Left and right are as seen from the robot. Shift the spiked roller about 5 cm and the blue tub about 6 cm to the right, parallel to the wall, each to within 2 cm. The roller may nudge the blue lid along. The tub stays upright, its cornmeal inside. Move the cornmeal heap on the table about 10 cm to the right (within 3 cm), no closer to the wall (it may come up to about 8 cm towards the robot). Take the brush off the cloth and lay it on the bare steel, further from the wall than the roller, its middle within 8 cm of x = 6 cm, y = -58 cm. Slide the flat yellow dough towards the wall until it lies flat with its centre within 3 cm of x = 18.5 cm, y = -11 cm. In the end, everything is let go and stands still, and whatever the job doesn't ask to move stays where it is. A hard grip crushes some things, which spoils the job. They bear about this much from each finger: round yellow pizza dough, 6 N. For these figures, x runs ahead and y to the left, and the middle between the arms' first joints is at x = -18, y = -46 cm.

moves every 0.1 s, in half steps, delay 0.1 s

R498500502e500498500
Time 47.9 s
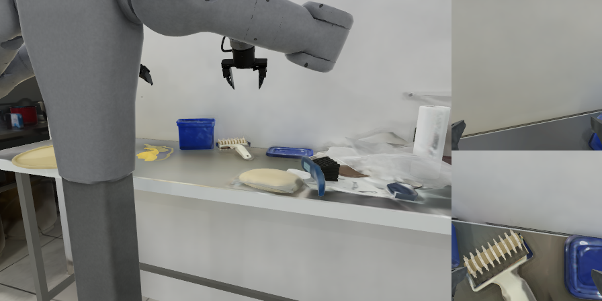C514 R516515502514583554597498476082e542487402 L422514536539559571587503450083e331506462

R494502504500498500500e500496502
R487506509500494500500e502492504
R483508513502492500500e502488506
R479510515502492500500e504484506
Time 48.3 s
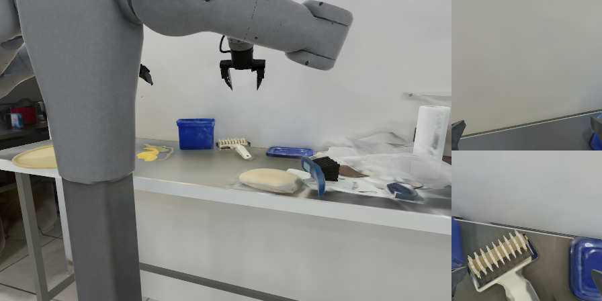C514 R514516504513583555598499479082e542486403 L422514536539559571587503450083e331506462

R477514515500490500500e504478508
R477516517500488498500e504474508
R479518515500488498500e504472508
R479522513500486498500e504468506
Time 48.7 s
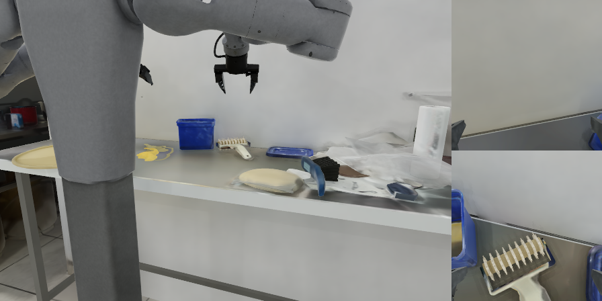C514 R508520507508583556599499488082e543482404 L422514536539559571587503450083e331506462

R483524511500484498500e504466504
R487526509500484496500e504464502
R494528506498486496500e504462502
R498530498496486496500e502462500
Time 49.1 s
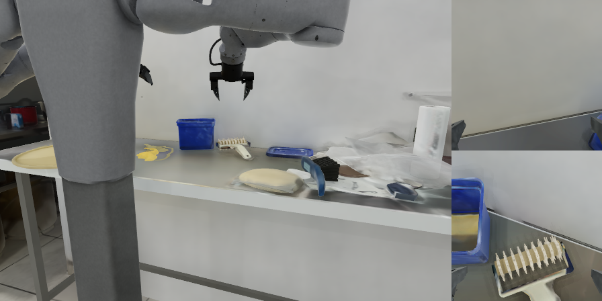C514 R503526509502583556600498500082e544476405 L422514536539559571587503450083e331506462

R504530494496484496500e502462496
R509532490496484498500e502462492
R517534485494486498500e501462490
R523534479494488498500e501464490
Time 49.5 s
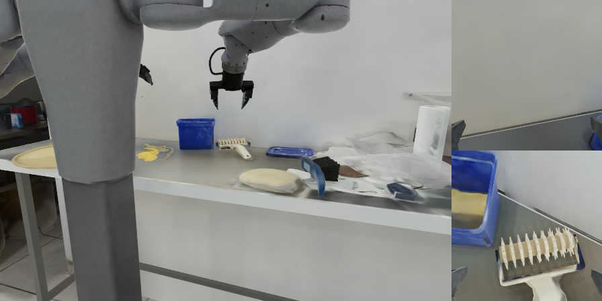C514 R503533507496585553599497513082e544468405 L422514536539559571587503450083e331506462

R525530475494490498500e501466488
R528530471492490498500e499468488
R528526471492490498500e499472488
R530524470492492500500e499474486
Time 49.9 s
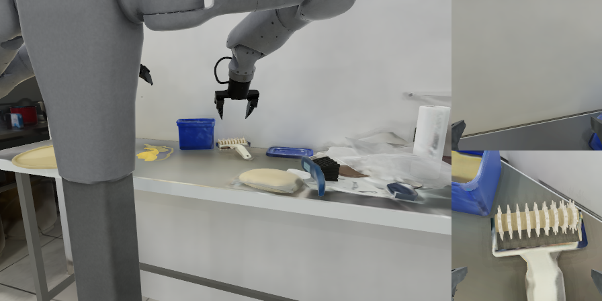C514 R506541501492588547597497523082e544462403 L422514536539559571587503450083e331506462

R528522469492494500500e499478486
R528520469492494500500e499482486
R521516473494494502500e499484486
R521512477496498502500e499488488
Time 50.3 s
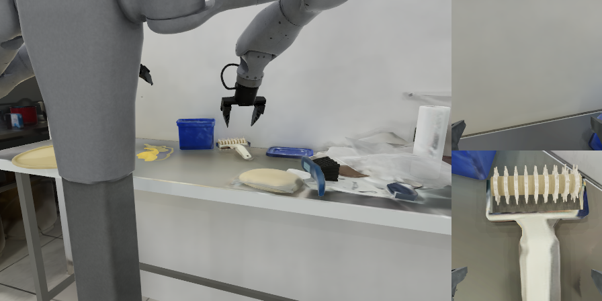C514 R511546494489591541596499529082e544458400 L422514536539559571587503450083e331506462

R515506483496498500500e498490492
R511502491e500494496
R506500498e500498498
hold
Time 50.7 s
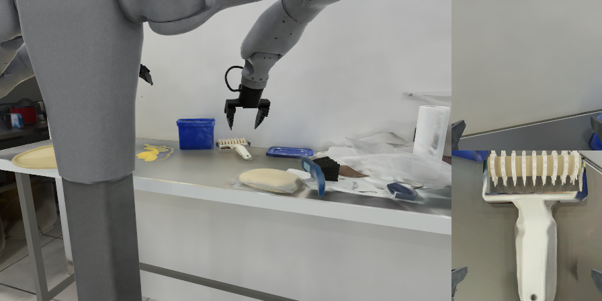C514 R513547491488591539595500530082e544456399 L422514536539559571587503450083e331506462

hold
hold
hold
R499528512500500500484
R499554524500498500484
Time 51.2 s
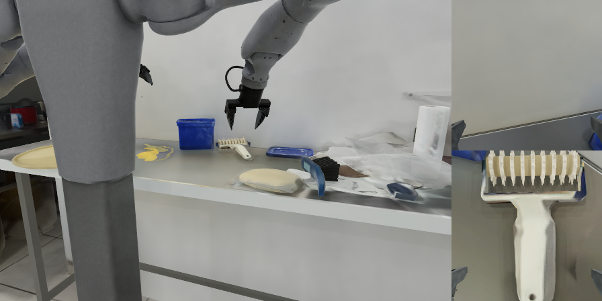C514 R513548492488591539595500530079e543456400 L422514536539559571587503450083e331506462

R497566522498496500491
R497544514
R495536510
R493534514
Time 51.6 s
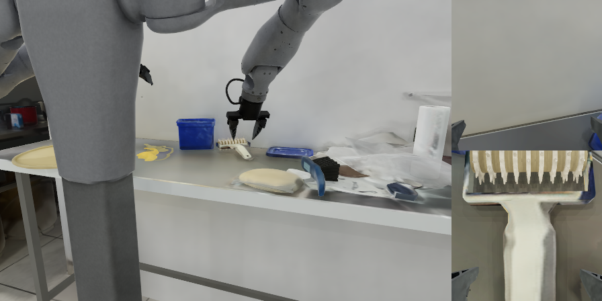C514 R513558496487591539595500531067e543457408 L422514536539559571587503450083e331506462

R493534510
R493528510
R496522508
R496518506
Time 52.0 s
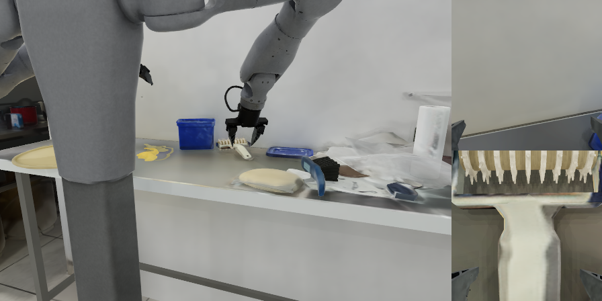C514 R513564499487591539595500531067e542459413 L422514536539559571587503450083e331506462

R496514506
R496510506
R498510504
R498510504
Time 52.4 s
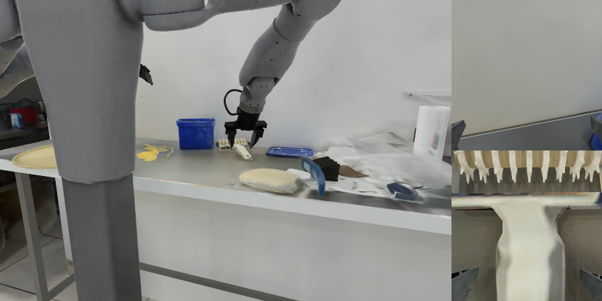C514 R512566500487591539595500531067e541460416 L422514536539559571587503450083e331506462

R498510504
R498508504
R498504502500498500460
R498502502500498500460
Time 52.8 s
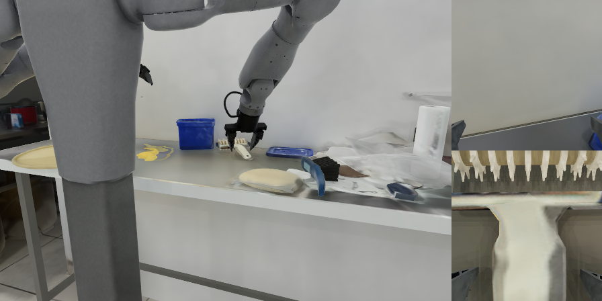C514 R512568500487591539595500532060e541461417 L422514536539559571587503450083e331506462

R498500502500500500460
R498500500500500500460
R498500500500500500460
R498500500500500500460
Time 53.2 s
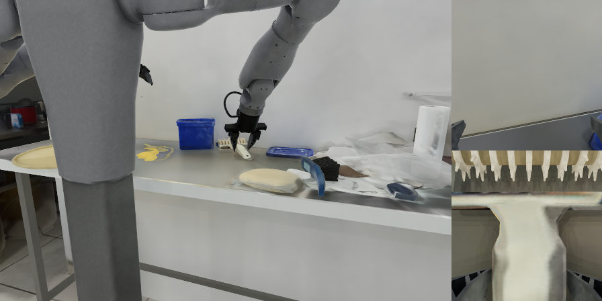C514 R512568500487591539595500532046e541461417 L422514536539559571587503450083e331506462

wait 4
R516500493
R531500486
R541498484
R529498492
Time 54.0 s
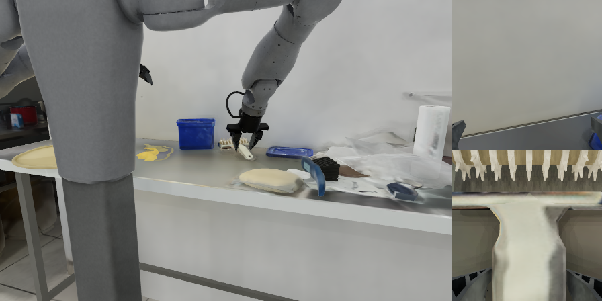C514 R514568499486591539594500533046e541461415 L422514536539559571587503450083e331506462

R524498493
R522498493
R524500493
R520498495
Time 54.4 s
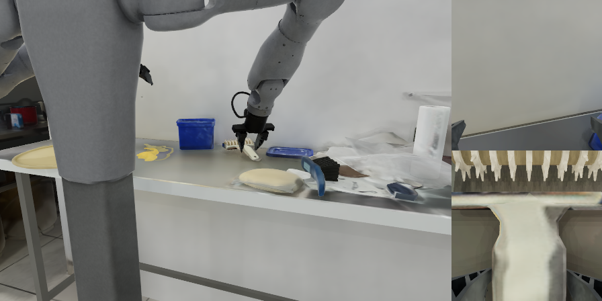C514 R518568497487591538595500532046e542460413 L422514536539559571587503450083e331506462

R518498495
R516498495
R516498497
R516498497
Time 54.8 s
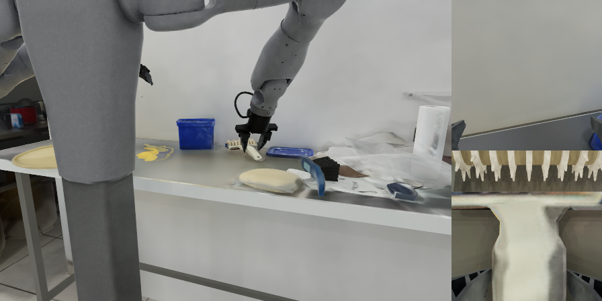C514 R521568496487591538595500532046e542460411 L422514536539559571587503450083e331506462

R516498497
R510498499
R508498500
R506498502
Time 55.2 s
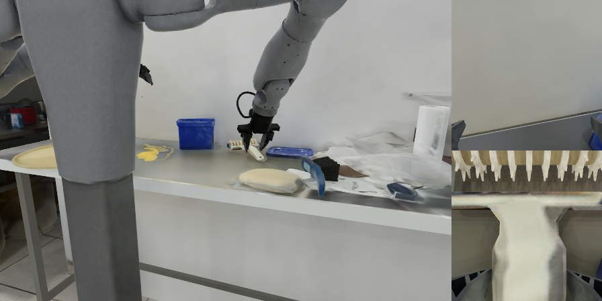C514 R522568495487591539595500532046e543460410 L422514536539559571587503450083e331506462

R506498502
R504500500
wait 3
R502498500500500500514
R502500500500500500510
R502500500500500500508
hold
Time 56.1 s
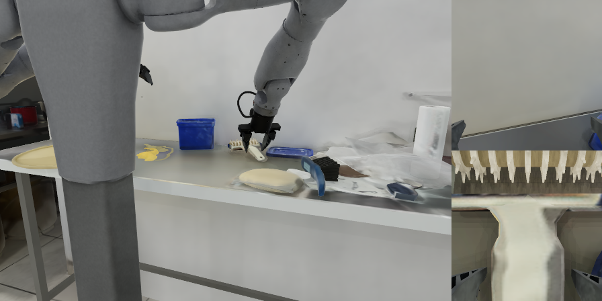C514 R523567496487591539595500532055e543460409 L422514536539559571587503450083e331506462

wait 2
R505460482498500500505
R512418465498500500505
R514392467504500500519
R516390467506502500516
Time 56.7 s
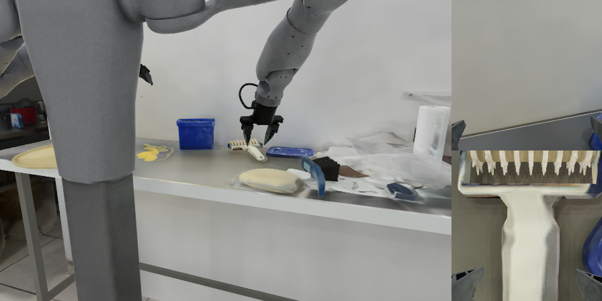C514 R524558490487592536594500533063e544458402 L422514536539559571587503450083e331506462

R509432484506502502509
R502472502
R498496500
hold
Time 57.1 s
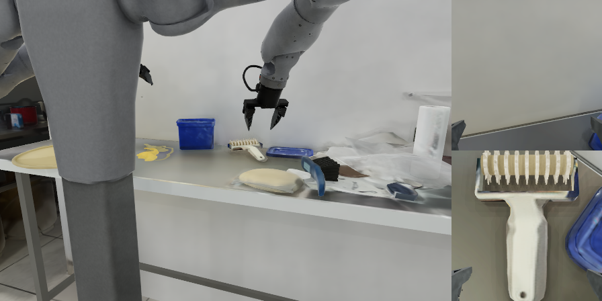C514 R526547487487591539595500532076e544458390 L422514536539559571587503450083e331506462

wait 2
L504500498e502500502
L518500497496500494500e506502508
L536500494493502488500e513502517
L551502491489502483500e521504523
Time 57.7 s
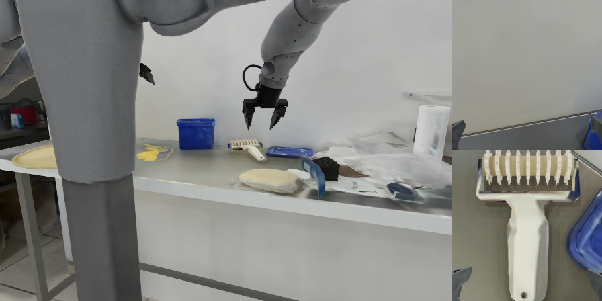C514 R526547487487591539595500532076e544458390 L425514535541559570586499450083e332506464

L567502484485504481500e528502534
L579500478481504479500e534498542
L590498473479504479500e539494548
L596498467477506481500e545488555
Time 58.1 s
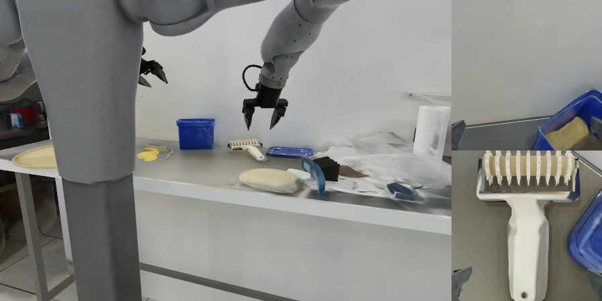C514 R526547487487591539595500532076e544458390 L440514531552560561584479449083e337506471

L596500459475506485500e549480559
L593504455473504488500e553470561
L589508451472502494500e557460561
L577516452474500503500e557448561
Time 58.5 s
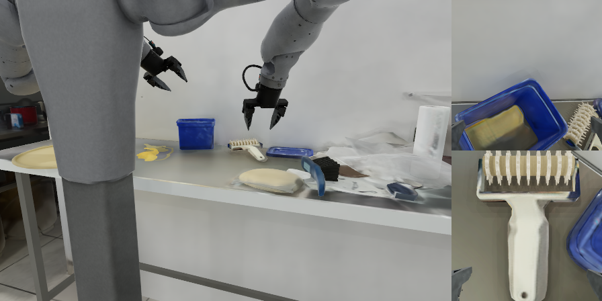C514 R526547487487591539595500532076e544458390 L459515522560565546579460453083e347501482

L561522453477498509500e557438557
L542528460479494515500e553430551
L524532469483488521500e554422545
L505534482487484525500e550416537
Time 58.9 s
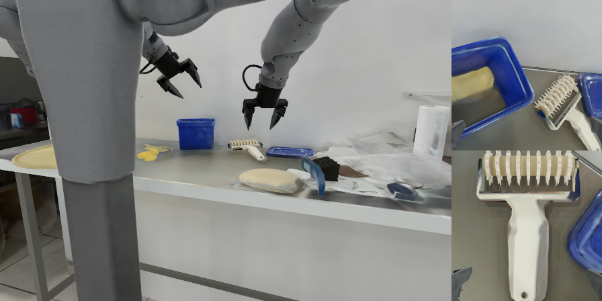C514 R526547487487591539595500532076e544458390 L470521512554576535583457465083e358489492

L486534495490480528500e545414528
L469530510494476530500e541414520
L459524520498474528500e535416512
L452516529503472526500e530420506
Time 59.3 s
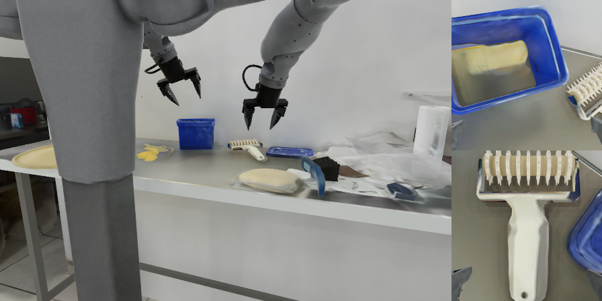C514 R526547487487591539595500532076e544458390 L467528510533588535594471482083e367472498

L446510533505472524500e526426501
L448502533505474522500e522436497
L454498532505476518500e518448495
L467496524505482512500e512462495
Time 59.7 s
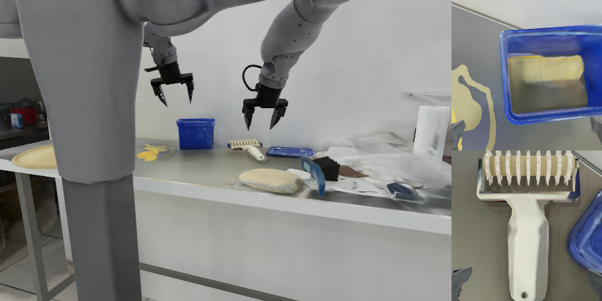C514 R526547487487591539595500532076e544458390 L456531516511591540599487501083e371459498

L479496515504490508500e506478496
L490498507e502492498
L496500502
hold
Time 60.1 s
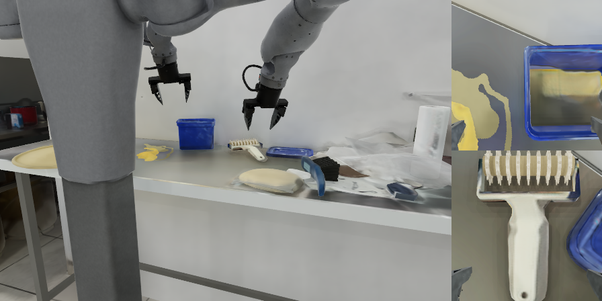C514 R526547487487591539595500532076e544458390 L453530518505590542599491507083e373455498

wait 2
L501528512500500500460
L505554524500500500460
L507568526500500500473
L505548516500500500492
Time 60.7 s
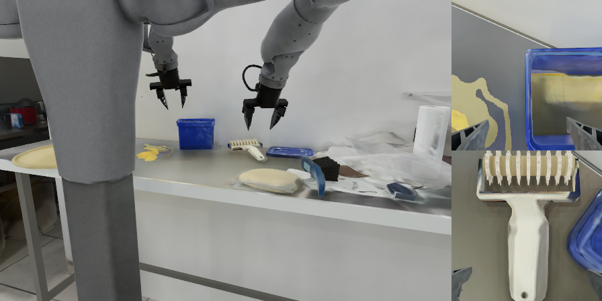C514 R526547487487591539595500532076e544458390 L453536522505590543599491508048e374457498

L503540514498500500490
L507536516500500498491
L503536514500500500494
L503530510
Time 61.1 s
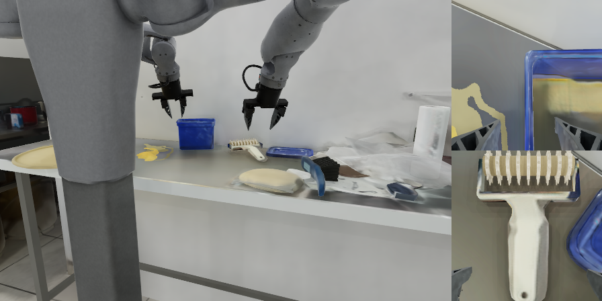C514 R526547487487591539595500532076e544458390 L454544525504590543599492508035e376461499

L505524510
L506520506
L504516506e500520502
L504512504e498518502
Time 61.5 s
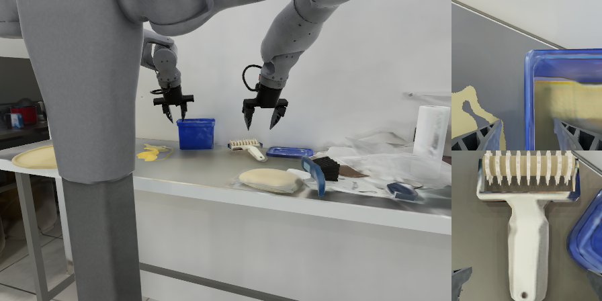C514 R526547487487591539595500532076e544458390 L454549527504590543599492508034e377464499

L502512504
L500510506
L502510506
L504508502
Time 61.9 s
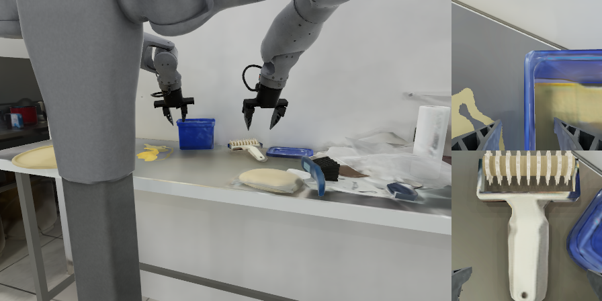C514 R526547487487591539595500532076e544458390 L454551528504590543599492508034e377466500

L504506500500500498466
L504502500500500498466
L502502500500500498480
L502502500500500500492
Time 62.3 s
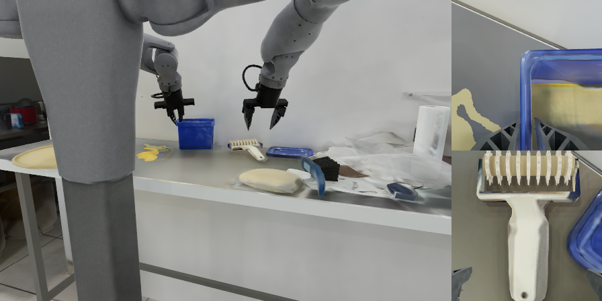C514 R526547487487591539595500532076e544458390 L455552528504590543599492508009e378467500

L502502500500500500492
L500502500500500500492
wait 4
L517500491
L535500484
L541500480
L535500482
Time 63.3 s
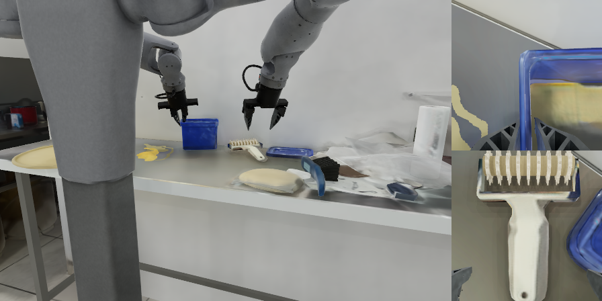C514 R526547487487591539595500532076e544458390 L459552527505590544599491508009e381467500

L527500483
L515500489
L511500491
L513500491
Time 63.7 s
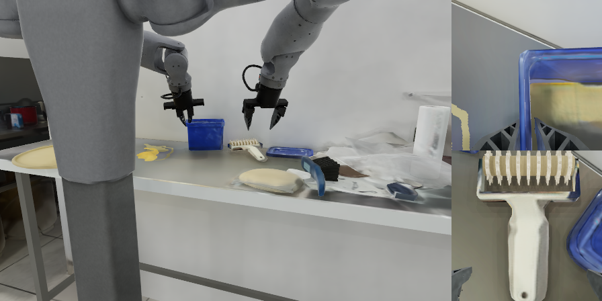C514 R526547487487591539595500532076e544458390 L464552525505590544599491508009e386468500

L513500491
L511500491
L511500491
L511500491
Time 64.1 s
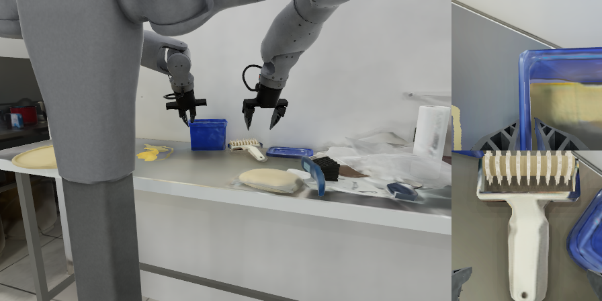C514 R526547487487591539595500532076e544458390 L466552524505590544599491508009e388468499

L511500491
L506500492
L502500494
hold
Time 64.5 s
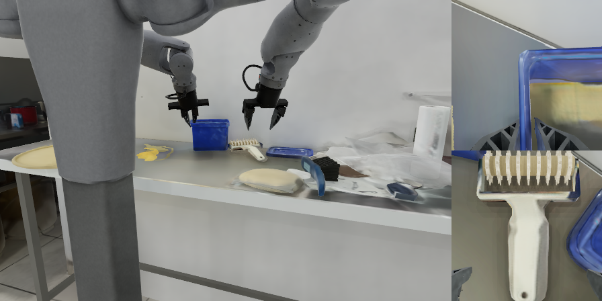C514 R526547487487591539595500532076e544458390 L468552523505590544599491508009e390468499

hold
hold
L500500498498500500526
L500500500498500500526
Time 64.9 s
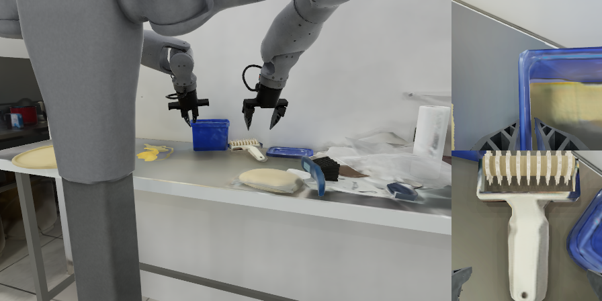C514 R526547487487591539595500532076e544458390 L468552523504590543599491508012e390468499

L500498504500500500519
L500494504
L502496504
L502496504
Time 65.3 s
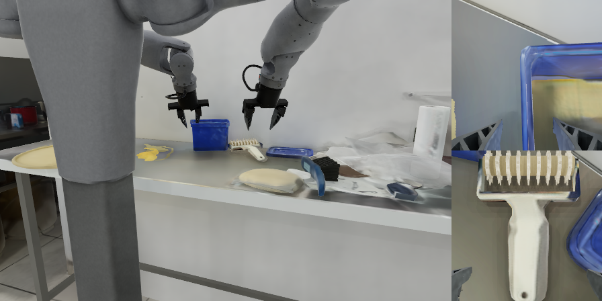C514 R526547487487591539595500532076e544458390 L468552522504591542599492508033e390468499

hold
L499462484500500500509
L496428466500500500509
L500408460502502498513
L498408460502502498509
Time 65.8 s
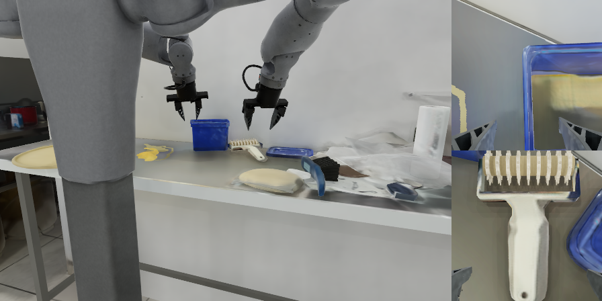C514 R526547487487591539595500532076e544458390 L467543518504591542599492509043e389464499

L499444476500502498505
L502482492
hold
hold
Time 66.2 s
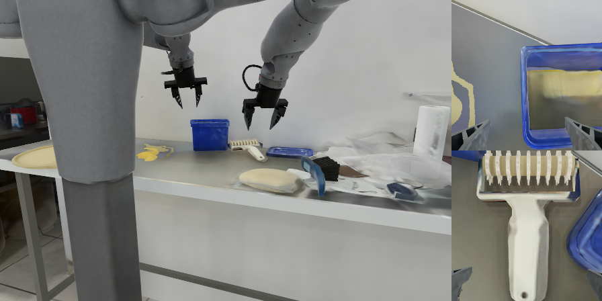C514 R526547487487591539595500532076e544458390 L467533514505590543599491508049e386459499

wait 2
L488504499498504502500e490500501
L458512498496512506500e460500502
L418520494489522511500e422502500
L391526482483532513500e390506494
L378528463479534511500e373508483
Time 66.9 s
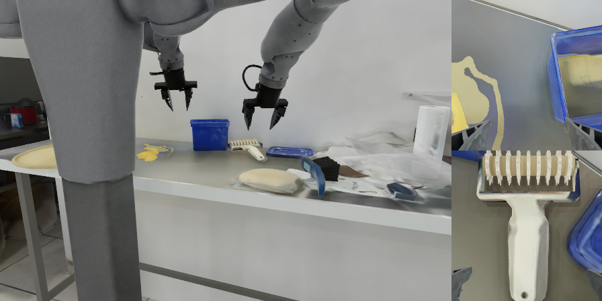C514 R526547487487591539595500532076e544458390 L456536512504593537600498495049e376459498

L377528443477534509500e371510471
L392524432478534505500e382510462
L417516435480526501500e406508463
L450508455486514499500e443506473
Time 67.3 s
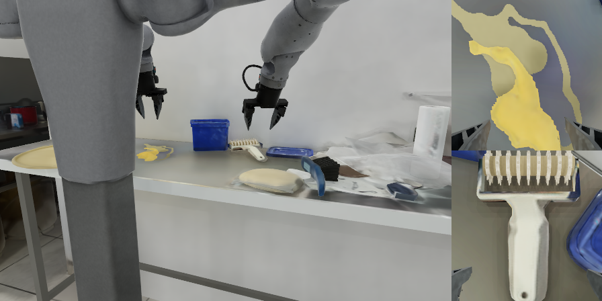C514 R526547487487591539595500532076e544458390 L432542501505598520595502469049e354461493

L481502483494506500500e477502489
L498500496
hold
hold
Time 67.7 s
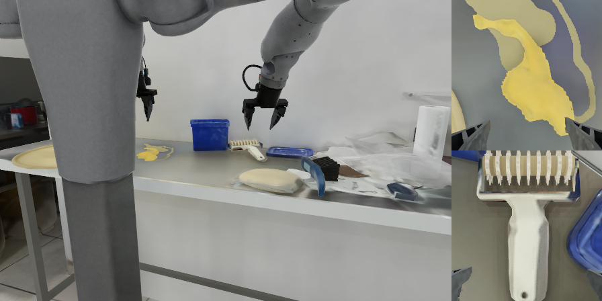C514 R526547487487591539595500532076e544458390 L428542497505599516594500465049e348462491

hold
L504528508500500498469
L503558516500500498469
L499576516498498502480
L500550508
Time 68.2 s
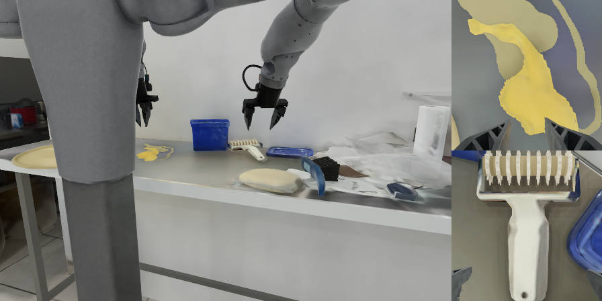C514 R526547487487591539595500532076e544458390 L429549499507598517594500465021e348464491

L500546504498500502481
L504550508500500500482
L500552504498500500493
L500542502
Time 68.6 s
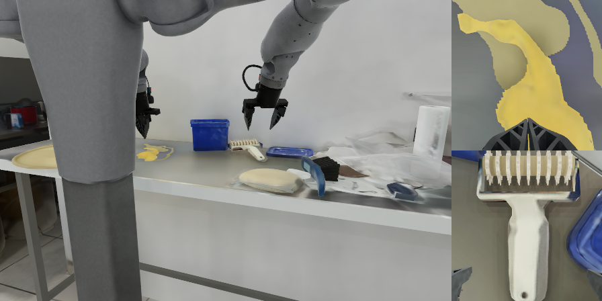C514 R526547487487591539595500532076e544458390 L429559501506598517594500465000e351468493

L498534502
L500524502
L500520502
L502518500
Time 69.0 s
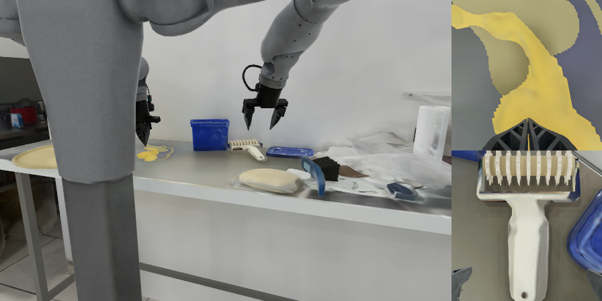C514 R526547487487591539595500532076e544458390 L429565502506599516594500465000e352471493

L500516498
L500514500
L500514500
L502514500
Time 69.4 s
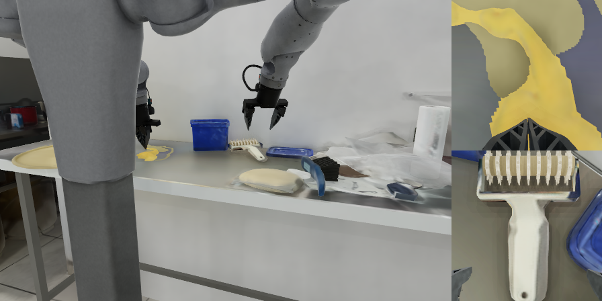C514 R526547487487591539595500532076e544458390 L429568502506599516594500465000e353472493

L502514500
L502510500
L500506498
hold
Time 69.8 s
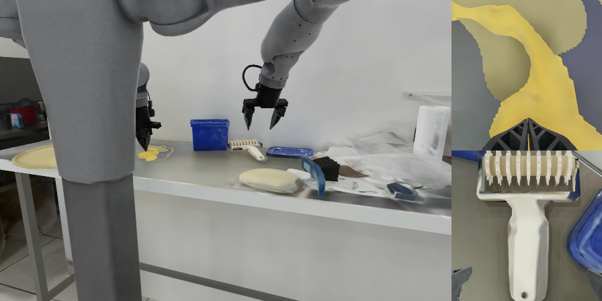C514 R526547487487591539595500532076e544458390 L429569502506598516594500465000e353473494

hold
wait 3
L517502485
L536502472
L544500464
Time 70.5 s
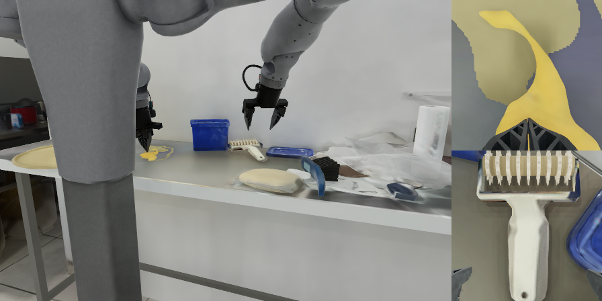C514 R526547487487591539595500532076e544458390 L431570500507598516594499466000e355473494

L544500464
L544500466
L544500466
L540500466
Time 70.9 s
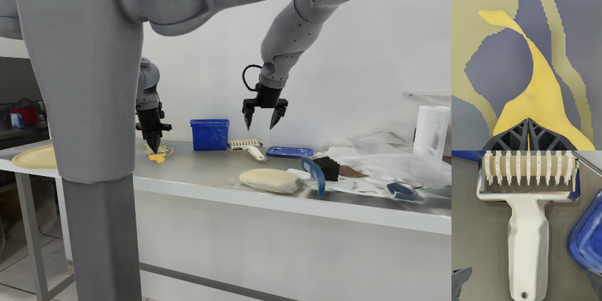C514 R526547487487591539595500532076e544458390 L440570494507598516594499465000e364475497

L534500472
L527500477
L515500487
L511500489
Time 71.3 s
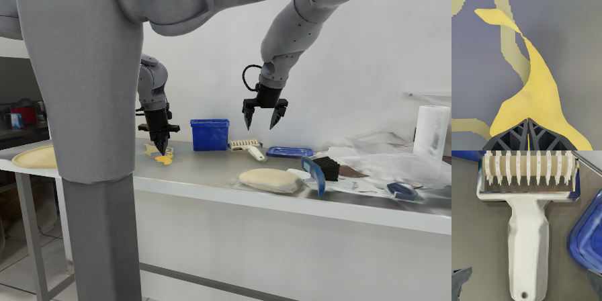C514 R526547487487591539595500532076e544458390 L447570489507598516594499465000e372477499

L511500489e524492503
L513500487e524490503
L511500491
L511502491
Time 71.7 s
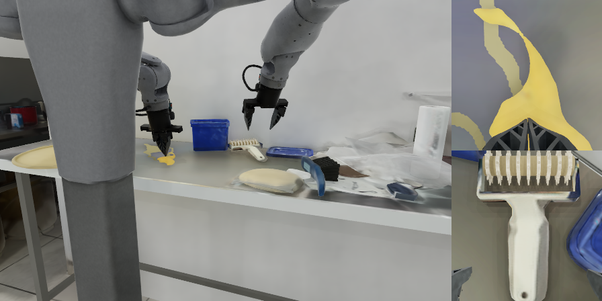C514 R526547487487591539595500532076e544458390 L449570487506598516594500465000e375476499

L509502490
L509500490
L509500490
L504500492
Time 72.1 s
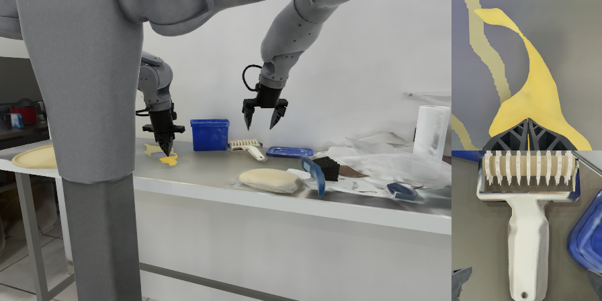C514 R526547487487591539595500532076e544458390 L451570485507598516594499465000e377476499

L498500496
hold
hold
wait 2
L494460500
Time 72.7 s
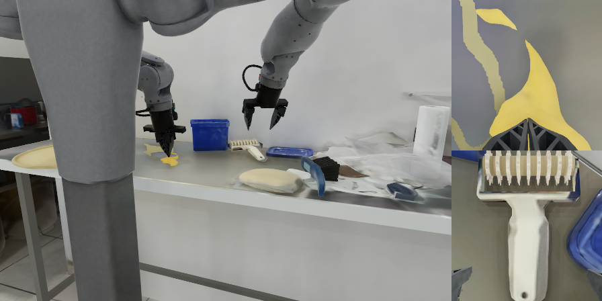C514 R526547487487591539595500532076e544458390 L452570485507598516594499465000e378476499

L490420499
L479400511
L461404512
L473444511
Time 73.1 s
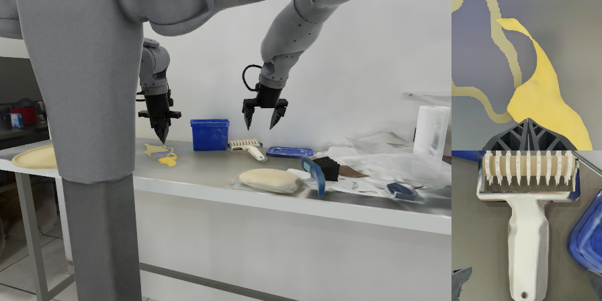C514 R526547487487591539595500532076e544458390 L447556484505599514594500465000e373470499

L495478512
L500494506
L502494506
L502496506
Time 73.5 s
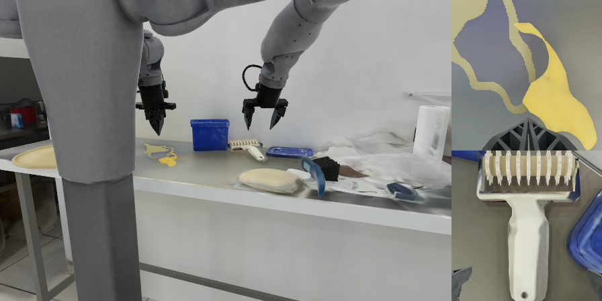C514 R526547487487591539595500532076e544458390 L444552484506599515594500465000e368467498

L502496506
L502496504
L502496504
hold
hold
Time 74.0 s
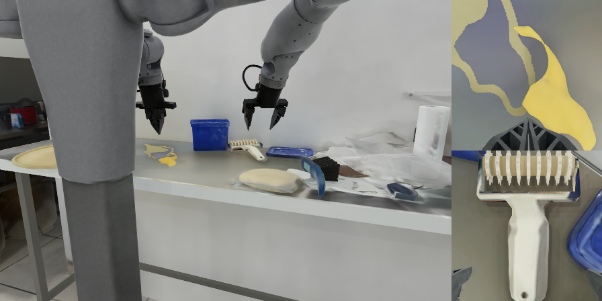C514 R526547487487591539595500532076e544458390 L445552485506599516594500465000e368467498

hold
L502502502e498502500
L508504504498498492500e488510497
L516506507495498484500e470520494
L522508509491498475500e455530490
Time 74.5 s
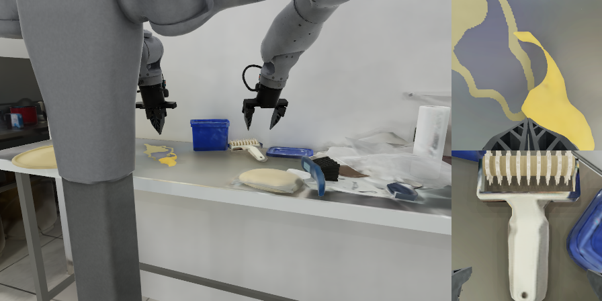C514 R526547487487591539595500532076e544458390 L446552486509598516594497465000e366468498

L523508517492496471500e443538483
L517508525492494468500e431542474
L508508532492492466500e420542464
L492510540494490466500e411540451
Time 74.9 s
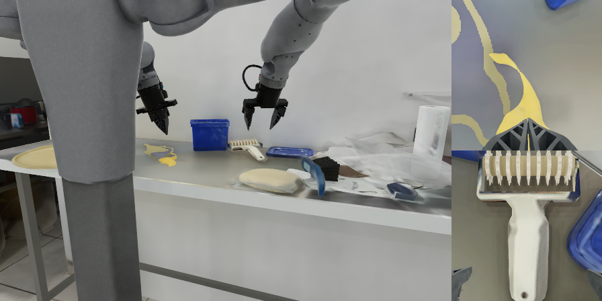C514 R526547487487591539595500532076e544458390 L450553491530595512591475468000e354475493

L473510547496490466500e405532439
L449512547498492470500e402522427
L423516546501492474500e402510415
L400520539503492482500e407494407
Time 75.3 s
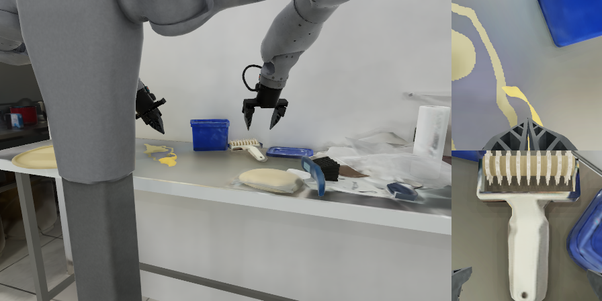C514 R526547487487591539595500532076e544458390 L444554501551585513584454472000e336480481

L376522525503496490500e415474401
L363520509504500496500e425456400
L348522492502502504500e437438400
L339518471497508510500e453422405
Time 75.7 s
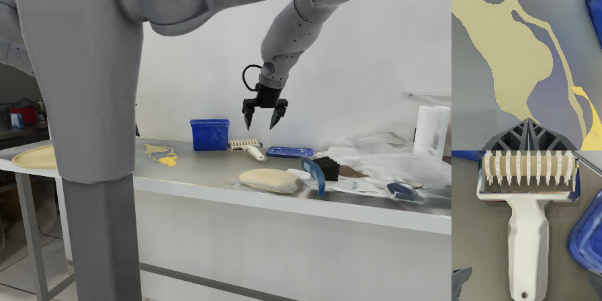C514 R526547487487591539595500532076e544458390 L419557506556581516581450470000e319474462

L336512455495512518500e469410412
L333504441491512524500e486398425
L340494427485514525500e503392438
L350484422480514529500e517392451
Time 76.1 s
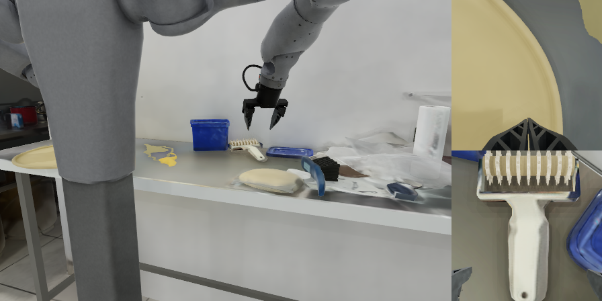C514 R526547487487591539595500532076e544458390 L386559496547588508583458464000e314456445

L360474420478514531500e528396463
L376464421476514529500e537402474
L390458426475512527500e543412484
L407454435477510527500e544424492
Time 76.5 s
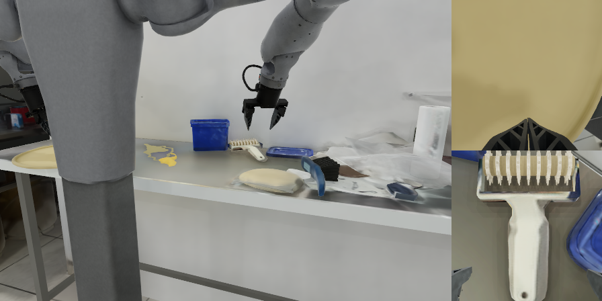C514 R526547487487591539595500532076e544458390 L359553480528595489587470460000e319436438

L423456448479508523500e542436498
L444462457483506517500e536452502
L460472470487504513500e528466502
L479482481492502508500e518480503
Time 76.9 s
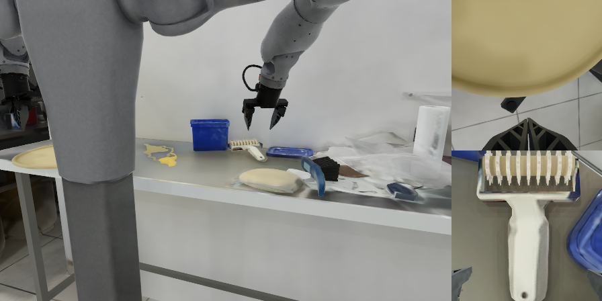C514 R526547487487591539595500532076e544458390 L344545471512596475588479458000e327425437

L497492490e508492502
L502498494
L504500496
L504500496
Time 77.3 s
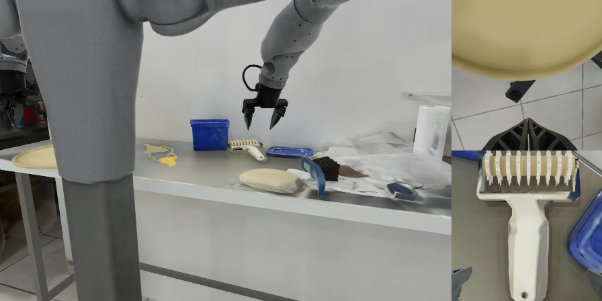C514 R526547487487591539595500532076e544458390 L342543469509596473589480458000e329422437

L504500496
L504500496
L504500496
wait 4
L497526488506502496500
L493554476514502493500
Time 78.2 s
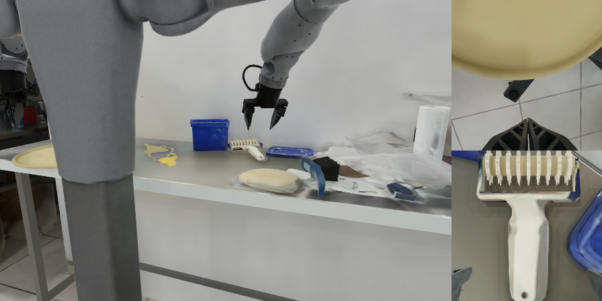C514 R526547487487591539595500532076e544458390 L342544469510596474588479458000e328423437

L490556471514502493500
L492556471512502493500e492510502
L489558473514502495500e490514507
L490554469510500495500
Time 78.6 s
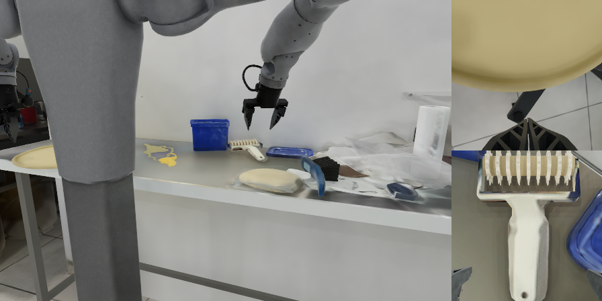C514 R526547487487591539595500532076e544458390 L341555464515598485586479453000e327425436

L495532480506500496500
L494528494
L494532500
L494532500
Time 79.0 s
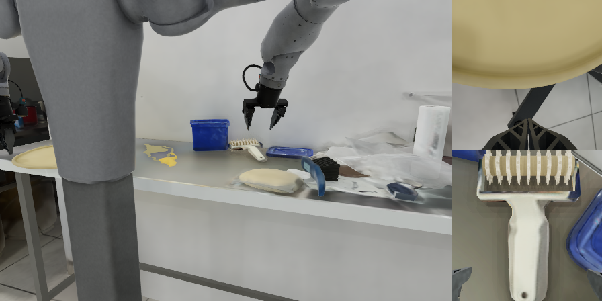C514 R526547487487591539595500532076e544458390 L341562461518598488585479452000e324428437

L494526500
L494522500
L494518500502500500500
L494514500
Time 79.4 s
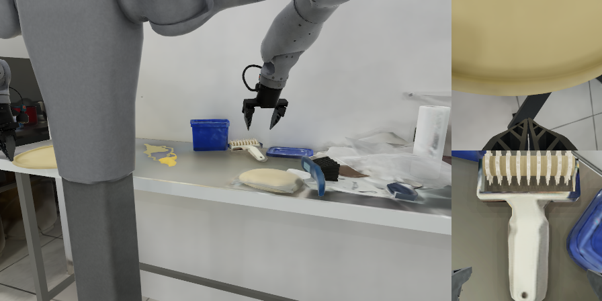C514 R526547487487591539595500532076e544458390 L341567460518598488585478452000e322432440

L494514500
L494514502
L494514502
L492512502
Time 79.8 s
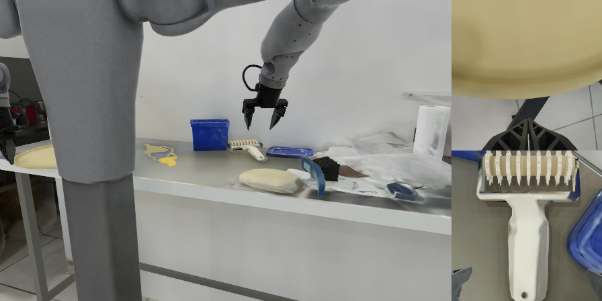C514 R526547487487591539595500532076e544458390 L341569460519598489585478452000e321433441

L494506502
L494504502
L494502502
L494502502
L494502502
L496502502
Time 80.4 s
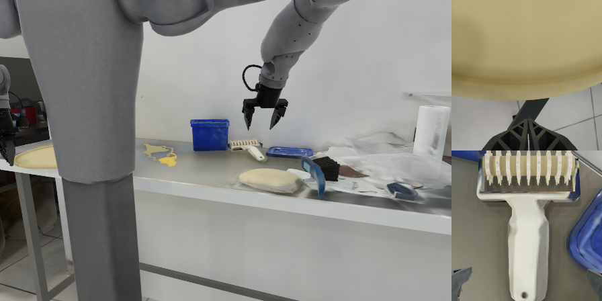C514 R526547487487591539595500532076e544458390 L340570460519598489585478452000e321434441

hold
hold
L502500508
L507500514
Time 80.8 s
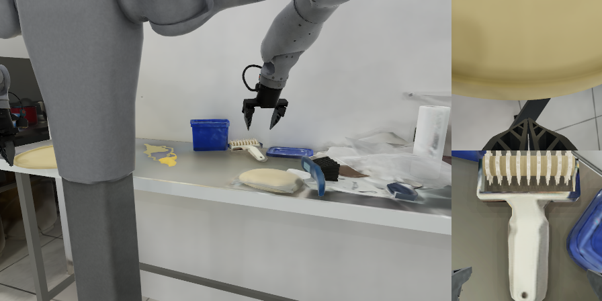C514 R526547487487591539595500532076e544458390 L340571460518598489585479452000e321435441

L511500521
L513500523
L513500525
L513498525
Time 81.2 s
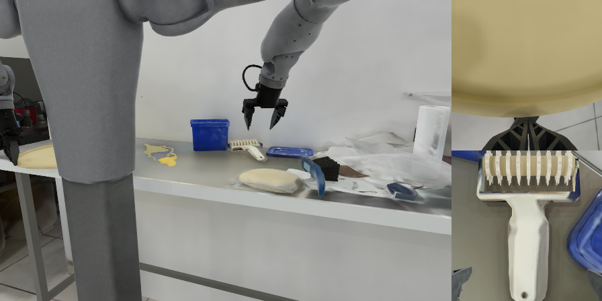C514 R526547487487591539595500532076e544458390 L342571463518598488585479452000e320436442

L518498533
L522500541
L527500548
L527498548
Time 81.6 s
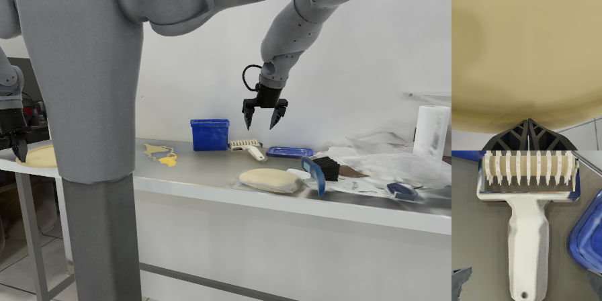C514 R526547487487591539595500532076e544458390 L345571469517598488585479453000e319439443

L527498548
L527498550
L527498550
L527498548
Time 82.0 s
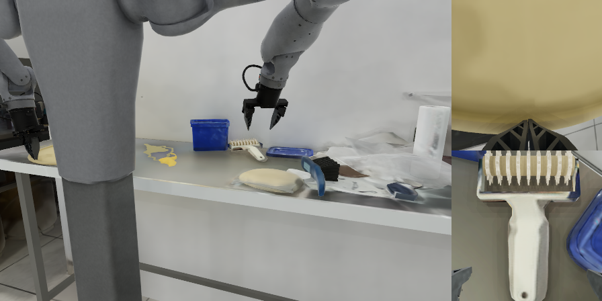C514 R526547487487591539595500532076e544458390 L349571477517598488585479453000e317444445

L526498543
L522498539
L518498533
L513498521
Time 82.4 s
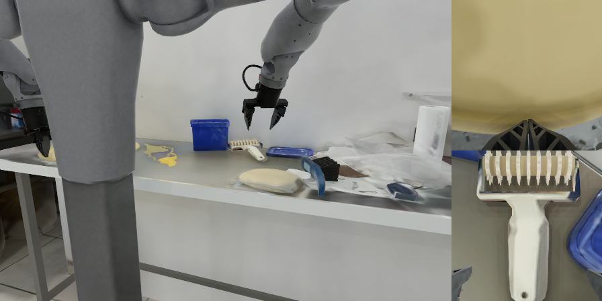C514 R526547487487591539595500532076e544458390 L353571484518598488585479452000e316449447

L511496519
L511496519
L511496521e503500510
L511498517e503498510
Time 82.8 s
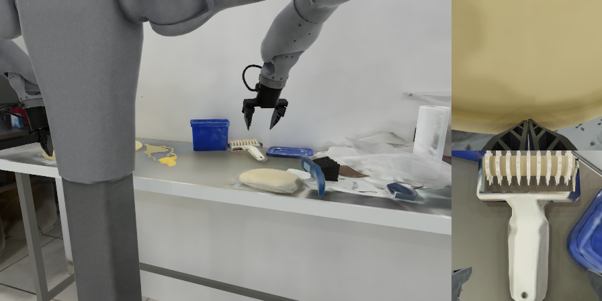C514 R526547487487591539595500532076e544458390 L355571487518598488585479452000e316451448

L507500514
L507498514
L509498515
L507498510
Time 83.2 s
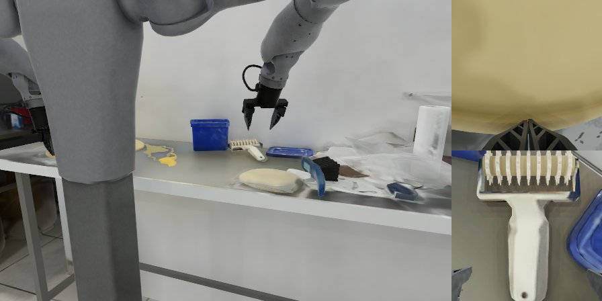C514 R526547487487591539595500532076e544458390 L356571489518598488585479452000e316452450

L504498508
L502496506
L504496506
L504496504
L504496504
L504498504
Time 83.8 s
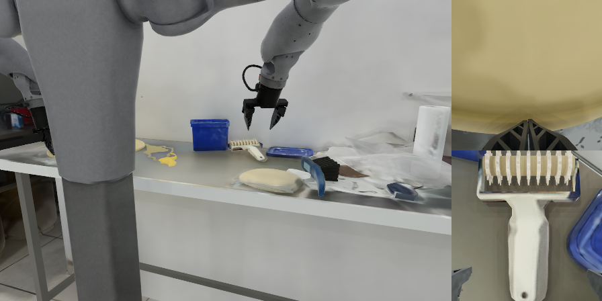C514 R526547487487591539595500532076e544458390 L356571490518598489585479452000e316453450

L504498502
hold
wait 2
L491464489502500500514
L481430479502500500509
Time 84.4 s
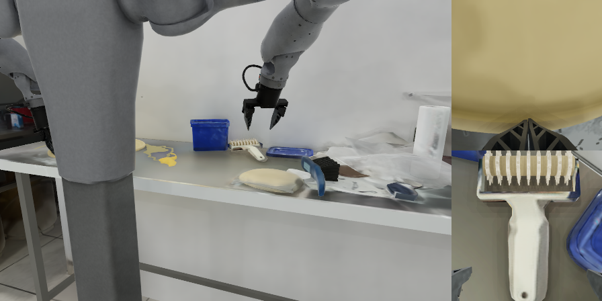C514 R526547487487591539595500532076e544458390 L357569490518598489585479452002e316451449

L473412487500500502525
L476410503498500502520
L477408513500500502533e537422478
L477408515502500500523e547416483
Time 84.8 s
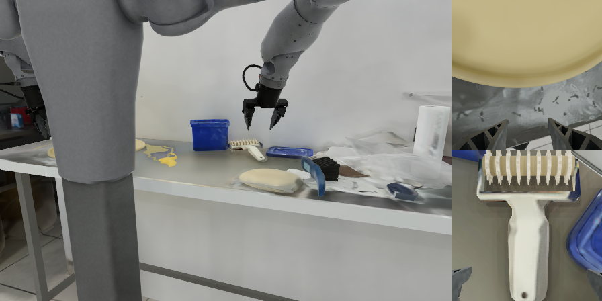C514 R526547487487591539595500532076e544458390 L353552489519598489585478452032e320437443

L480448505500500504513
L488486501
L496500496
L496500498
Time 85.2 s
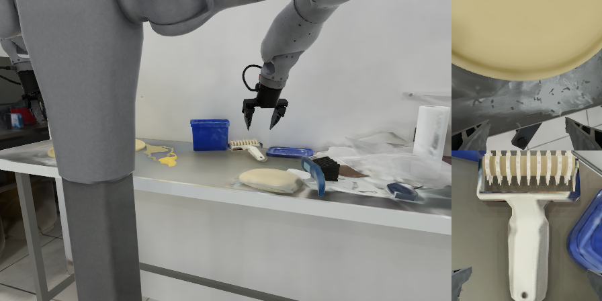C514 R526547487487591539595500532076e544458390 L351543490519598490585479452049e325428441

L496502498
L496502498
L496502498
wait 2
R500502498e500496504
R498504492496498500500e500492504
R497506484492498498500e498486508
R499510476490498497500e496478508
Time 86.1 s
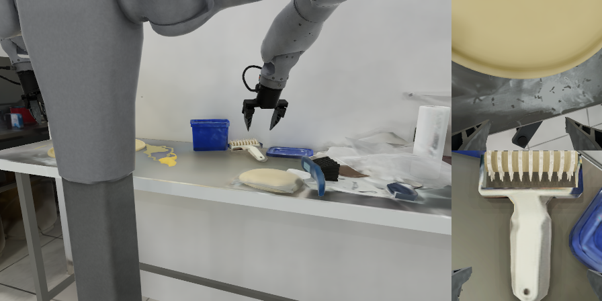C514 R526548486487592537595501532076e544457390 L351543490518598490585479452050e325428441

R502512466488496495500e494470508
R508510458486498495500e492464506
R515506451484500495500e490458503
R527504443482502493500e486452499
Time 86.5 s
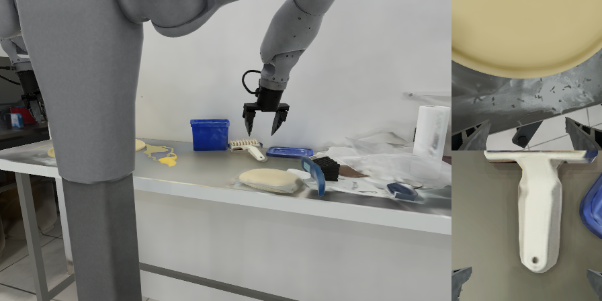C514 R526551478488595528594502533076e542451391 L351543490518598490585479452050e325428441

R536500434482506493500e482448495
R546494424482510491500e479444489
R554488419482512491500e475442481
R559482415484516491500e471444476
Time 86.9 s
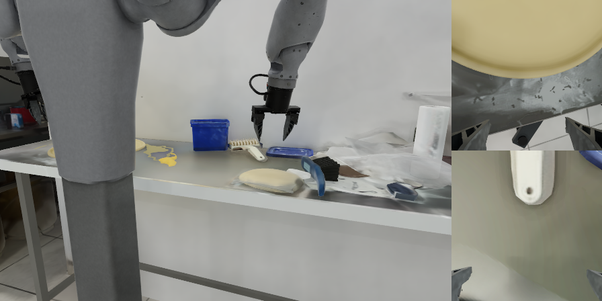C514 R534551463494599515596502528076e539441390 L351543490518598490585479452050e325428441

R561478411486520491500e468446470
R557474407486524493500e466450464
R553470409488526495500e464454460
R547470410492528496500e464460458
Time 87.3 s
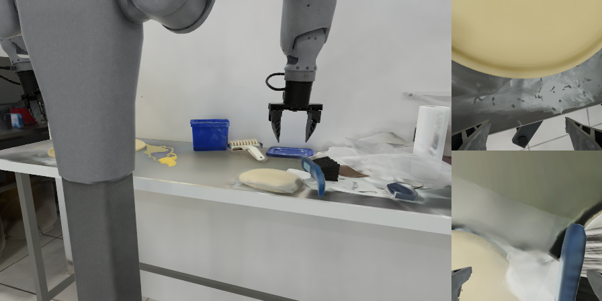C514 R544548444499600504599501513076e533432384 L351543490518598490585479452050e325428441

R541472416494528496500e464466456
R530476424496526498500e466472458
R522480435498524500500e470478462
R515484447500520500500e474484469
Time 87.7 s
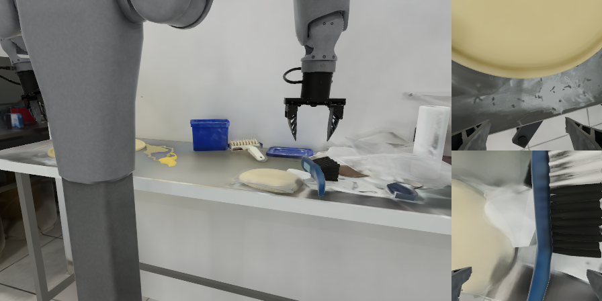C514 R551544427500600499600500494076e527426376 L351543490518598490585479452050e325428441

R510488460502514500500e479488475
R505492476502510500500e487492483
R505496490e494496492
hold
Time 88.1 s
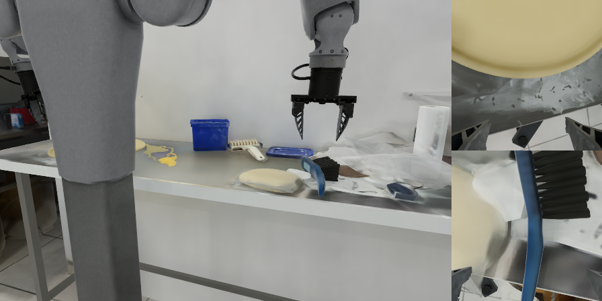C514 R553542420500600500599500486076e523423372 L351543490518598490585479452050e325428441

hold
hold
hold
hold
hold
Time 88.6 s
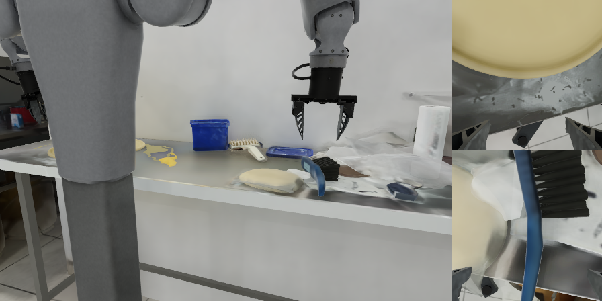C514 R553542420500600500599500485076e524424372 L351543490518598490585479452050e325428441

hold
R504528502500500500475
R506558502500500500475
R498554502500500502486
R496554500500502504485
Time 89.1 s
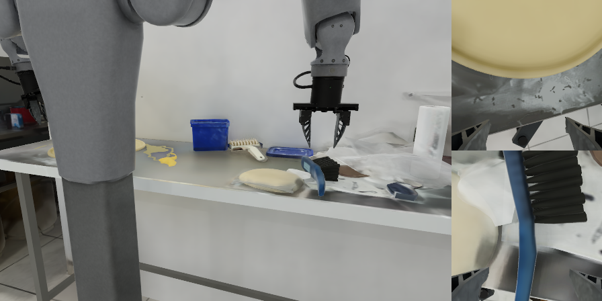C514 R554548420501600500599499485052e527427373 L351543490518598490585479452050e325428441

R500556502500502502487e529532516
R496556500500500502493e527532515
R494532500
R494526500
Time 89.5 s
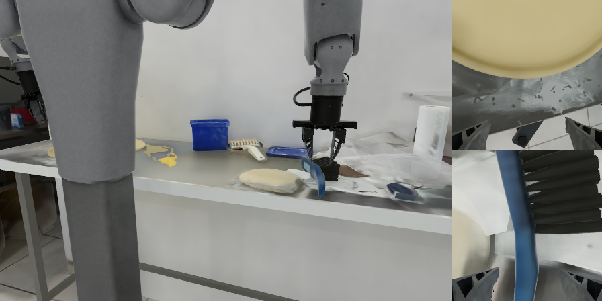C514 R555557420501600500599499484039e532433375 L351543490518598490585479452050e325428441

R498528502
R496528502
R496524502
R498518502
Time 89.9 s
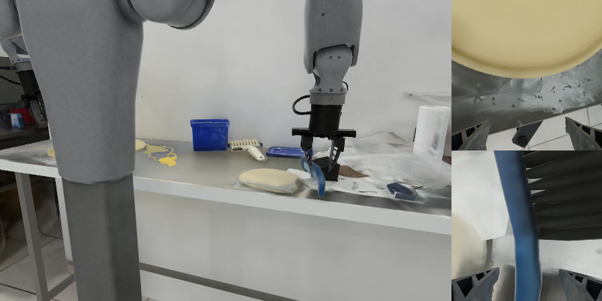C514 R555562420501600500599499484039e534437375 L351543490518598490585479452050e325428441

R498516502
R498514502
R498512502
R498512502
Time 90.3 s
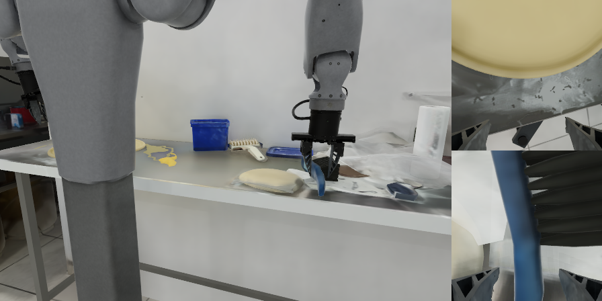C514 R554565420500600500599500484039e535439375 L351543490518598490585479452050e325428441

R498512502
R498510502
R500504504500500500461
R500502504500500500461
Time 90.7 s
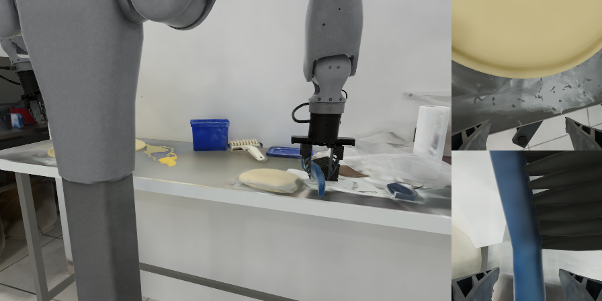C514 R555566420501600500599499484032e536440375 L351543490518598490585479452050e325428441

R498502502500500502476
R498502500500500502482
R498502500500500500482
R498502500500500500482
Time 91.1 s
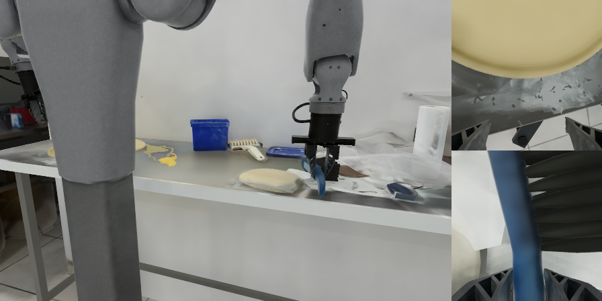C514 R555566420500600500599500484019e536441375 L351543490518598490585479452050e325428441

hold
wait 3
R510490501
R522478501
R528454502
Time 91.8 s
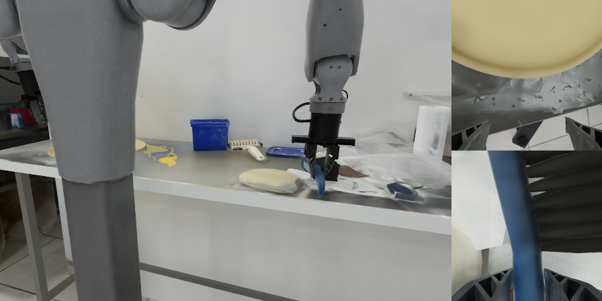C514 R555566420499600500599501484019e536440375 L351543490518598490585479452050e325428441

R526432503
R520414503
R514408503
R514440501
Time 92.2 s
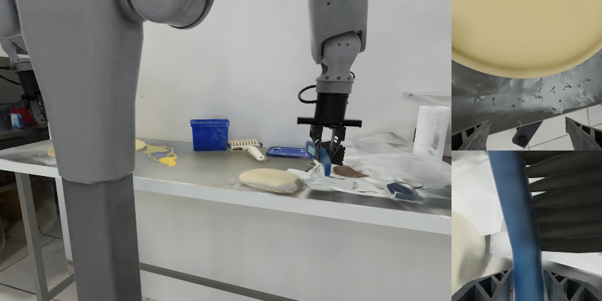C514 R557553421498600500599502484019e531432375 L351543490518598490585479452050e325428441

R512476501
R504494500
R504496500
R504496500
R504496500
R504498500
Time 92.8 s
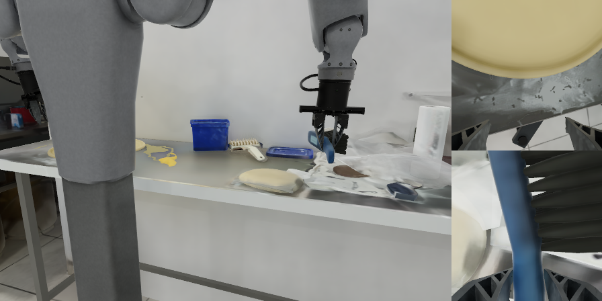C514 R558548421500600500599500484019e528428375 L351543490518598490585479452050e325428441

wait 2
R473500511
R447502523500498498490
R430502532
R430502532502496498490
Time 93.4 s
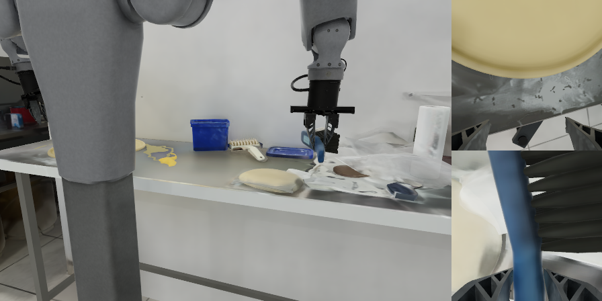C514 R552548423501600500599499484019e528427375 L351543490518598490585479452050e325428441

R428504532e497490518
R426504530500496500490e501490526
R433504524498496498490
R428504526500496498490
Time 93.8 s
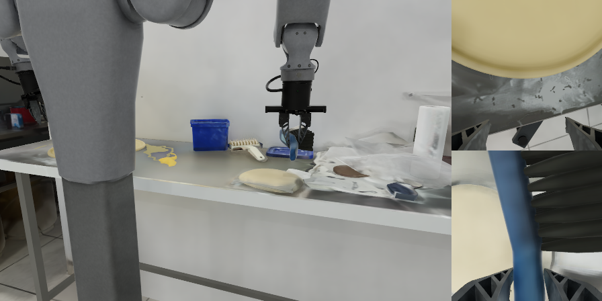C514 R539549429503600500599497485019e528427377 L351543490518598490585479452050e325428441

R426506528
R426506530500496500490
R426506530500496498490e516508539
R424508528e516510545
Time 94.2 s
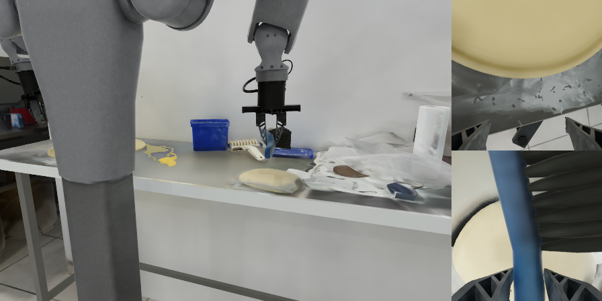C514 R525549435506600501599494485019e530428381 L351543490518598490585479452050e325428441

R427508524500494500490
R428506526
R426508526500496500490
R426508526
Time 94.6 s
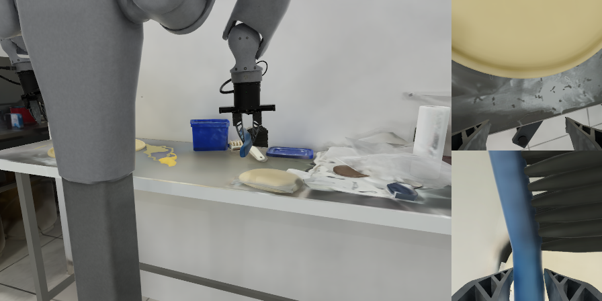C514 R512550442508600502599493487019e533430391 L351543490518598490585479452050e325428441

R427508522498496500490
R431508522498494498490
R431510522498494498490
R431512522498494498490
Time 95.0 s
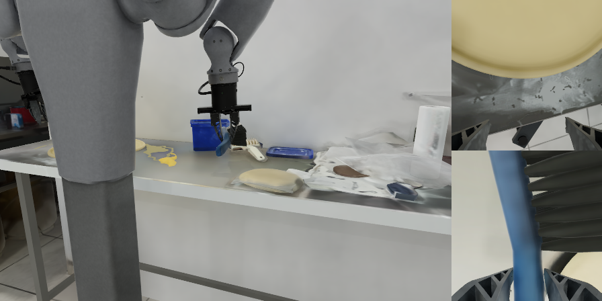C514 R497551447508600502599492488019e533432406 L351543490518598490585479452050e325428441

R433514522498494496490
R453534515
R473548509
R484550501
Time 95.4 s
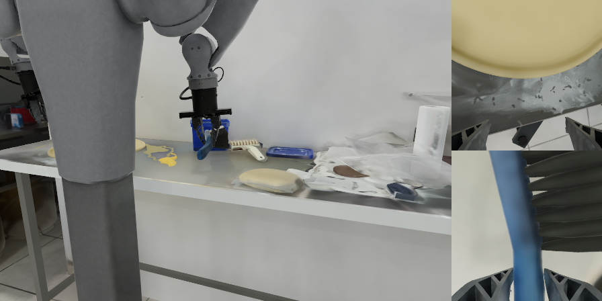C514 R487555452510599503599490490019e527433424 L351543490518598490585479452050e325428441

R486540501
R488530499
R494524500
R498520502e508526508
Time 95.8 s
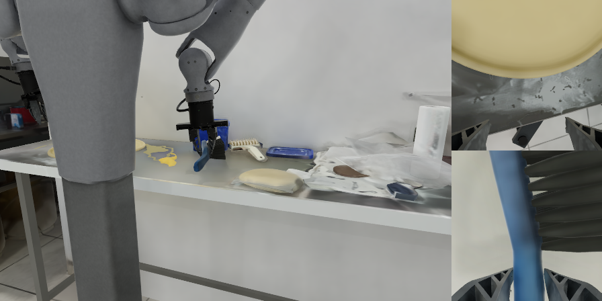C514 R485562452510599502599490491019e526439432 L351543490518598490585479452050e325428441

R498518500e510526505
R496514500
R498512500
R500512502
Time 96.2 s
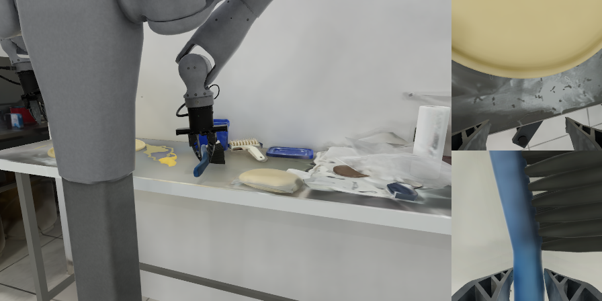C514 R484565452511599501599490491019e527442433 L351543490518598490585479452050e325428441

R500512500
R500512500
R498508500
R498504500
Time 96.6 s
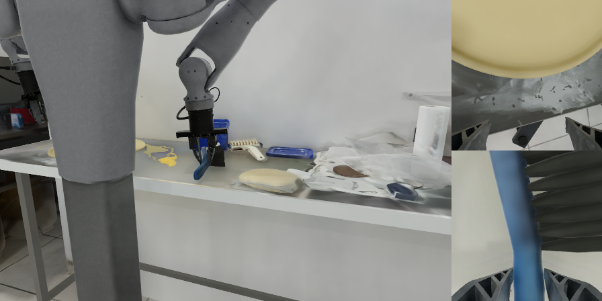C514 R484567452510599502599490491019e527444434 L351543490518598490585479452050e325428441

hold
hold
hold
R500502502500500500524
R500502502500500500524
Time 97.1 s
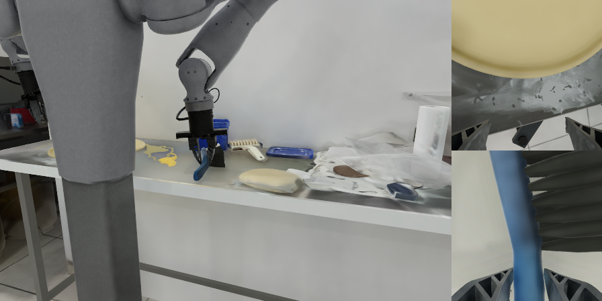C514 R484568452510599501599490491021e526444435 L351543490518598490585479452050e325428441

R500500500500500500519
hold
hold
hold
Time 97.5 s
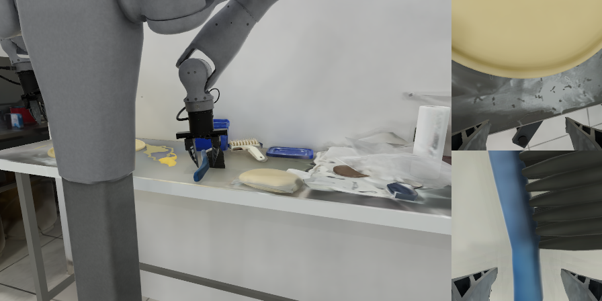C514 R484568452510599502599490491042e527443434 L351543490518598490585479452050e325428441

hold
R502466504
R504430508
R519418521
R533422528
R548430531
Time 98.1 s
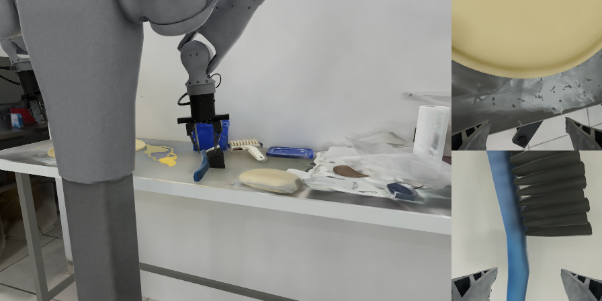C514 R486556453510599500599490492042e528436426 L351543490518598490585479452050e325428441

R556436533
R537462522
R513486513
hold
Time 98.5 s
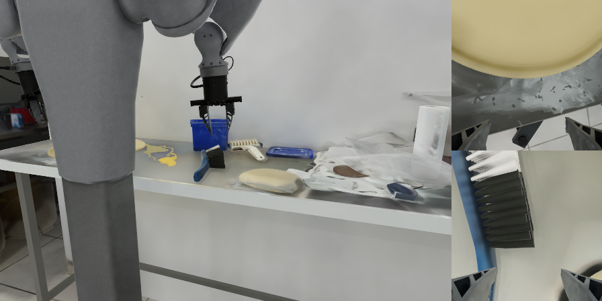C514 R494546458511599502599489491042e530431414 L351543490518598490585479452050e325428441

hold
hold
hold
hold
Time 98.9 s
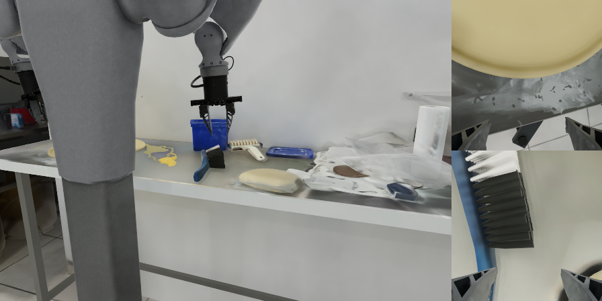C514 R494546458511599502599490491042e530431414 L351543490518598490585479452050e325428441

hold
hold
hold
hold
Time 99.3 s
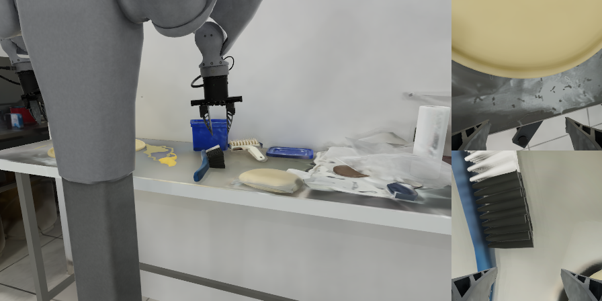C514 R494546458511599502599490491042e530431414 L351543490518598490585479452050e325428441

hold
hold
hold
hold
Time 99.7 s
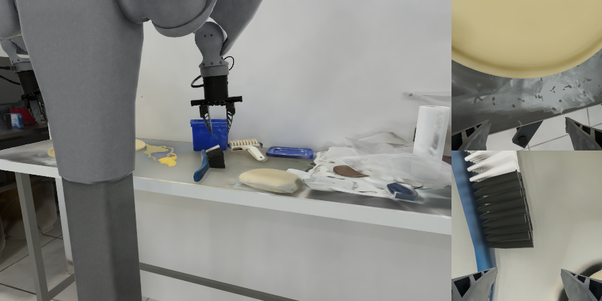C514 R494546458511599502599490491042e530431414 L351543490518598490585479452050e325428441

done
